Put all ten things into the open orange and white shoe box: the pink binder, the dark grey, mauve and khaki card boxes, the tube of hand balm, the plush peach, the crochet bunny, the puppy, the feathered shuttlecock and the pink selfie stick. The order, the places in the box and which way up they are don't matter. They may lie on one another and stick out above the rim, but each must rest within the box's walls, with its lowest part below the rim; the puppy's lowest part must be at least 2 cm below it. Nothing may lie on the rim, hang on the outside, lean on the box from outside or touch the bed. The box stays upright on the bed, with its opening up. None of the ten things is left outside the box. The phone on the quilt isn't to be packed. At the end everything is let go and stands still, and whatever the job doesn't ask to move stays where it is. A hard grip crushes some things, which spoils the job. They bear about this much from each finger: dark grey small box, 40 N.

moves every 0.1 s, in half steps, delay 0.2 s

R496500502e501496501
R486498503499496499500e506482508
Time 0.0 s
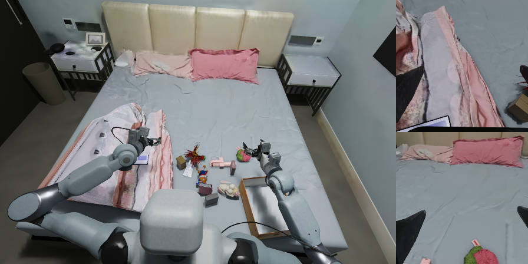C550 R576712414480526595598500520101e622721263 L440712421515556581598501481101e353681311

R471498508494492497500e511462518
R459498511493490496500e515442528
R448500515488488495500e516424536
R434502515487486493500e515408546
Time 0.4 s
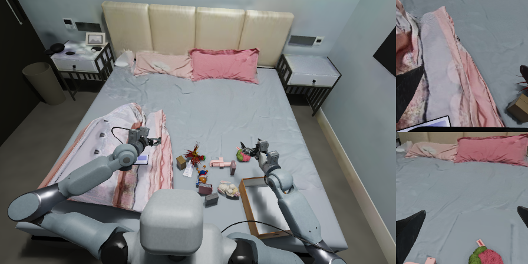C550 R571712415477528593597500524101e623715265 L440712421515556581598501481101e353681311

R424504517486484492500e509394555
R414510516483482492500e500386565
R407516515481482491500e487376573
R401524512478484488500e475370577
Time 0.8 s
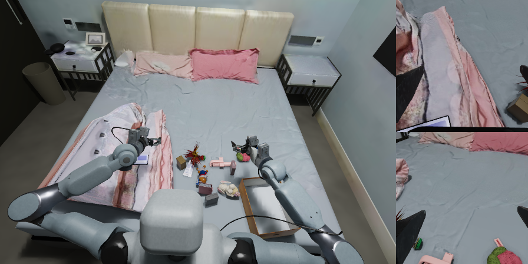C550 R556713418468538587594499535101e625697275 L440712421515556581598501481101e353681311

R396532507477484490500e459370585
R391538503477484490500e444374587
R392548498474486487500e428380589
R391554494475488485500e413388591
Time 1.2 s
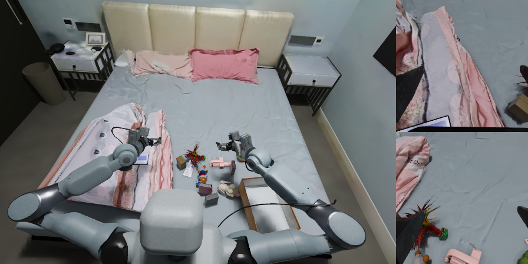C550 R535718419461553575589500546101e619671291 L440712421515556581598501481101e353681311

R392556490477490487500e401398589
R397564484478492485500e391410582
R406570481478494485500e385424577
R411570475480494487500e384438570
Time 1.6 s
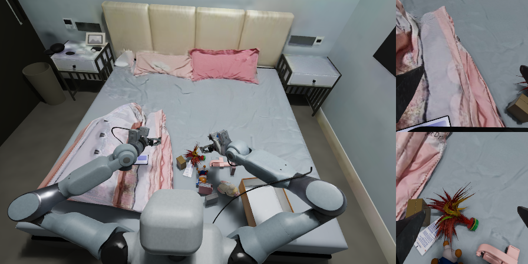C550 R512729417460569561584501554101e601649308 L440712421515556581598501481101e353681311

R420568475483496487500e385452560
R430566473484496485500e390464551
R440562474487498488500e398474542
R450552478490498490500e412482533
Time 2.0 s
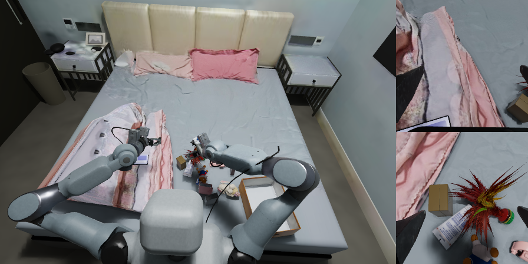C550 R494742411465580548582501557101e579637321 L440712421515556581598501481101e353681311

R462546482491498492500e427488525
R473534485493500493500e447494519
R484520494e469498510
R493506499e489500503
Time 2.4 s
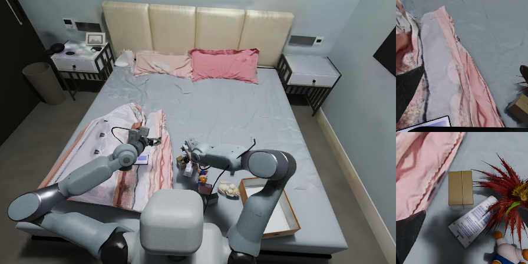C550 R484753406470586541582500558101e562633328 L440712421515556581598501481101e353681311

hold
hold
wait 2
R488520513500500500467
R475542524500500500467
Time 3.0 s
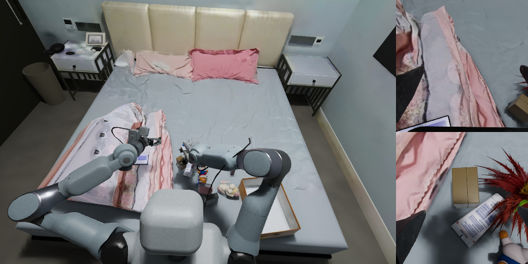C550 R483754406471587541582500558101e559633330 L440712421515556581598501481101e353681311

R473558529500500500475e504560566
R474558531501500501492e518572569
R480548522
R485532513
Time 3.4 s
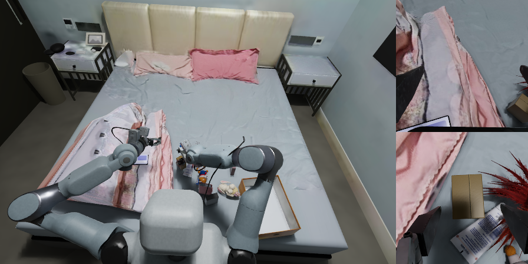C550 R479763411472586541582499558069e557639337 L440712421515556581598501481101e353681311

R493514510500500500460e515530519
R499504504500500500460e519522512
R500500500500500500460
R499500499500500500461
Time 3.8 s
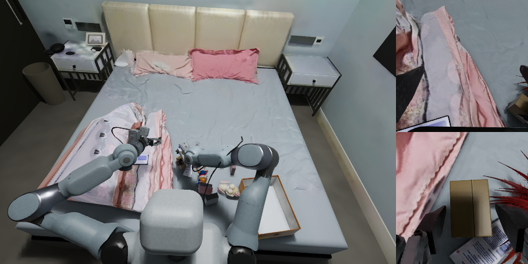C550 R477768413471586541582500557049e559647343 L440712421515556581598501481101e353681311

R499500499500500500462
R499500499500500500462
R500500500500500500462
hold
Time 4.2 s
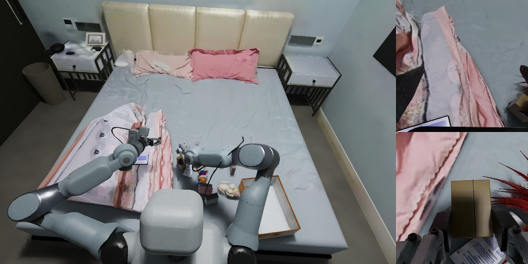C550 R476768413471586541582500557038e560648344 L440712421515556581598501481101e353681311

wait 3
R503476497
R504450496
R531432485504498501490e559480460
R555432470507498501490e584480442
R589440454516502504490
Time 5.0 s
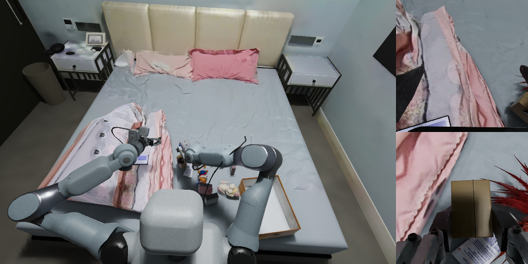C550 R478762412471586542582500557038e563645340 L440712421515556581598501481101e353681311

R603444445523500505490
R618456437524502506490
R615458438527502509490
R617462439527502509490
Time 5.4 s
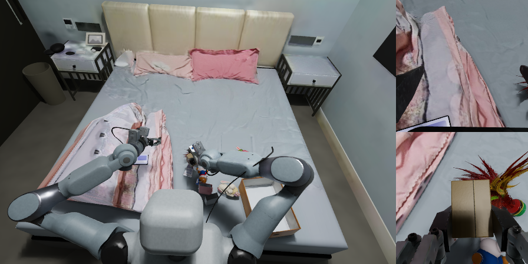C550 R496749406469579553582495556038e585643322 L440712421515556581598501481101e353681311

R618466440524502506490
R606470448517500505490
R593474453510500507490
R582476464506500505490e556622369
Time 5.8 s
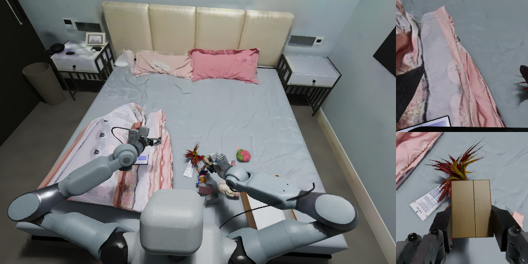C550 R520740396466565568583487554038e611656293 L440712421515556581598501481101e353681311

R570476472e517564390
R589474471496500499490
R612472467491502497490
R638470469484504494490e415372400
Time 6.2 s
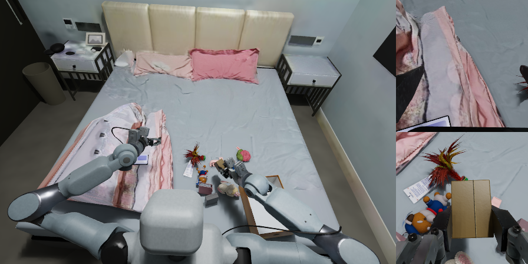C550 R535735387463563568582488556038e620672267 L440712421515556581598501481101e353681311

R640474466478502491490e410374436
R649480469473500488490
R646486469468500490490
R647494470473502491490e444424525
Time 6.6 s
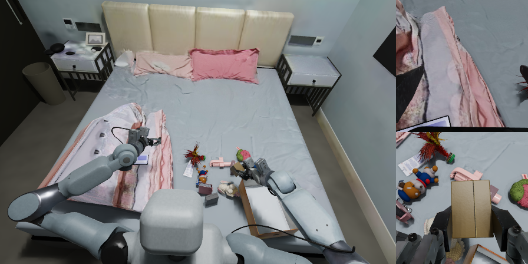C550 R559731379464573558580492559038e606652250 L440712421515556581598501481101e353681311

R645502470477502492490e448424539
R631532471481502491490
R611548477488502495490
R567572483494502500490
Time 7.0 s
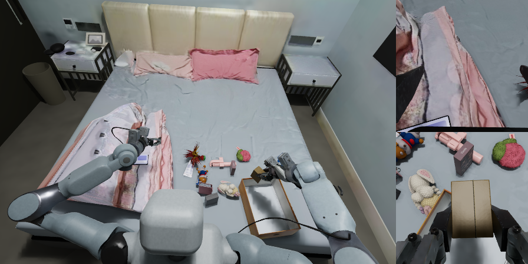C550 R585731372468585543579499561038e598641254 L440712421515556581598501481101e353681311

R541588491
R514608494e530522533
R503620494e531524540
R497604492
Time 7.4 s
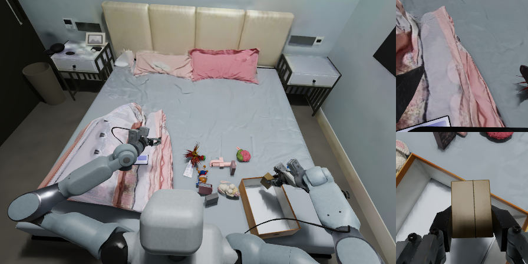C550 R598745370470586541580499561038e602644258 L440712421515556581598501481101e353681311

R495580490
R498548496
R498534496
R501516499
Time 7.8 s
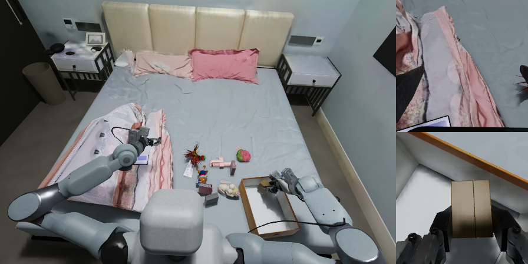C550 R598763369469586540580500561038e607648264 L440712421515556581598501481101e353681311

R501508496
R503502497
hold
hold
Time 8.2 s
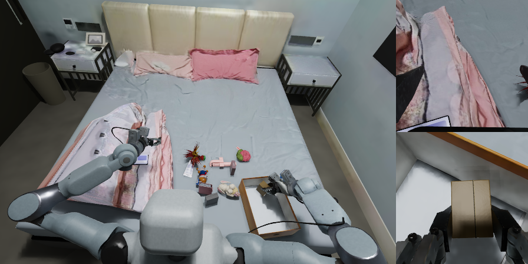C550 R598766369469586540580500561038e609650265 L440712421515556581598501481101e353681311

hold
R501502499500500500514
R500500500500500500512
R500500500500500500511
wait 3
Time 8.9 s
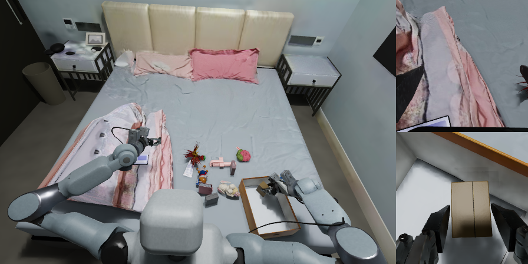C550 R598766369469586540580500561049e608650265 L440712421515556581598501481101e353681311

hold
R499470501500498497500
R497438500498496496500
R473412500498490493500
R452408496497484492500
R416416493495476487500
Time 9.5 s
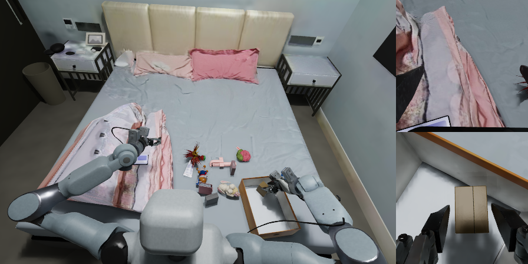C550 R597758368470587538578499562049e605646264 L440712421515556581598501481101e353681311

R396428491492474485500e438438505
R378444488491468483500e436440519
R375458488491466483500
R368470489488464486500
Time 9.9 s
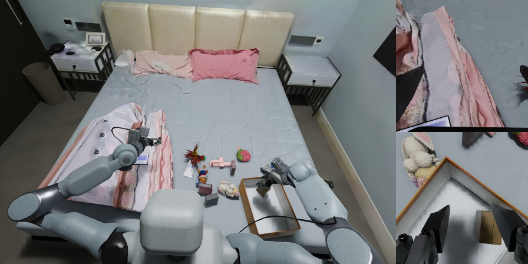C550 R582742367474592530567495574049e595635263 L440712421515556581598501481101e353681311

R367474491488464486500
R365482495490464488500e429450559
R367490497490464488500e418452565
R370504499491466489500
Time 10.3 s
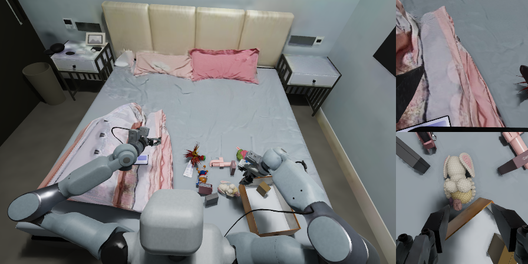C550 R556735366477596518547495588049e584626271 L440712421515556581598501481101e353681311

R368510501491468492500
R383526506493472493505
R394540508494476495505e441490584
R429552506496486496500e462500574
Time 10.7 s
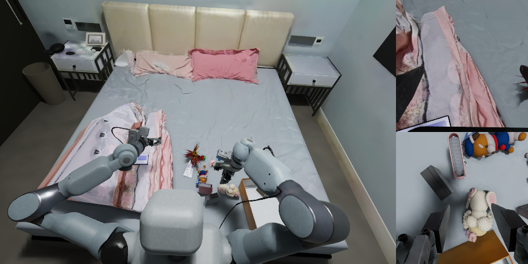C550 R530736366481598507526498597050e570619285 L440712421515556581598501481101e353681311

R458556504497490497500
R484536499
R491514495
R496502499
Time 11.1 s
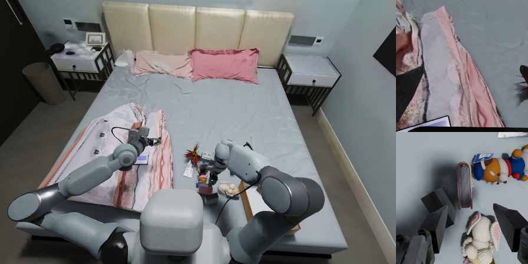C550 R518745367484599504516499599054e563619297 L440712421515556581598501481101e353681311

R496502499
hold
hold
hold
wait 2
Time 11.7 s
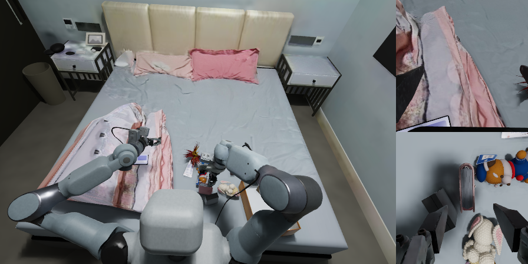C550 R518746367484599503516500599054e562619300 L440712421515556581598501481101e353681311

R493526499499502501500
R484552499
R481570494497502500500
R483574495e509526560
R488558495e517526549
R494538495
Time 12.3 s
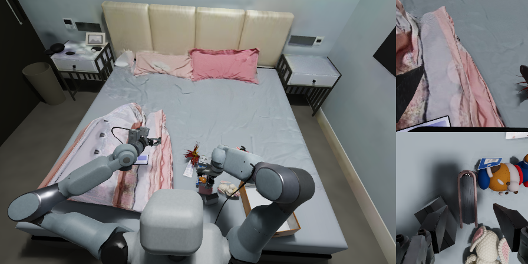C550 R514756368483598503518500598054e562621306 L440712421515556581598501481101e353681311

R499516499500500500460
R501506499500502500460
R500500500500502500460
R500500500500500500475
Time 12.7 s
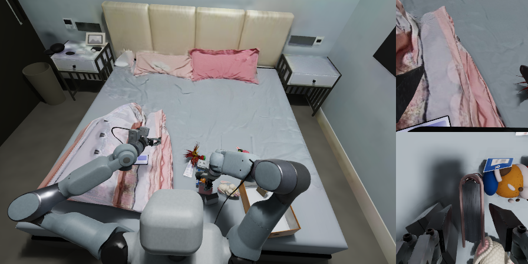C550 R513763367483599503518500598035e563624313 L440712421515556581598501481101e353681311

R500500500500500500479
R501500501500500500479
R501500501500500500479
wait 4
R503468500
R503434500
R523404510
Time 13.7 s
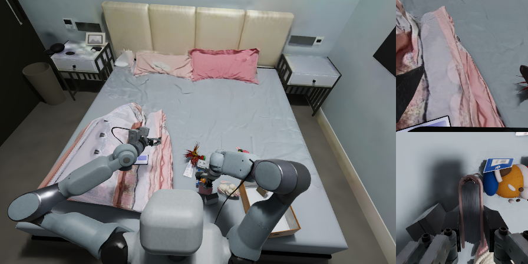C550 R513762366483598502518501598021e564624311 L440712421515556581598501481101e353681311

R543394513
R577400517504506498490
R597410519504510496490
R614426515503512494490e504490430
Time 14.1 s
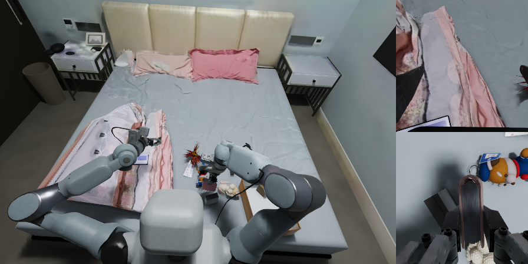C550 R520745366483599501517501598021e567621299 L440712421515556581598501481101e353681311

R619436512504512493490e499490439
R629450508504512493490
R628458506503512497490
R629476499503514500490
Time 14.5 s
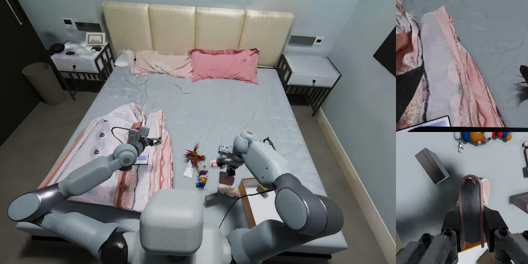C550 R543731368488599504524499597021e570619286 L440712421515556581598501481101e353681311

R630488495501514501490
R607512487502512504490
R587530488502510507490
R552564488499508507490e530516506
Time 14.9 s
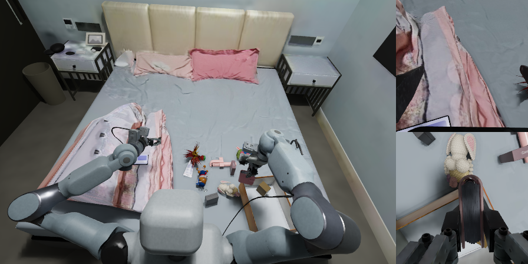C550 R568728367489599505531498595021e577622279 L440712421515556581598501481101e353681311

R529586492500508506490e526516522
R507608490499506507490
R500620489497506506490
R495600490
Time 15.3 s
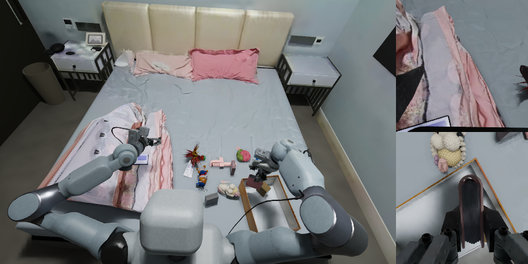C550 R578741366486599507537498593021e584626280 L440712421515556581598501481101e353681311

R495574490
R497546497
R497530497
R499514499
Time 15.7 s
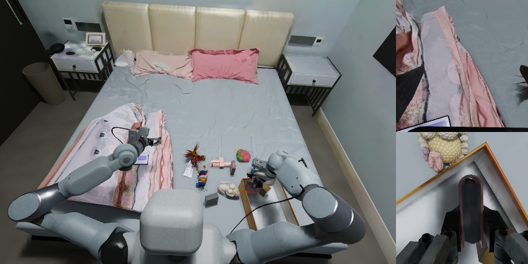C550 R578759365484599507539500592021e590631287 L440712421515556581598501481101e353681311

R497504500
hold
hold
R497500500501500501514
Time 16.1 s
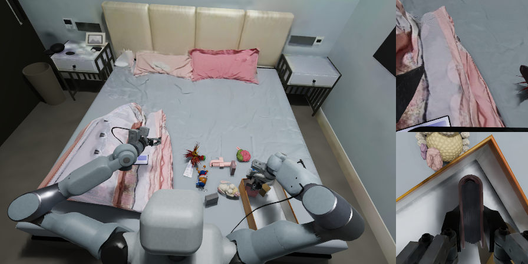C550 R578761365484599506539500592021e591632289 L440712421515556581598501481101e353681311

R497500500501500501512
R499500499500500500510
hold
hold
hold
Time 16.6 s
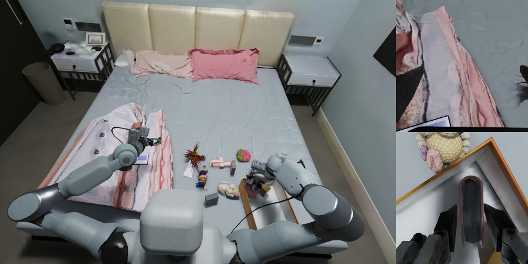C550 R578761365484598507539500592032e591632288 L440712421515556581598501481101e353681311

hold
R497468500
R496438499500498500500
R475418501503488497500
R450414500504480493500
R412424489504468490506
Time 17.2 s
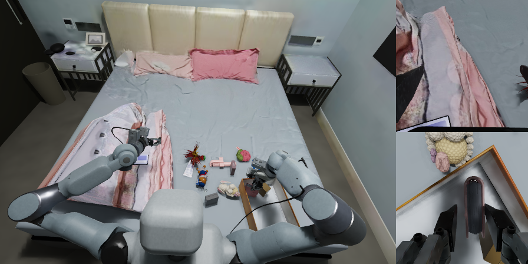C550 R577754364484599505537501593032e588629285 L440712421515556581598501481101e353681311

R389436482504462487506
R373458472501456487513e429464489
R372472471499454486511e426466500
R370492467497454489516
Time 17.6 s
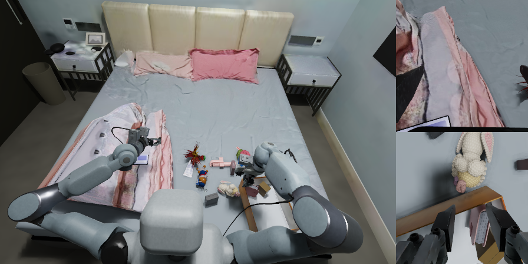C550 R559740362490599505516497599038e577622280 L440712421515556581598501481101e353681311

R367504467498454490511
R383528468497460492509
R398544471497466494505
R437558480496478496500e497506562
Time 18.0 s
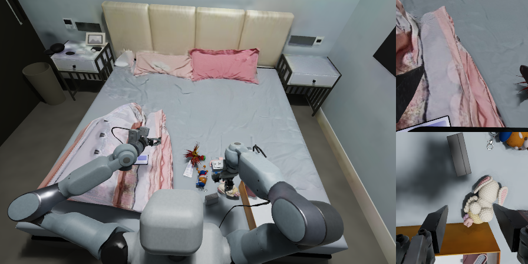C550 R534739356497600502485497599054e565617283 L440712421515556581598501481101e353681311

R467562486497486497500e515514566
R486538492497494500500
R495512493
hold
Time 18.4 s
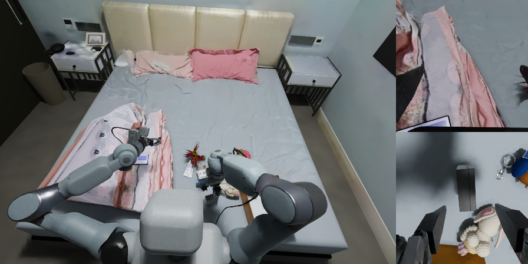C550 R523749353500600501472499596058e562618293 L440712421515556581598501481101e353681311

hold
R500526503501498499500
R500554503
R500574494e511522568
R503578494e518530574
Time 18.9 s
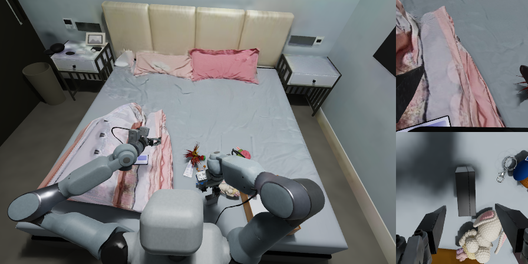C550 R522753354500600501471499596058e563619297 L440712421515556581598501481101e353681311

R498558493
R498540493
R500518497500498500460
R501508496499498499460e512508511
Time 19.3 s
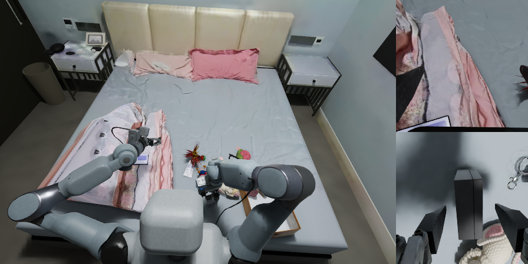C550 R522766353500600501471499596058e564623309 L440712421515556581598501481101e353681311

R500502500500500500460e512506505
R497500500500500500471
R497500500500500500473
R497500500500500500473
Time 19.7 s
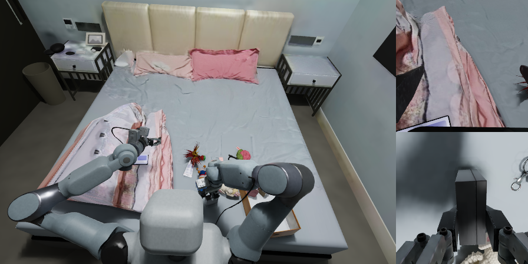C550 R523767353501600500470500595027e565624311 L440712421515556581598501481101e353681311

R499500501500500500473
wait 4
R501468501
R506438500
R530408503
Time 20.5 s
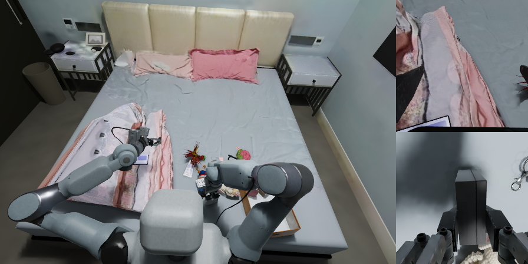C550 R523767352501600500470500595027e565624309 L440712421515556581598501481101e353681311

R554396501
R579398500
R593406499507502501490
R606420497507502501490
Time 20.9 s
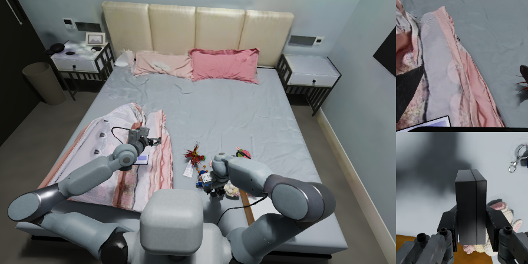C550 R530749351501600499469501595027e572621292 L440712421515556581598501481101e353681311

R613430496
R622446498
R627458501
R630482501e515518451
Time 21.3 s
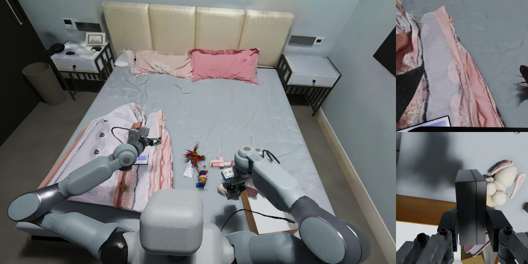C550 R552734349501600502469499595027e583625272 L440712421515556581598501481101e353681311

R632498502e504508469
R633524503
R628542506499504501490
R612568506496504502490e527514533
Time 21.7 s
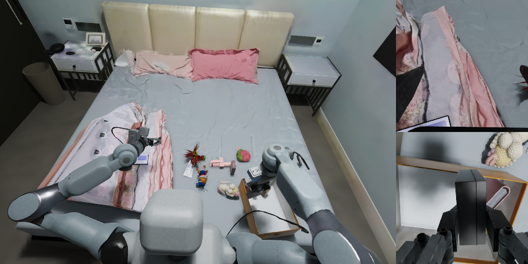C550 R578732349501600502468498595027e588629264 L440712421515556581598501481101e353681311

R604582509e524512544
R586598504
R571606506
R541594503
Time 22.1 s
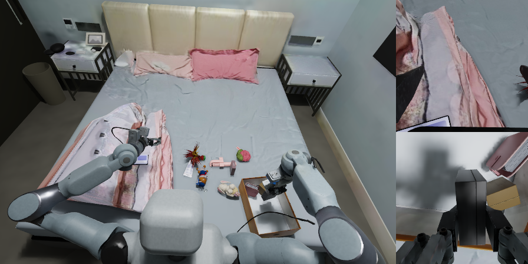C550 R600746351501600501469499595027e594634268 L440712421515556581598501481101e353681311

R521576501
R508550500e511510526
R503536497e505504521
R503518497
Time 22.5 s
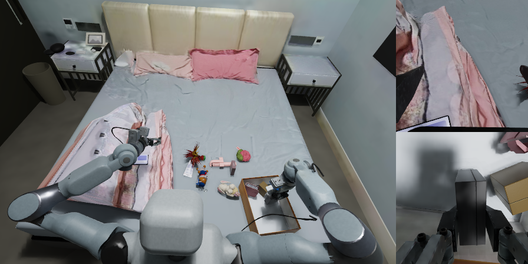C550 R607763352500600501470499595027e601640275 L440712421515556581598501481101e353681311

R500508497
hold
hold
hold
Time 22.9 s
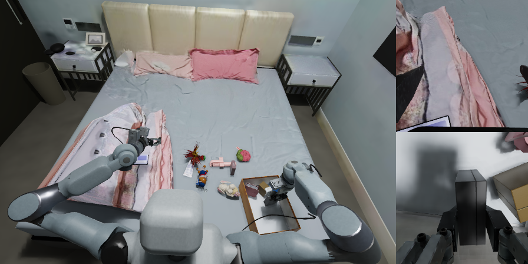C550 R607766352501600501470499595027e602640277 L440712421515556581598501481101e353681311

R501502499500500500514
R501502499500500500512
R501500499499500501511
hold
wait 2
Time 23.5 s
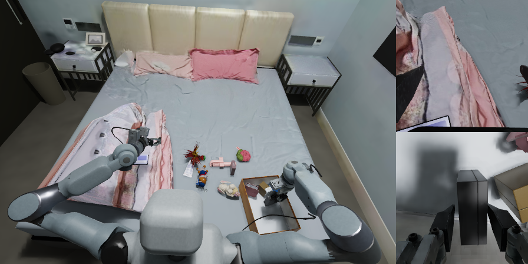C550 R608766352500600500470500595038e602640277 L440712421515556581598501481101e353681311

hold
R496470502
R494440503500498500500
R477422516501492499500
R451422523500490500500
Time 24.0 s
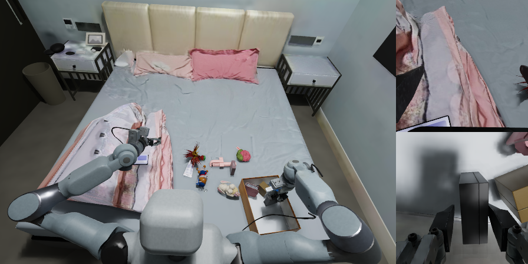C550 R607763351499600499470500595038e601639277 L440712421515556581598501481101e353681311

R415434533497484503500
R393446542497478503500e455462543
R379464546496474504510e453464560
R377476544494474503510
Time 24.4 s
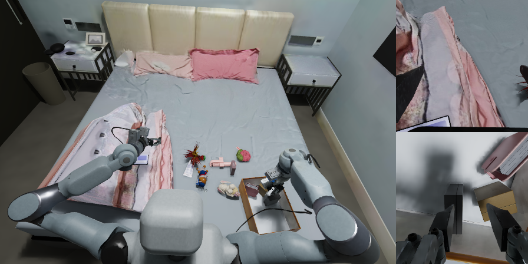C550 R594749357498600498463501593038e594634278 L440712421515556581598501481101e353681311

R376488543495474506517
R376490546495472506512
R376498546495472506518
R374502547495474506513
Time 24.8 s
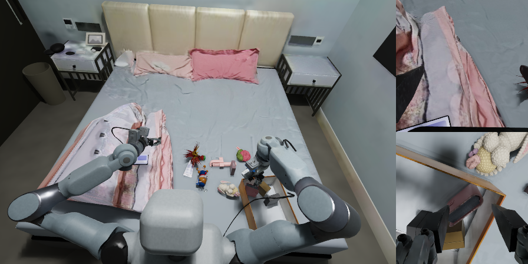C550 R569744365494600494447502585053e586628291 L440712421515556581598501481101e353681311

R374508547496476507517
R373512549496476507512
R373522546496480507514
R374530544497482506509
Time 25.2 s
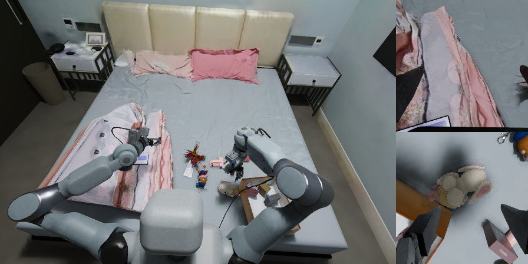C550 R544745374491599489432502574073e576628307 L440712421515556581598501481101e353681311

R388546538499488504507
R395556534
R433560517
R462558506e503536544
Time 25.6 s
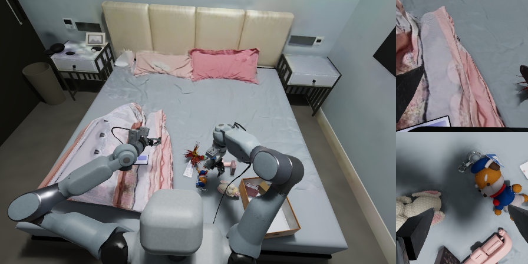C550 R520752382488598487425500566085e564631323 L440712421515556581598501481101e353681311

R490536499e521526525
R491512495
hold
hold
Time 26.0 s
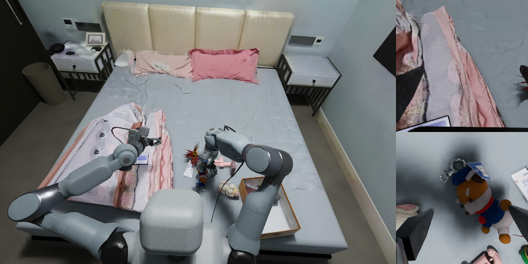C550 R513761384488598487425500566085e562636332 L440712421515556581598501481101e353681311

hold
R494528495
R488554492501498499500
R489574482
R494576483e514542538
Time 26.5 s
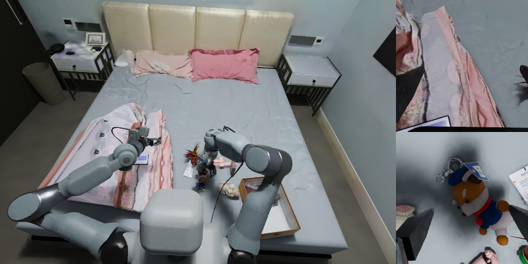C550 R512763384488599488425499566085e562637333 L440712421515556581598501481101e353681311

R499560486e525542532
R492540488
R493518493500500500460
R498508496500500500460
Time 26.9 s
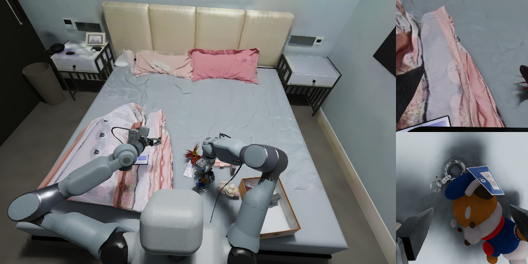C550 R511776382489599487425500566085e563643339 L440712421515556581598501481101e353681311

R500502497500500500460e507504501
R500502500500500500460
R500502497500500500460
R500502497500498500460
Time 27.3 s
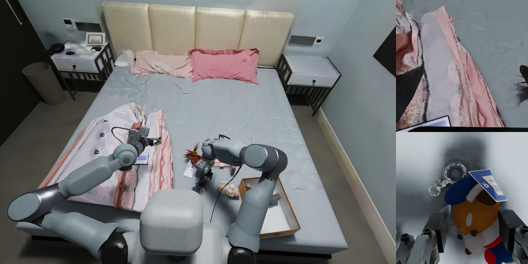C550 R510778382489599488425500566045e563644340 L440712421515556581598501481101e353681311

R501500499500498500460
R500500500500500500460
hold
hold
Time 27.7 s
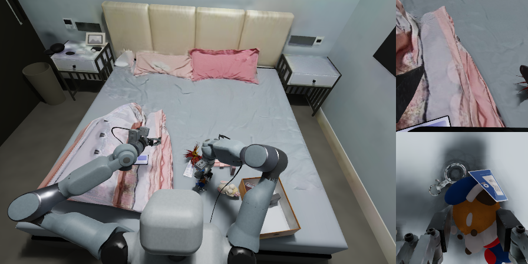C550 R510778381489599488425500566043e564644339 L440712421515556581598501481101e353681311

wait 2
R503472497
R507444495
R531420485503502500490
R558416469503504497490
R584418450504506496490e568456400
R595424441507506493490
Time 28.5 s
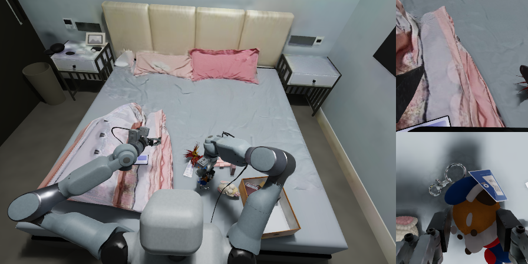C550 R515766379490599488425500567043e569639331 L440712421515556581598501481101e353681311

R604434435507506493490
R605440431505508491490
R608448428504508496490
R606452427503508497490
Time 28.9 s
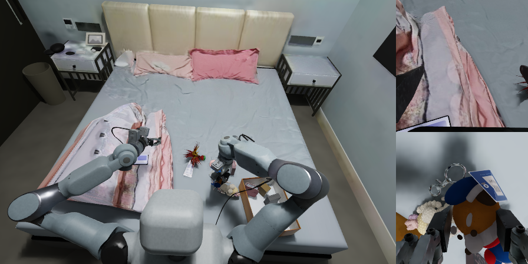C550 R534752368494600492429501570043e583633309 L440712421515556581598501481101e353681311

R609462424501510501490e556516361
R609468424500510503490e540520360
R613482419497510506490
R610492419496510507490
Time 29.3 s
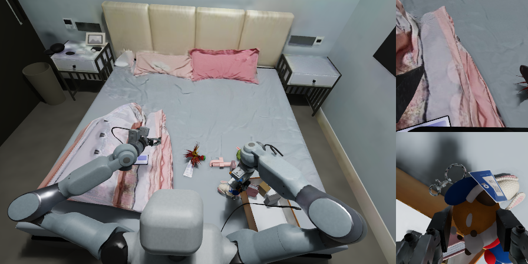C550 R556743353495600494433501574043e595635283 L440712421515556581598501481101e353681311

R595518430495508509490e502520409
R583538440496508507490e486502435
R558564455496508504490
R529582472497506506490
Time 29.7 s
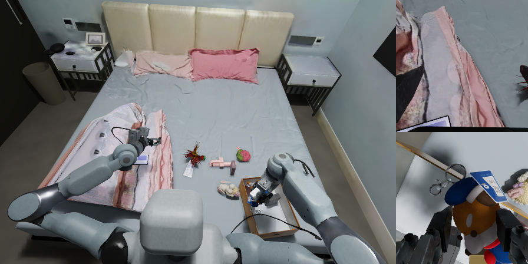C550 R577743338490599491436500577043e601642262 L440712421515556581598501481101e353681311

R505606486497504506490
R500620494e543540542
R493602493e534534543
R495576490
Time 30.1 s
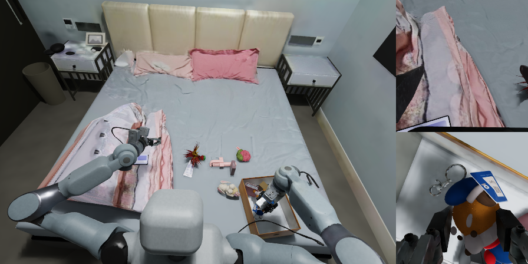C550 R583761334488599491439499580043e606647261 L440712421515556581598501481101e353681311

R498548496
R497532494
R499514499
R499506499
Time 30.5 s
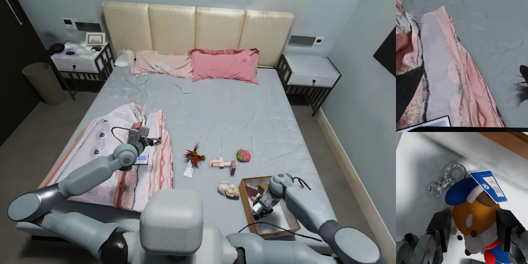C550 R583775334487599490440500580042e611653267 L440712421515556581598501481101e353681311

hold
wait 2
R500502500500500500520
R500500500500500500520
R500500500500500500518
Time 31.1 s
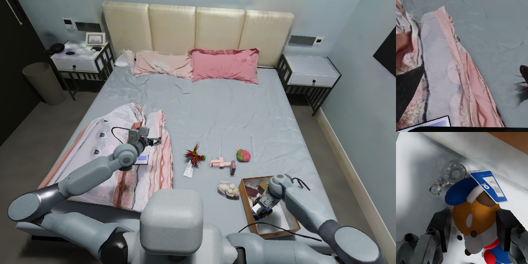C550 R583776333487599490440500580043e612654267 L440712421515556581598501481101e353681311

R500500500500500500506
hold
hold
hold
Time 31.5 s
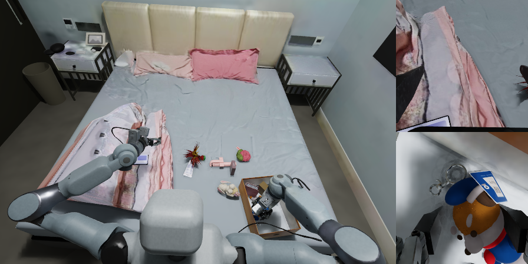C550 R583776333487599490440500580061e611653267 L440712421515556581598501481101e353681311

hold
R500470503500502500500
R502442504
R504414534501510493500
R501402558501516490500
R492402585505520488500
R485410595507524487500e439424563
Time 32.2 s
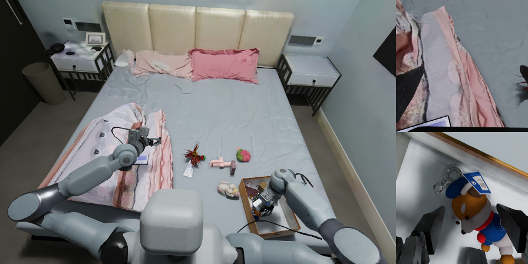C550 R582764336488599490444502583061e607647267 L440712421515556581598501481101e353681311

R476422603505528486508e421416582
R473432609505530483508
R462444612504530484512
R456450615505530483508
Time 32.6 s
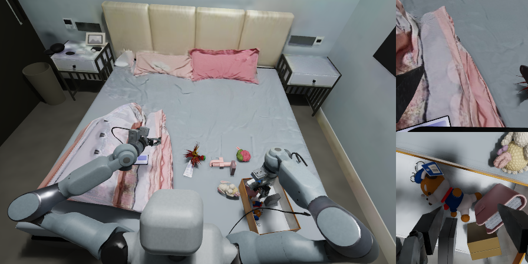C550 R577747355495600494461503592065e595634279 L440712421515556581598501481101e353681311

R451464618505530483510e395458607
R446472617505528483507e388468609
R448488618505526483508
R442500618505526483505
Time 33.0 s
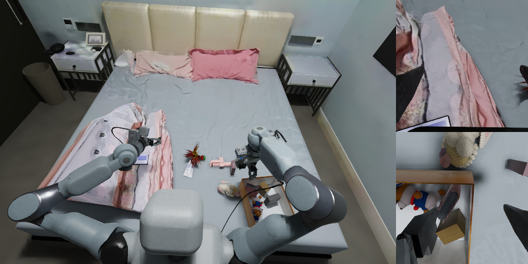C550 R567738377505600497484504599077e578626299 L440712421515556581598501481101e353681311

R450524598504520487500
R458538581505514491500
R482550549504510496500
R492554526503506497500e516532542
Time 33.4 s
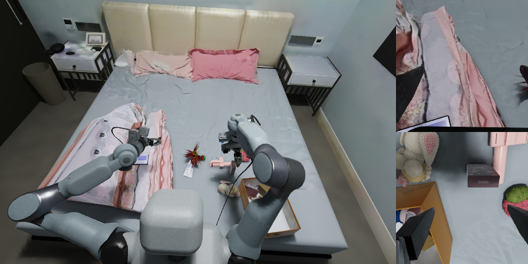C550 R557740397515599498500501600083e562627318 L440712421515556581598501481101e353681311

R500534508e523522522
R494512500
R494498500
hold
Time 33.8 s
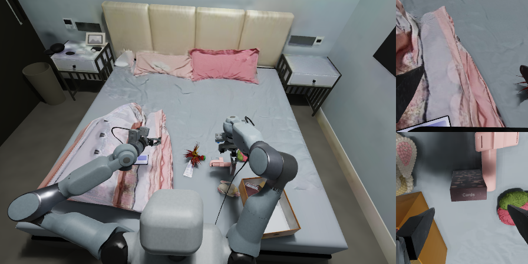C550 R556748402517599499505500600083e562631326 L440712421515556581598501481101e353681311

hold
R501526499
R504554498
R508574491
R511576491
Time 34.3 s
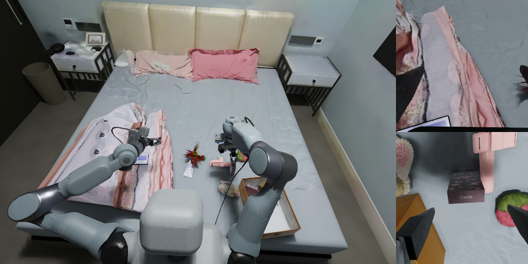C550 R556751403517598501504499600083e562632327 L440712421515556581598501481101e353681311

R512558492e524530525
R510540493e521524519
R500518500497500500460
R499508499499500499460
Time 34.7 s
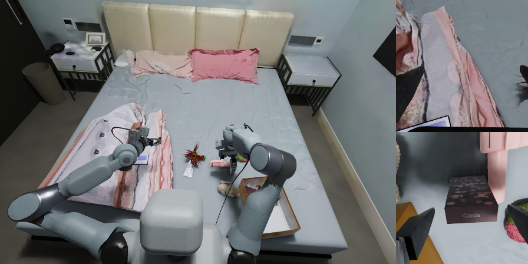C550 R558764402517598500504500600083e565637331 L440712421515556581598501481101e353681311

R500500503500500500460
R500500500500500500460
R500500500500500500460
R500500500500500500460
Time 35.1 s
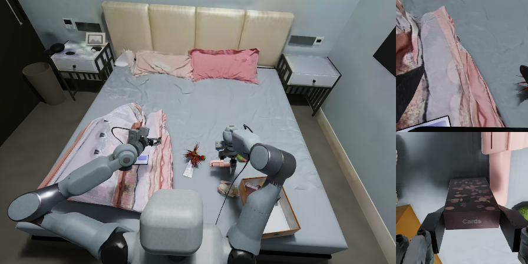C550 R558765402518598499505500600054e566638332 L440712421515556581598501481101e353681311

R500500500500500500460
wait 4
R500468500
R501436499
R515398495
R528382485503498500490
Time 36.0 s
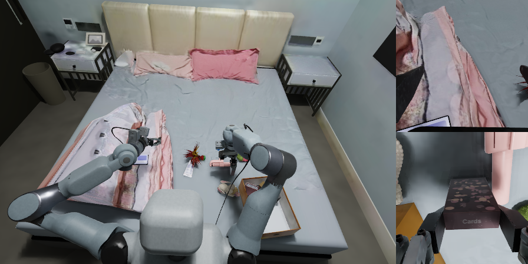C550 R558762401517598498505501600054e566637330 L440712421515556581598501481101e353681311

R548386466503498500490
R562398448500496500490
R577422429499496501490
R582436423499496501490
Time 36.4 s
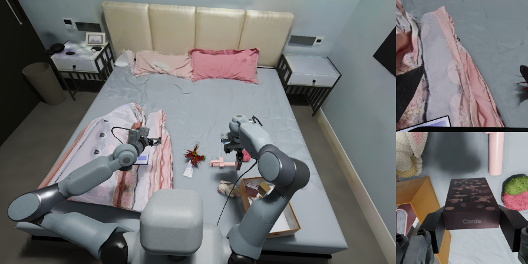C550 R564740396518598499502501600054e568628317 L440712421515556581598501481101e353681311

R586456410499496501490
R587468406499494501490e519480397
R587484400499494501490e510484398
R588492399499496499490
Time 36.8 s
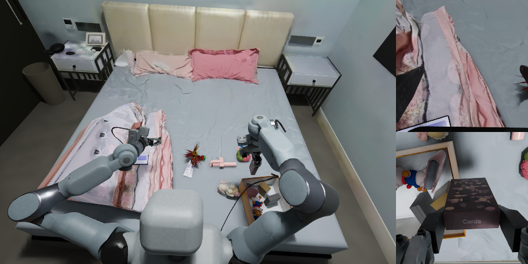C550 R581728381517599499498501600054e577624297 L440712421515556581598501481101e353681311

R585510396500496500490
R581522395499494501490
R574540397500494503490e505506415
R568550403e494506424
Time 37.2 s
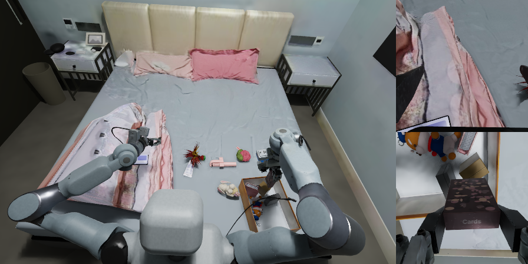C550 R599727361518598500494501600054e581624277 L440712421515556581598501481101e353681311

R563572406500498500490
R552590417500496500490
R527608438497496503490
R514614458499496504490
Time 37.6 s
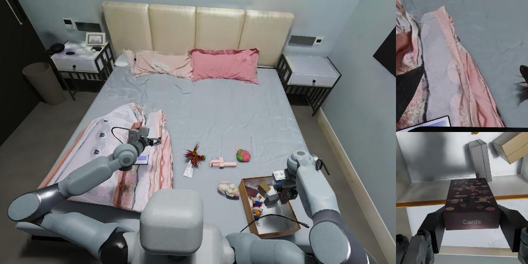C550 R614738344519598502490500599054e584627263 L440712421515556581598501481101e353681311

R503600476
R498580485e520508535
R497552494e508500532
R497536492
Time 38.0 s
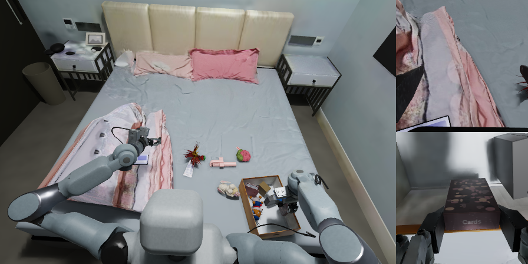C550 R618758338518598503487499599054e590632263 L440712421515556581598501481101e353681311

R498518496
R498508496
hold
hold
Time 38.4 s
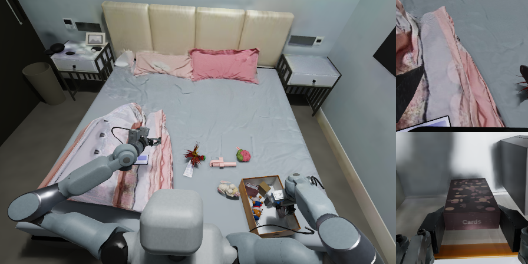C550 R617764337517598502488500599054e592632267 L440712421515556581598501481101e353681311

R500502497500500500514
R500500497500500500512
R499500499500500500511
hold
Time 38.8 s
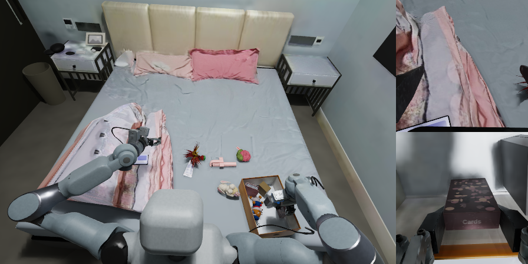C550 R617764337517598502488500599059e592632267 L440712421515556581598501481101e353681311

hold
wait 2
R497468503
R496436504
R480420536500500500500
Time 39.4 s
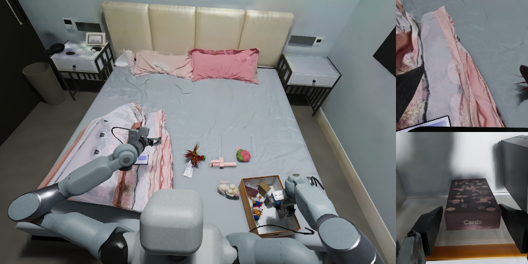C550 R617763336517599502488500599066e591632267 L440712421515556581598501481101e353681311

R463424558499502501500
R438438587497500503500e474476569
R426450603494502503500e473476597
R418466612493502505500
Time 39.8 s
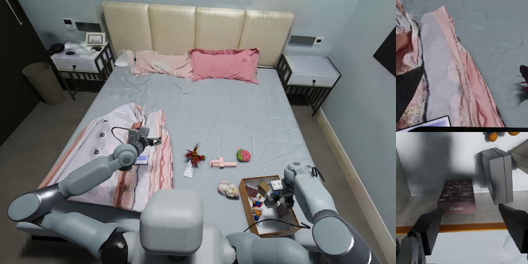C550 R610749343515599500489502599066e586628269 L440712421515556581598501481101e353681311

R415476615492502506500
R414484617490502507500
R414490619492502506500
R415496618495504506494e444512628
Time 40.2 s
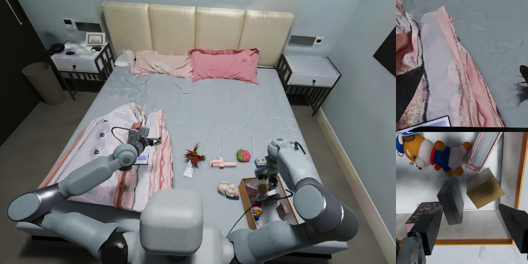C550 R593743364510599493492508599066e580625290 L440712421515556581598501481101e353681311

R413502618495504506494e435520626
R414508617493504505493
R414516617494504503500
R412526615497504503500
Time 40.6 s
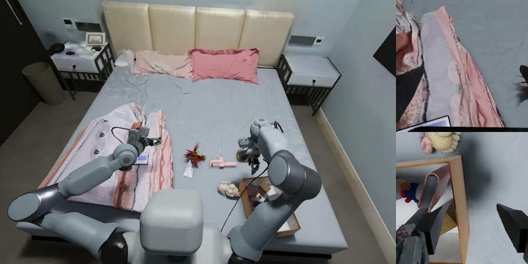C550 R574743386505599487494513599061e570629315 L440712421515556581598501481101e353681311

R411532614499504504500
R420548598496502504500
R431562586
R458568551499502501500
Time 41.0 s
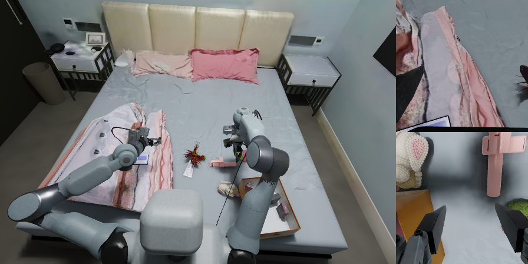C550 R557749407502599483497517599058e560639336 L440712421515556581598501481101e353681311

R477564522e507544531
R495536506e516522512
R493512502
hold
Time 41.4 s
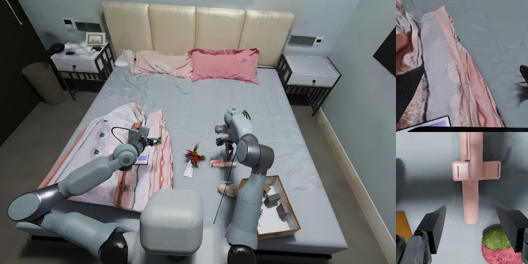C550 R550761415502598482498518598058e556650347 L440712421515556581598501481101e353681311

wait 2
R496526499500502503500
R494552497502504504500
R497572486
R497574483
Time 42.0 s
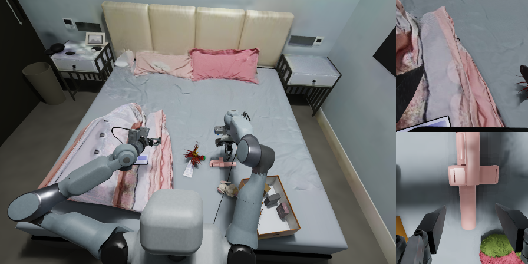C550 R549764416500599483498517599058e557652348 L440712421515556581598501481101e353681311

R498556485
R500540489e524522506
R501518493500502500460e523514502
R496508496499502501460
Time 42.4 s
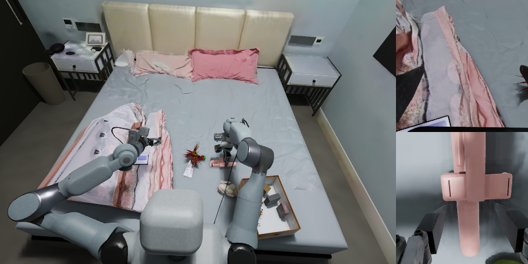C550 R548777414500599483499517599058e559656350 L440712421515556581598501481101e353681311

R496500499500500500460
R497500500500500500471
R499500499500500500475
R499500499500500500475
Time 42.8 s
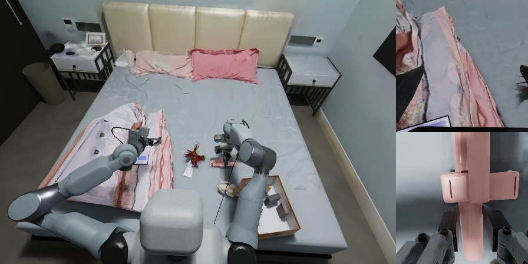C550 R548778414500599483500517599026e561658350 L440712421515556581598501481101e353681311

R499500499500500500475
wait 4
R503470497
R505440494
R527412473
R545404449
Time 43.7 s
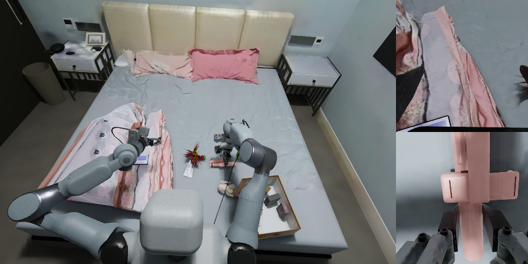C550 R548775413500598483499517598026e562655348 L440712421515556581598501481101e353681311

R566408422
R569416411499498499490
R573426398497498497490
R571434394497496497490
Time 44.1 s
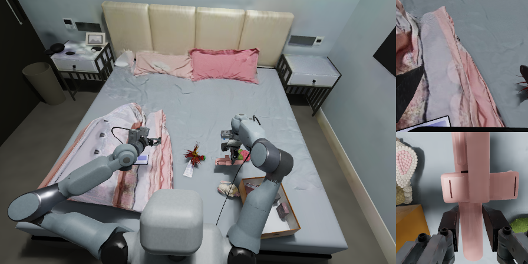C550 R557756402500599484499516599026e568642335 L440712421515556581598501481101e353681311

R574444388
R573450385496498499490e518450392
R572460381e507454389
R575468378499498499490
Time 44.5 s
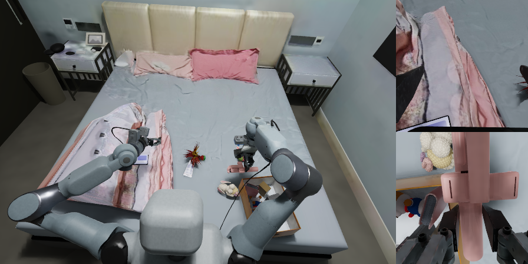C550 R572743382501598482498518598026e577632314 L440712421515556581598501481101e353681311

R573482374
R567490371499498501490e505478382
R561504369500496503490e490480390
R564516369
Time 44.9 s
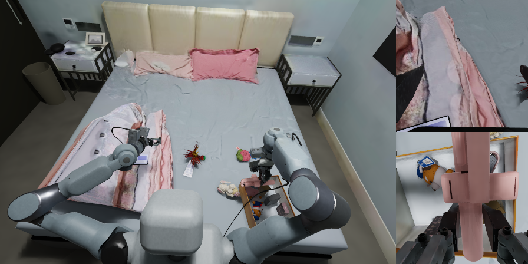C550 R586737358502598482496518598026e581625291 L440712421515556581598501481101e353681311

R554540371
R546556377499500504490e497504421
R531580395e501506452
R525594411500500503490
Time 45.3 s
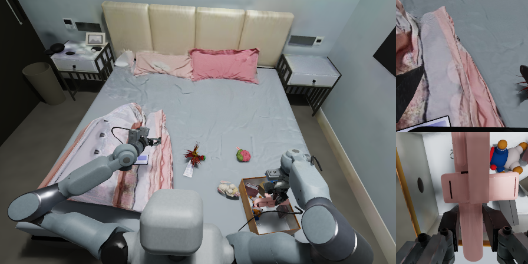C550 R599742334502599483494517598026e581624271 L440712421515556581598501481101e353681311

R506608446
R497614470
R495598487e545524558
R497580489e533520555
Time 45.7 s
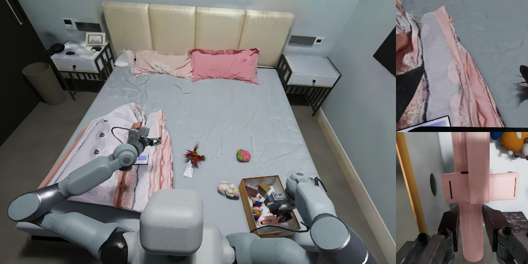C550 R603761321501599484493516599026e585627267 L440712421515556581598501481101e353681311

R501552493
R500536492
R501516496
R501508496
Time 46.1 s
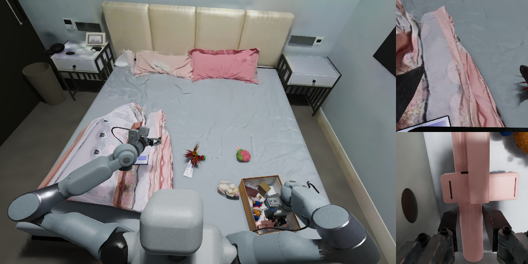C550 R603775320500599484493516598026e592631275 L440712421515556581598501481101e353681311

R503502497
R503502497
R503502497
R503502497
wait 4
R500500500500500500518
R500500500500500500518
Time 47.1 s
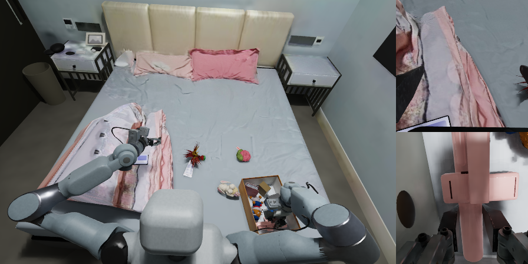C550 R603777319500599483493517598026e593632276 L440712421515556581598501481101e353681311

R500500500500500500516
R500500500500500500505
hold
hold
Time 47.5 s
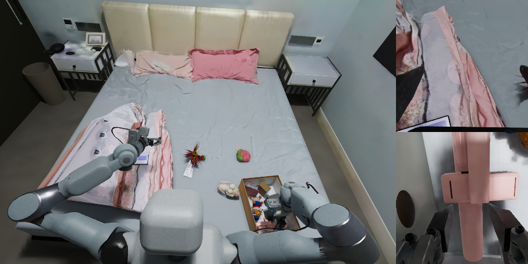C550 R603777319500599483493517598042e593632276 L440712421515556581598501481101e353681311

hold
R499468507
R499436516
R498408550504496496500
R493400572506494497500
R487410600507490495500
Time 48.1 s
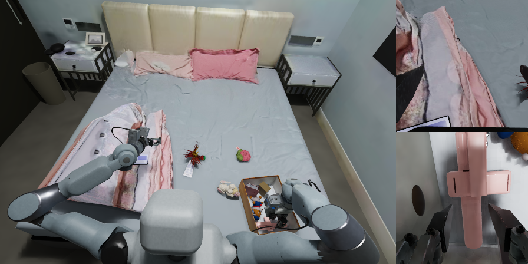C550 R602769321500598482493518598043e589629275 L440712421515556581598501481101e353681311

R485424614507490495500e466478548
R475442624507490495512e470482570
R477452628508490494512
R474466631508490494518
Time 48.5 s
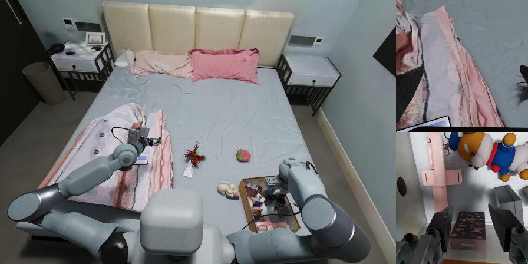C550 R599752340503599486488514598044e583625279 L440712421515556581598501481101e353681311

R473472633508490494512
R470482636507490495518
R470486636508490494513e464510598
R470494636508490494519e460514599
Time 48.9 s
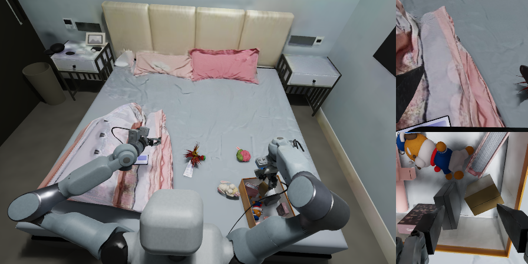C550 R594746365507599491482510598064e578625295 L440712421515556581598501481101e353681311

R467500636508490494513
R467510636508490494517
R466514637508490494511
R467524636508492497513
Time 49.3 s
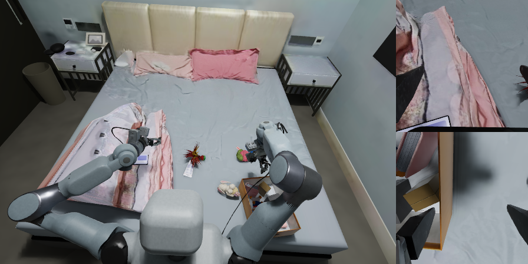C550 R588746392512599497476506597085e572629315 L440712421515556581598501481101e353681311

R468532631508492497508
R476548617507492495507
R477560607506494497500
R488562568
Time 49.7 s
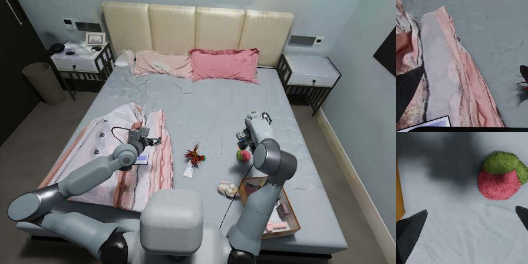C550 R582751417516599503471502596099e566639333 L440712421515556581598501481101e353681311

R497558538e511550538
R501532514e516528515
R496512504
R493498505
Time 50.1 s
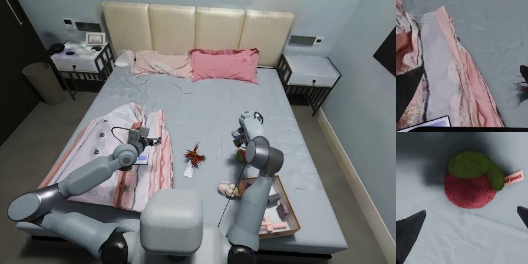C550 R581763429517598505469501595101e564650344 L440712421515556581598501481101e353681311

R494498503
R497498503
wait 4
R489522500500504500500
R480546501500510500500
R487568496500508500500
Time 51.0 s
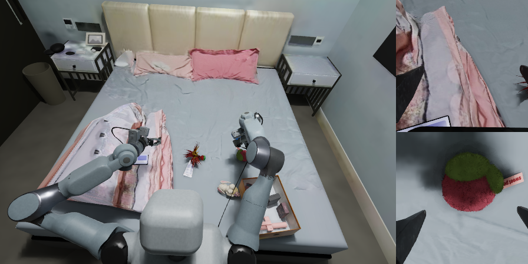C550 R581764430517598505470500595101e564651345 L440712421515556581598501481101e353681311

R504574496
R511562494e519536515
R513548495e522532512
R501522501499500501460
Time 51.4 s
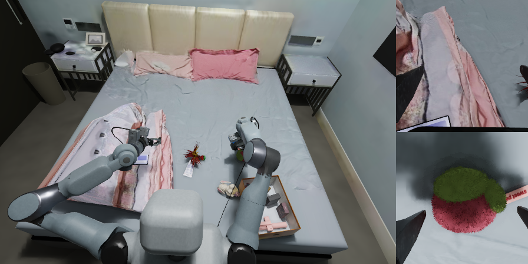C550 R579775430517598506473499596101e564656348 L440712421515556581598501481101e353681311

R499508499499500501460
R501502499500500500460
R500502497500500500460
R500504497500500500460
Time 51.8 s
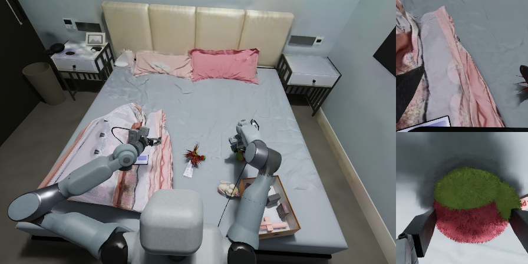C550 R580779430517598505473500596073e566659349 L440712421515556581598501481101e353681311

R501504496497500500460
R501502496497500500460
hold
hold
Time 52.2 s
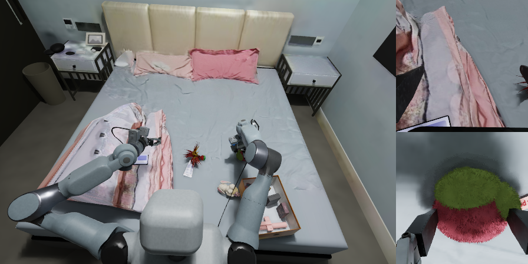C550 R580779430517598505473500596071e566659349 L440712421515556581598501481101e353681311

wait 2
R498472496
R500442492
R503412470503496500490
R506400443503492500490
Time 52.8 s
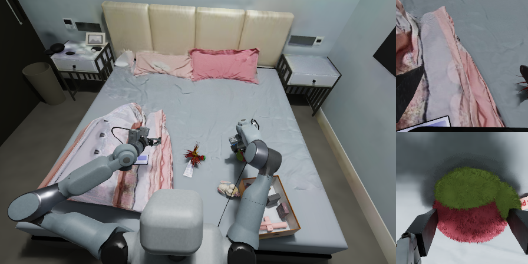C550 R580777429517598503473501596071e567657347 L440712421515556581598501481101e353681311

R509404410500490500490
R506412394499488501490
R507426381499486501490
R507434378499484501490
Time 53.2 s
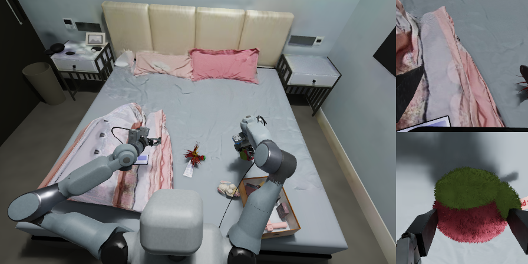C550 R581758417517598505468500595071e570642333 L440712421515556581598501481101e353681311

R506448370499484501490
R506456367500484500490
R505470363500486500490
R505480363501486501490
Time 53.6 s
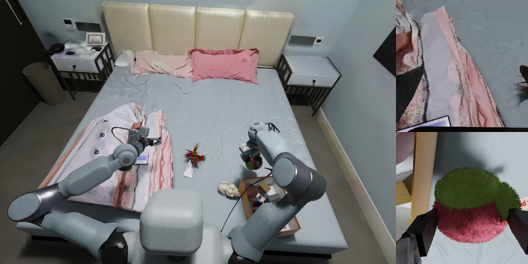C550 R583745392516599506458501591071e577629309 L440712421515556581598501481101e353681311

R507500360501486501490
R506514361501488499490e506494364
R504538372500492500490e499500392
R504554387
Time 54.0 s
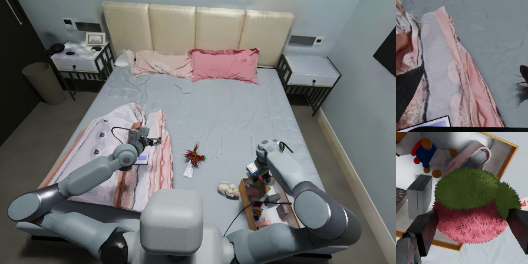C550 R585743366515598509449500586071e582625282 L440712421515556581598501481101e353681311

R501570425
R497578459
R498576485
R498572490
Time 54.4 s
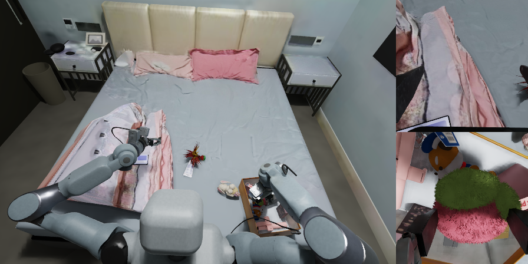C550 R586754348515598510447500585071e584626269 L440712421515556581598501481101e353681311

R500552497
R498536496e505504530
R501516501e496498516
R503504500
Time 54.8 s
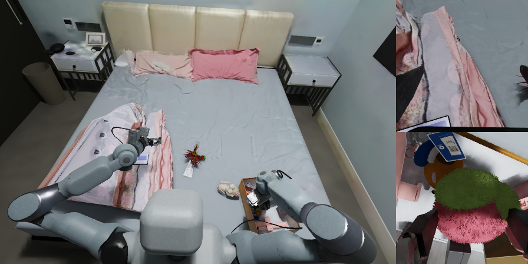C550 R586766346515599509447500585071e588629276 L440712421515556581598501481101e353681311

hold
hold
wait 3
R501498501501498499519
R501498501501498499519
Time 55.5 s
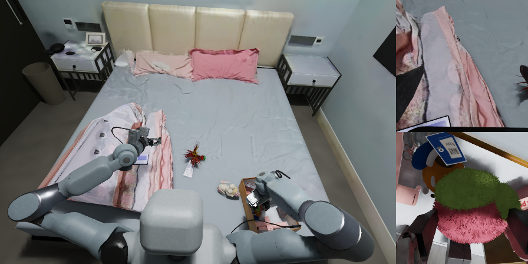C550 R586768346515599509447500585071e588628278 L440712421515556581598501481101e353681311

R500500500500500500516
R500500500500500500505
hold
hold
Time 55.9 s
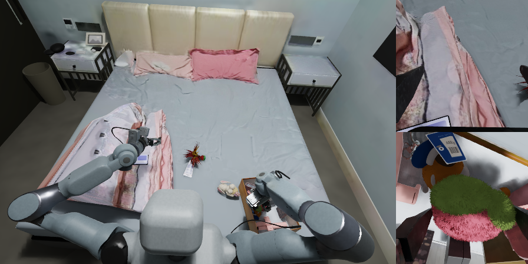C550 R586767346515598509446500584088e588628277 L440712421515556581598501481101e353681311

hold
R500468503
R499436504
R483412533503496500500
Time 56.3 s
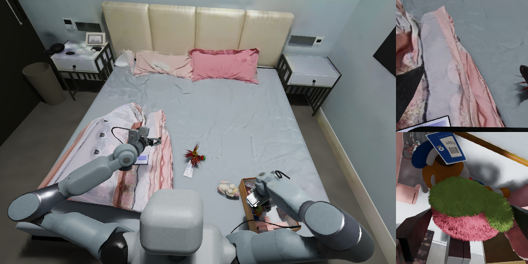C550 R586767345515598509447500585088e587628277 L440712421515556581598501481101e353681311

R467408556504490498500
R441414582507482495500e451472517
R421426591510476493500e446470537
R404446591508472491500
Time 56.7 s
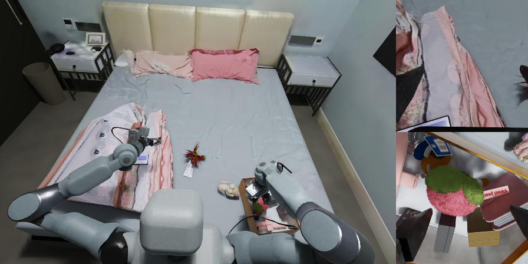C550 R581751352515598510443500582088e581624273 L440712421515556581598501481101e353681311

R396458586508470491500
R387472581508468491495
R381480578507466493495
R375490573501466496493
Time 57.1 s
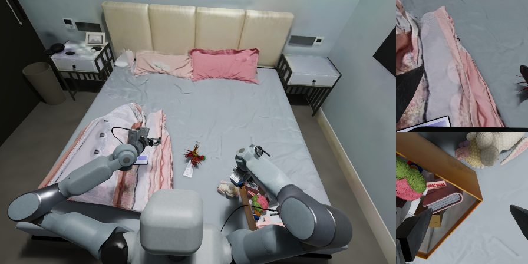C550 R562741369518597519429499570088e570619283 L440712421515556581598501481101e353681311

R371496571497466497495
R371504569493466502494e477518599
R369510564490466505500e488530604
R369518562490470507495
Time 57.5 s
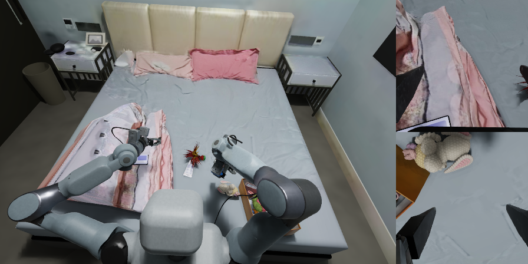C550 R538739383516596523414502552080e559618298 L440712421515556581598501481101e353681311

R366522559490472507500
R369534556493476507500e467548606
R370542554496478504500e470560606
R384558545497486503500
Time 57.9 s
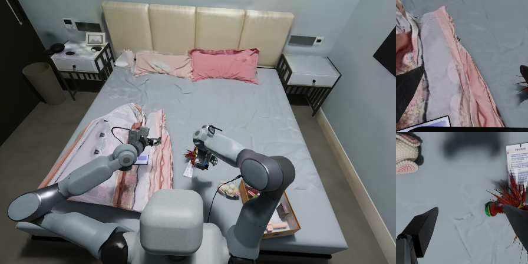C550 R513743394508598518406502533075e552624318 L440712421515556581598501481101e353681311

R398568542500492503500
R442570531e479560570
R474566519e511560562
R492540506
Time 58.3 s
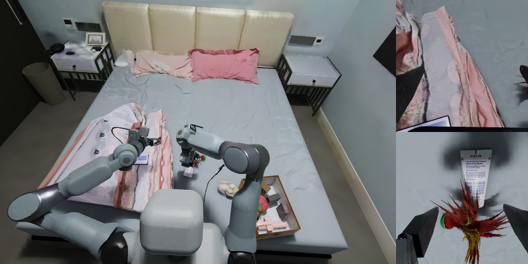C550 R492755403505598518403501524075e544635335 L440712421515556581598501481101e353681311

R494514500
R494496503
R497498503
hold
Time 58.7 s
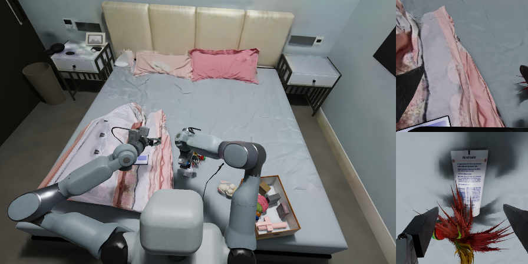C550 R490762405505598518403500524075e545641342 L440712421515556581598501481101e353681311

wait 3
R500526503497502500500
R502554507
R505574510e514558543
R505576510e523566546
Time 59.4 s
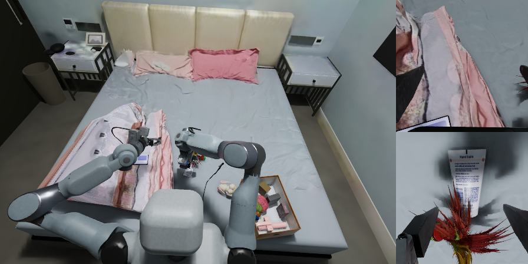C550 R490765405504598517403500525075e545644343 L440712421515556581598501481101e353681311

R499558504
R497540503
R499516504500500500460e516526515
R503508500500500500460e517520511
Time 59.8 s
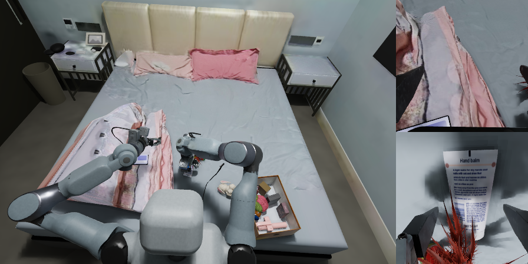C550 R491778407505599517403500525075e548653350 L440712421515556581598501481101e353681311

R497500500500502503460
R497500500500500500460
R497500497500500500460
R499500499500500500460
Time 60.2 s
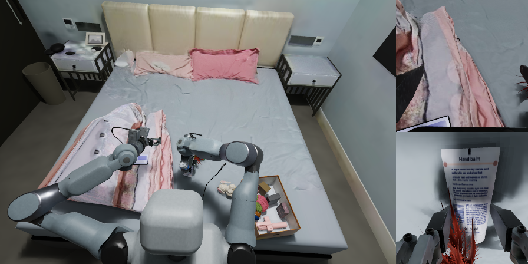C550 R491779408504598517403500525044e549656352 L440712421515556581598501481101e353681311

R500500497500500500460
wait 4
R493472490
R485442478
R485420475501502499490e525474479
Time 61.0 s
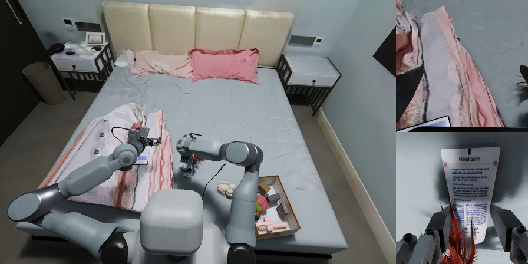C550 R491779407505599517403500525044e550655351 L440712421515556581598501481101e353681311

R493416472503504497490e529476478
R526416469508508494490
R557416468512510490490
R594426467519512482490
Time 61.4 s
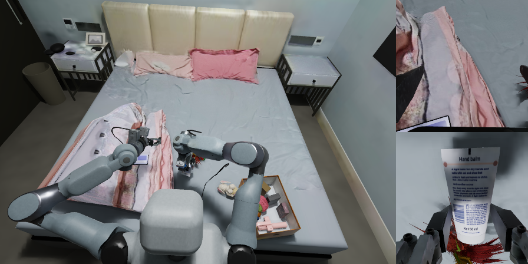C550 R490764402507598518404502528044e554649346 L440712421515556581598501481101e353681311

R609434465523512478490e548442427
R623446458526514475490e545444422
R626452456529516475490
R628462450527516476490
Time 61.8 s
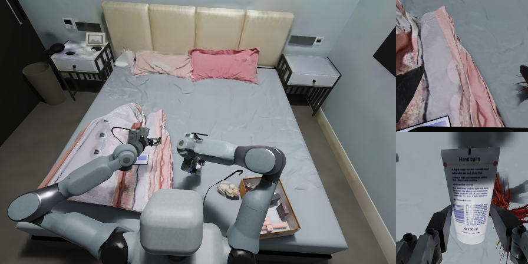C550 R508749396521593531408508538044e562638333 L440712421515556581598501481101e353681311

R630468448526516481490
R628474444521516486490e536460402
R626478440517516491490e538466394
R628482436513516498490
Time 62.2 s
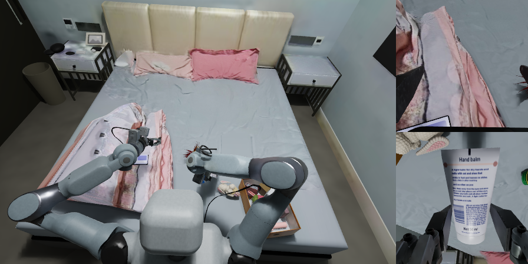C550 R533741387537581544415511551044e571630317 L440712421515556581598501481101e353681311

R625488430507516504490
R619496425498516511490
R616500422492516517490e599548349
R611506418487518523490e589568340
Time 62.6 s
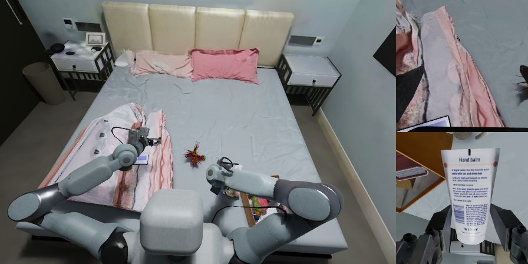C550 R557737375542578546421507561044e585629294 L440712421515556581598501481101e353681311

R607510414483518528490
R594516416481518529490
R586518422483516528490e508548379
R580530416483516525490e468506391
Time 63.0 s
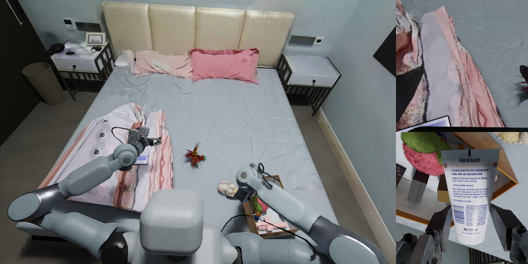C550 R579739357532589532427502569044e602643264 L440712421515556581598501481101e353681311

R587538406480520522490
R570560404481518521490
R562570407486516515490e467502442
R538580429492510509490e478498468
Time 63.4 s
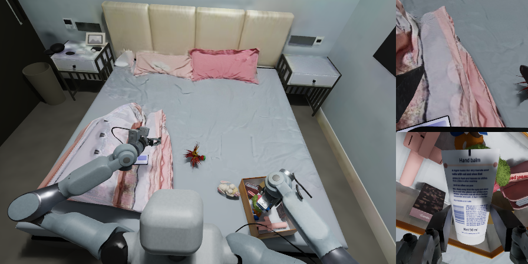C550 R594746340519597516435500576044e601649244 L440712421515556581598501481101e353681311

R521584448495508506490
R503570473497504503490
R498552487
R497526497
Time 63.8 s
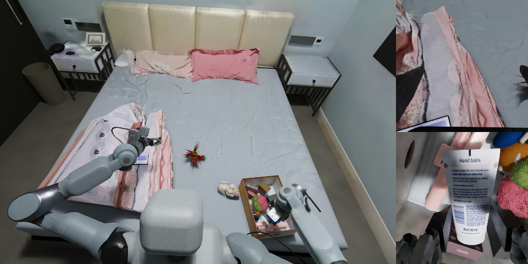C550 R601761328514598511440500580044e599651238 L440712421515556581598501481101e353681311

R498510496
hold
hold
R501508499
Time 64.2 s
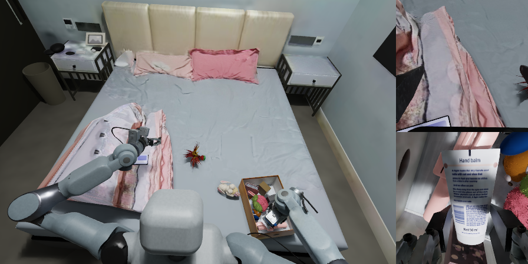C550 R601766327514598511440500580044e601652239 L440712421515556581598501481101e353681311

R501514499
R499516499
R500514497
R500514497
R500514497
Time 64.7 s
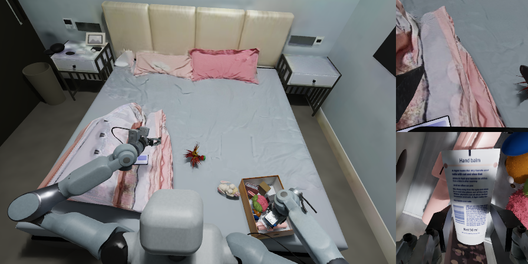C550 R601768327514598511440500580044e601653240 L440712421515556581598501481101e353681311

R500500500
R500500500500500500490
hold
hold
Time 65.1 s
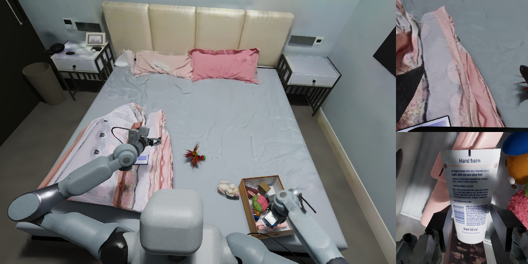C550 R601769328514598511440500580044e602653241 L440712421515556581598501481101e353681311

hold
hold
R501500499500500500517
R501500499500500500517
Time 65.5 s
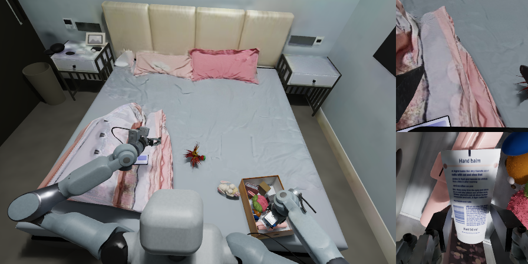C550 R601769328514598511440500580044e602653241 L440712421515556581598501481101e353681311

R500500500500500500515
R500500500500500500505
hold
hold
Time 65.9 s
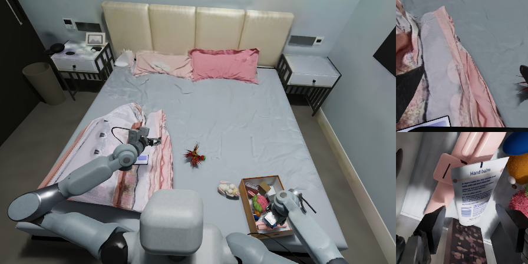C550 R601769328514598511440500580059e602653241 L440712421515556581598501481101e353681311

hold
R496470502
R490440502
R474418525501506501500
R454412544500514503500
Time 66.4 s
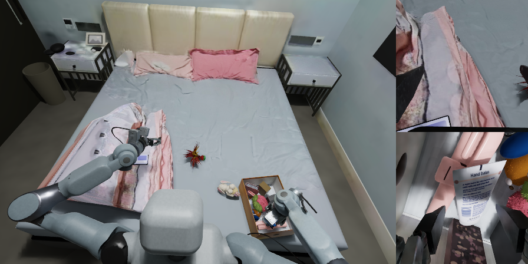C550 R600766327514599511440500580059e601652241 L440712421515556581598501481101e353681311

R433422569497524509507e502452578
R418436582496534513507e499438610
R416454588493540510517
R410468591493544510513
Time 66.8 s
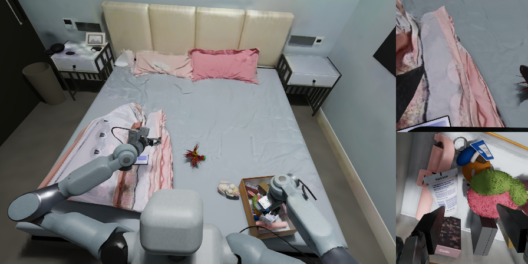C550 R587750336508599507453498588063e599645248 L440712421515556581598501481101e353681311

R404492591496544510519e463442640
R406508593497544506513e446444641
R418534580496536502512
R426554571499530501506
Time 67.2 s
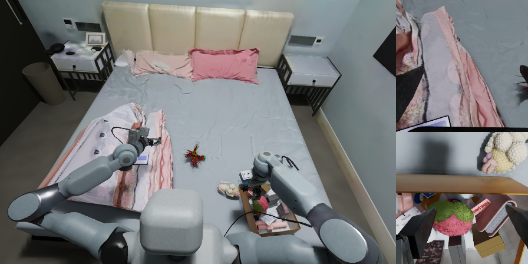C550 R568746353501600502484498599083e596635274 L440712421515556581598501481101e353681311

R453566541499520501500
R475568521499512501500
R492540506497506500500e482498538
R497514500e481490515
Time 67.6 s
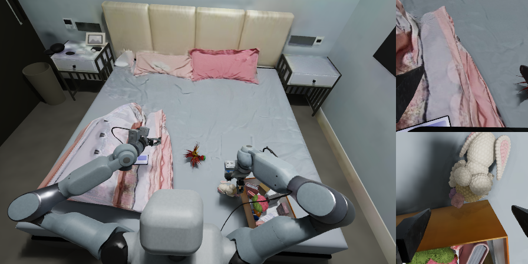C550 R556757365501600501503499600091e590632296 L440712421515556581598501481101e353681311

R502500504
hold
hold
hold
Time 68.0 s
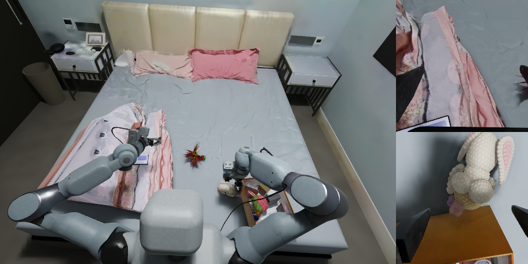C550 R555760366501600500505500600091e588632301 L440712421515556581598501481101e353681311

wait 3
R499528501500500503500
R497554503500498503500
R498572496
R498576493e489514550
R498558493e482506540
R500540492
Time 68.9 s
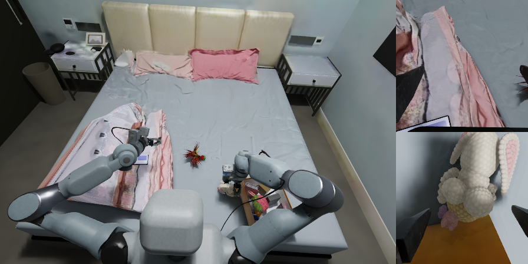C550 R555770367499600501504499600091e589635307 L440712421515556581598501481101e353681311

R500518494500500500460
R500506494500500500460
R500502497500500500460
R500500497500500500460
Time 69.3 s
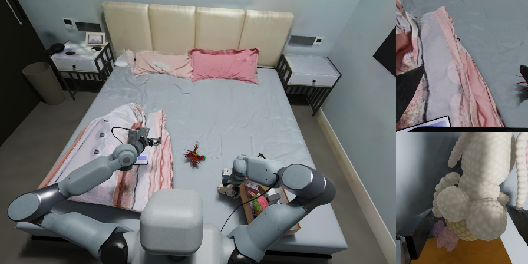C550 R555777367499600500504500600072e587637312 L440712421515556581598501481101e353681311

R500500497500500500460
R500500497500500500460
R501500499500500500460
R501500499500500500460
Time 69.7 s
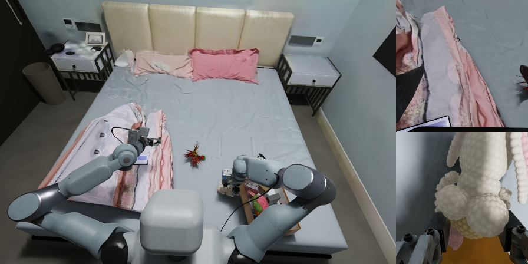C550 R554777366499600500504500600043e587637312 L440712421515556581598501481101e353681311

R500500500500500500460
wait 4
R500468500
R500434500
R502394504501496501490
R503372503500494503490e476452415
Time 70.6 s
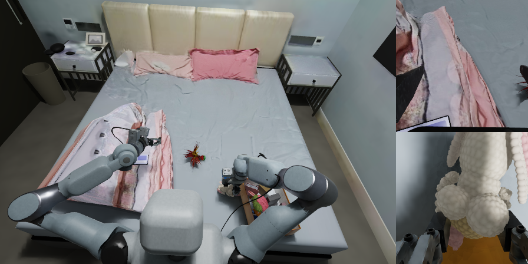C550 R555773366499600500504500600043e587635308 L440712421515556581598501481101e353681311

R522372493504492504490e486462397
R539384479504490504490
R563412449502490504490
R580428435503490506490
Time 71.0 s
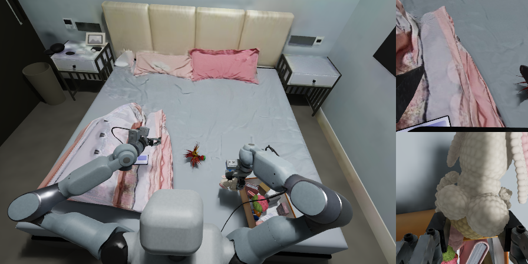C550 R557750363497600499498501600043e585628291 L440712421515556581598501481101e353681311

R590458414503490503490
R593480409503488500490e502520374
R591506402500488497490e484514390
R595520400500490494490
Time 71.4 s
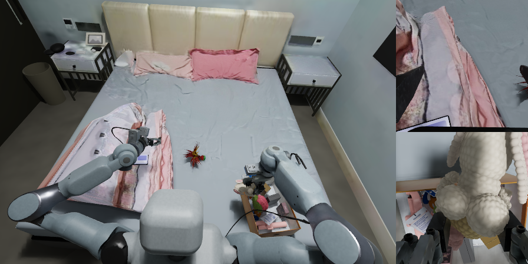C550 R573738349496600500489499599043e590631266 L440712421515556581598501481101e353681311

R581546406500492497490
R572564417499492499490e486516441
R544580440e495506479
R527584459
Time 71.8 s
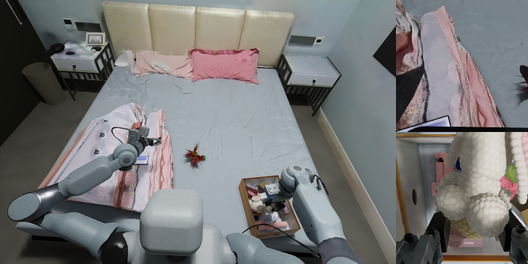C550 R592744331500600501481499598043e589635248 L440712421515556581598501481101e353681311

R505568480
R495552490
R497526497
R497510497
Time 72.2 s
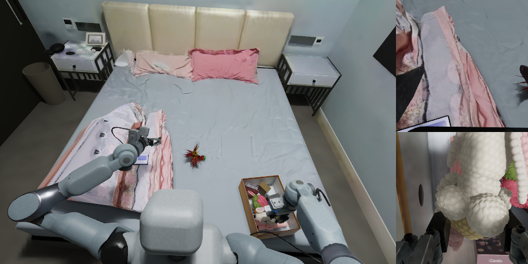C550 R598758324500600500480500598043e590637247 L440712421515556581598501481101e353681311

hold
hold
R500506500
R500512500
R500514497
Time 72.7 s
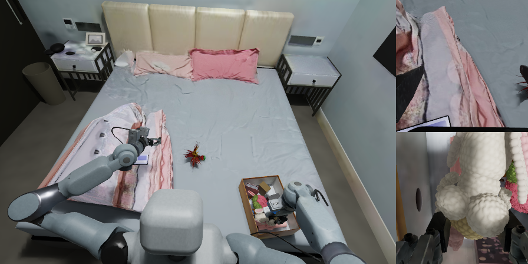C550 R597760324499600500480500598043e592638248 L440712421515556581598501481101e353681311

R499514499
R499514499
R499514499
R500514497
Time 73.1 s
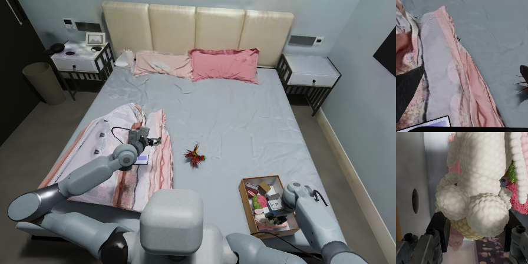C550 R597763324499600500480500598043e593638249 L440712421515556581598501481101e353681311

R499516499
R497516497
R497516497
R498516496
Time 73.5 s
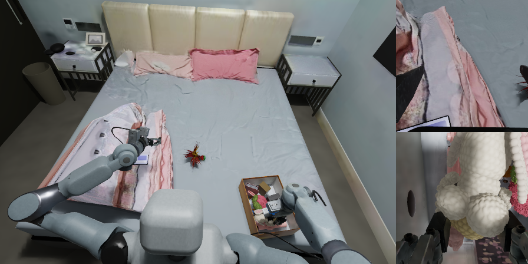C550 R598765325500600500480500598043e595639250 L440712421515556581598501481101e353681311

R500500500
R500500500500500500490
R500500500
hold
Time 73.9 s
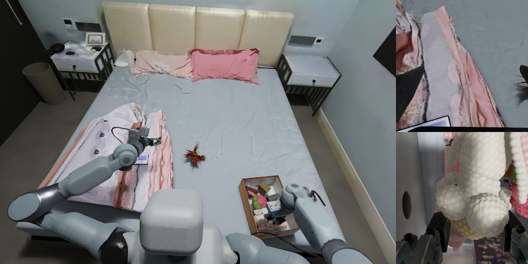C550 R598766325500600500480500598043e595640251 L440712421515556581598501481101e353681311

hold
hold
R499500499500500500524
R499500499500500500524
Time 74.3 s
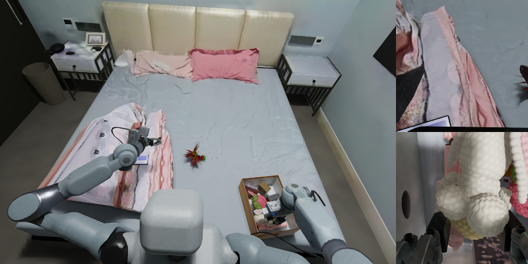C550 R598766325500600501480499598043e595640251 L440712421515556581598501481101e353681311

R500500500500500500521
R501500501500500500507
hold
hold
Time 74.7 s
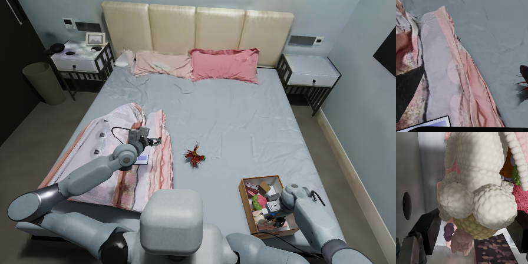C550 R598767325500600500480499598065e595640251 L440712421515556581598501481101e353681311

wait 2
R499466501
R499434501
R492414523
R480414539504500498500
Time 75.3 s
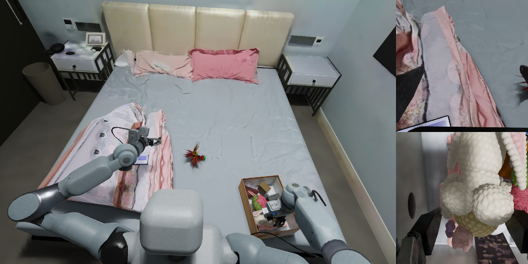C550 R597763324499600500480500598066e594638250 L440712421515556581598501481101e353681311

R457426567507498501500e475470524
R441438584507496501500e483468547
R427458596510496501500
R419470602511496502500
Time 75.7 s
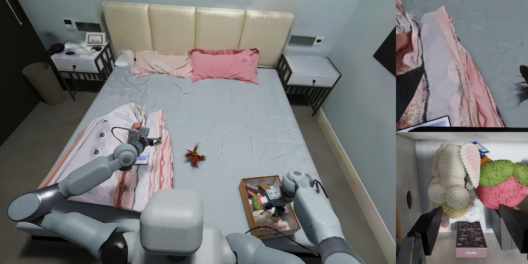C550 R590747334498600503480497598066e588634251 L440712421515556581598501481101e353681311

R413482602510496504500
R412488604511494502500
R411496602513494504500
R409500598513496504500e474476590
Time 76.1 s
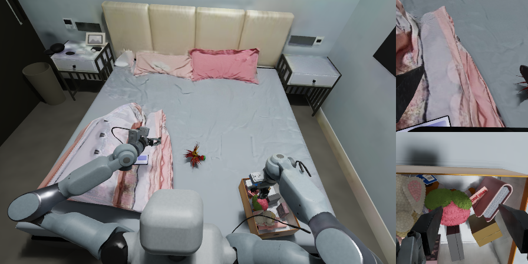C550 R574742354496599510478489597066e588630265 L440712421515556581598501481101e353681311

R409504598511496502500e463476593
R410506597513496501500
R409510598513496501496
R407514597513496501500
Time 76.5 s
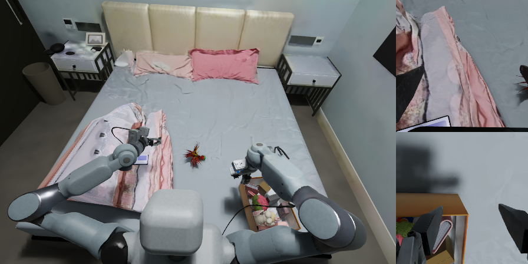C550 R556742374493598519477479595066e584626283 L440712421515556581598501481101e353681311

R406518598513496501500
R407522597510496501500
R409528595510496501500
R409532595510498501500
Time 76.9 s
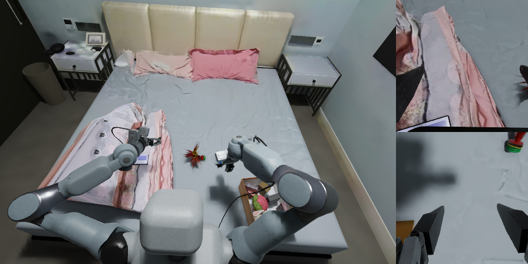C550 R537745394492596528475471592062e575626303 L440712421515556581598501481101e353681311

R416544588
R423552586
R449554564
R471552544e497546560
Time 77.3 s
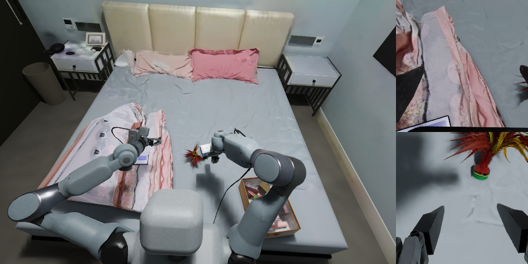C550 R520753412491594532474466590062e565630322 L440712421515556581598501481101e353681311

R489532520e514530532
R492510506
R497496503
hold
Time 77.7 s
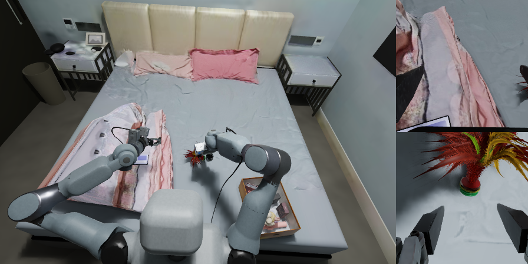C550 R515761420491594532474466590062e561637333 L440712421515556581598501481101e353681311

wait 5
R495526509
R491552519501498501500
R489572520
R492574520e506556549
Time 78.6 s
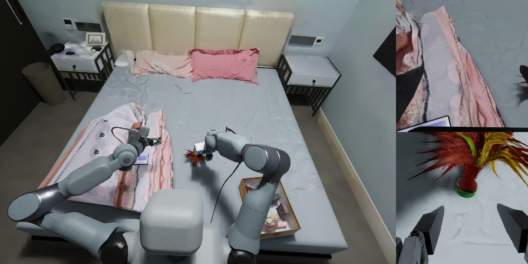C550 R514763421490594533474465590062e561639335 L440712421515556581598501481101e353681311

R495558517e513550539
R495538512
R495516509500500500460
R497506503500500500460
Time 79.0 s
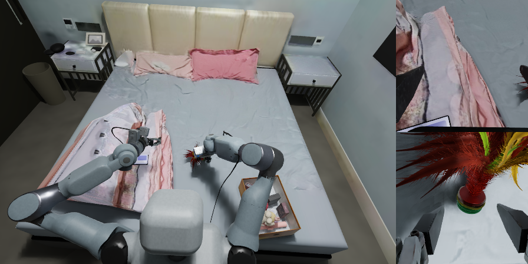C550 R513776425490594533473466590062e562647343 L440712421515556581598501481101e353681311

R497502500500500500460e506506503
R499502499500500500467
R499502499500500500478
R499502499500500500482
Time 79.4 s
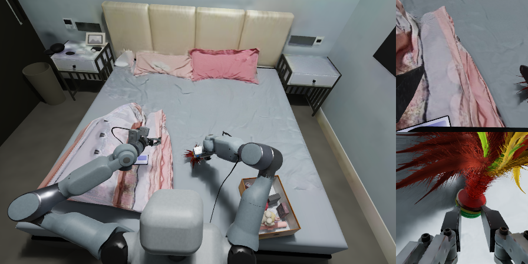C550 R513777426490594533473465590021e562649344 L440712421515556581598501481101e353681311

R499502499500500500482
R500502497500500500482
hold
hold
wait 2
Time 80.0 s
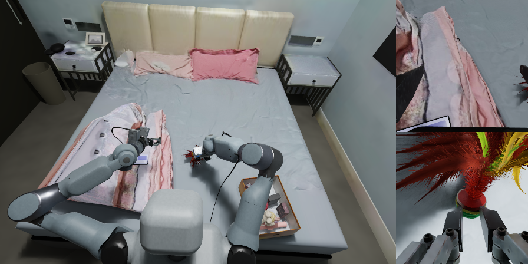C550 R513777426490594533473465590019e563648343 L440712421515556581598501481101e353681311

R501472499
R504444498
R528420485
R550418467500502500490
R580426446500508500490e569456417
R591436434500510500490e577462405
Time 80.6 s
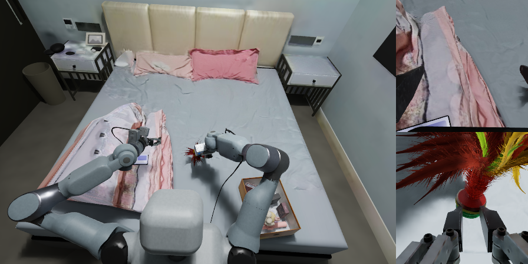C550 R516766423490594533474465590019e567643337 L440712421515556581598501481101e353681311

R603448424499514501490
R603454424501514501490
R606460424501516501490
R604464420500516503490
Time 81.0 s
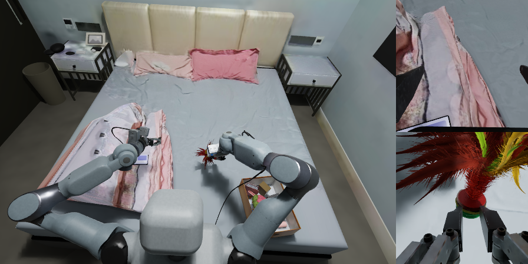C550 R535753411492594535481465592019e581636318 L440712421515556581598501481101e353681311

R604468420500518503490e548492381
R606470421500518500490e538496380
R607474419500518500490
R606476421500520500490
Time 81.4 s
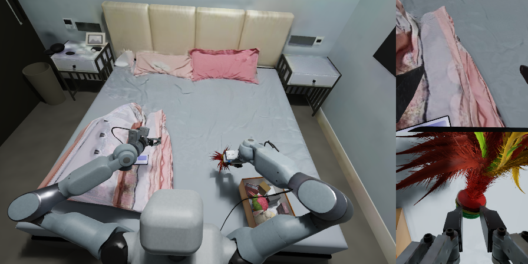C550 R556746396495593536493464593019e593635295 L440712421515556581598501481101e353681311

R607480419497520500490
R607482419499520499490
R609488421500518500490e486502397
R607492419499518499490e472496406
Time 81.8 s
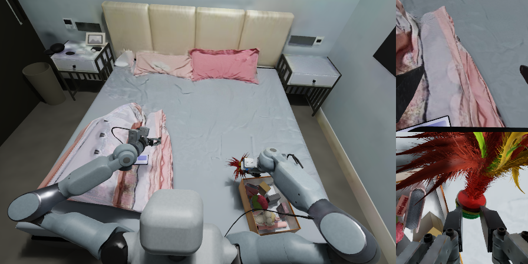C550 R578741380501594535505465593019e598637272 L440712421515556581598501481101e353681311

R613500419497518497490
R609508418499516499490
R596524428500512500490
R584536439500510500490e482500464
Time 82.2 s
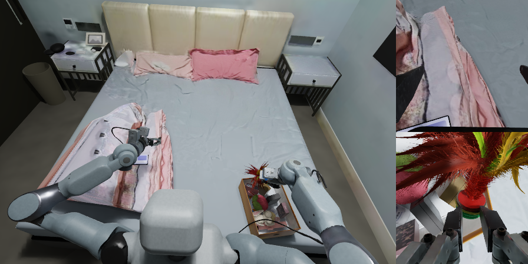C550 R600741364506594534515466593019e595638255 L440712421515556581598501481101e353681311

R552550461500508500490e494498492
R530556476
R507550490
R501538493
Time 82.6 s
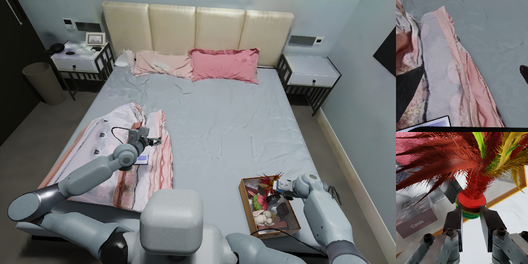C550 R614748354509594534520465591019e593639248 L440712421515556581598501481101e353681311

R500516497
R501506496
hold
hold
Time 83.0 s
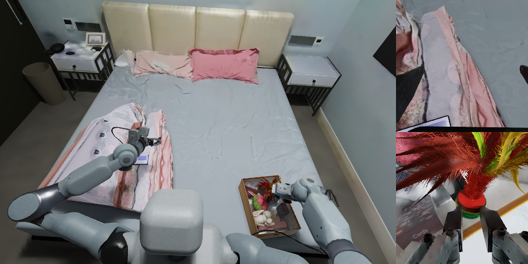C550 R614754354508594534521465592019e595640250 L440712421515556581598501481101e353681311

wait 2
R501500499500500500521
R500500500500500500521
R501500501500500500518
R501500501500500500506
hold
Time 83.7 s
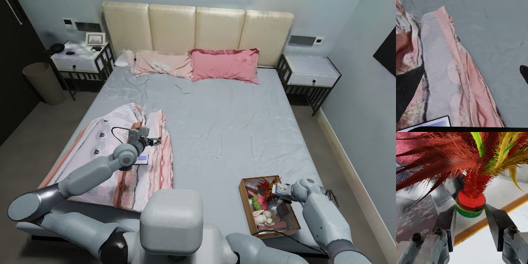C550 R614754353508594533521466592036e595640250 L440712421515556581598501481101e353681311

hold
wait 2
R497474492
R495450482
R509426464
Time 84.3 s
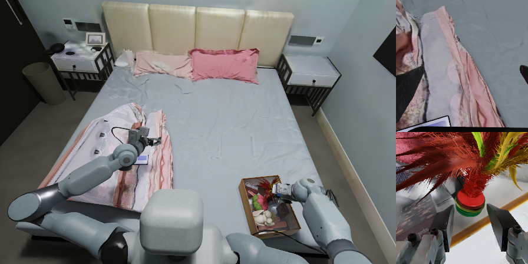C550 R614754353508594533521466592039e594640249 L440712421515556581598501481101e353681311

R518422448
R538422429503502500517
R548426422501502501517e430490440
R552430417500502500526e433492449
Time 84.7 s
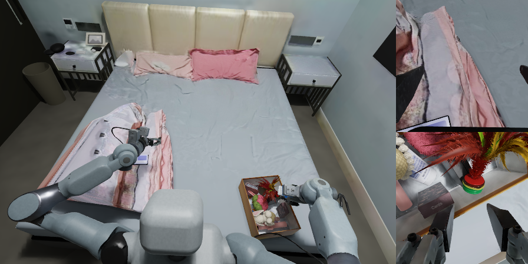C550 R616740344508594533520466592041e585637240 L440712421515556581598501481101e353681311

R553432419501502499518
R541442435503504500511
R532450451
R517472475
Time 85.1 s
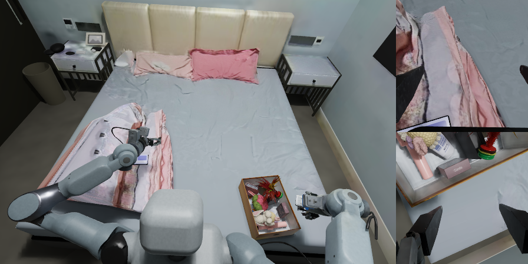C550 R625727328507594533519466592068e574636229 L440712421515556581598501481101e353681311

R508490491
hold
hold
hold
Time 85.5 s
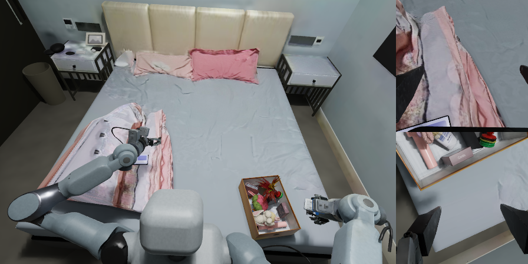C550 R628722324508594534521465591069e571637226 L440712421515556581598501481101e353681311

hold
hold
hold
hold
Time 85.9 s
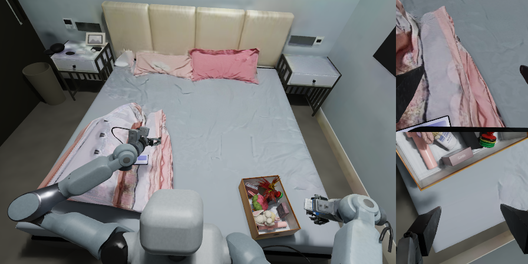C550 R628722324508594534521465591069e571637226 L440712421515556581598501481101e353681311

hold
hold
hold
hold
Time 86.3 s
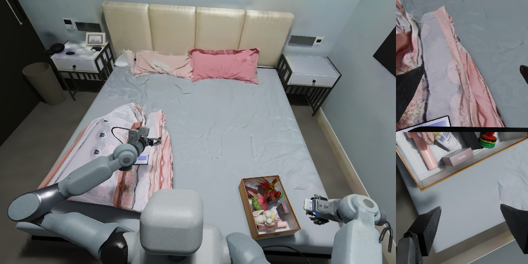C550 R628722324508594534521465591069e571637226 L440712421515556581598501481101e353681311

hold
hold
hold
hold
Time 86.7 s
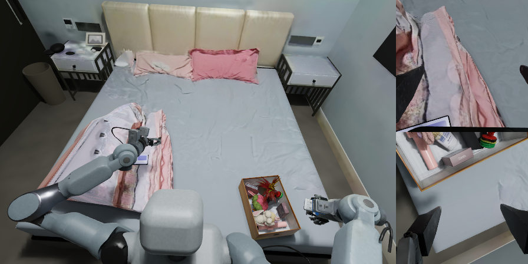C550 R628722324508594534521465591069e571637226 L440712421515556581598501481101e353681311

done
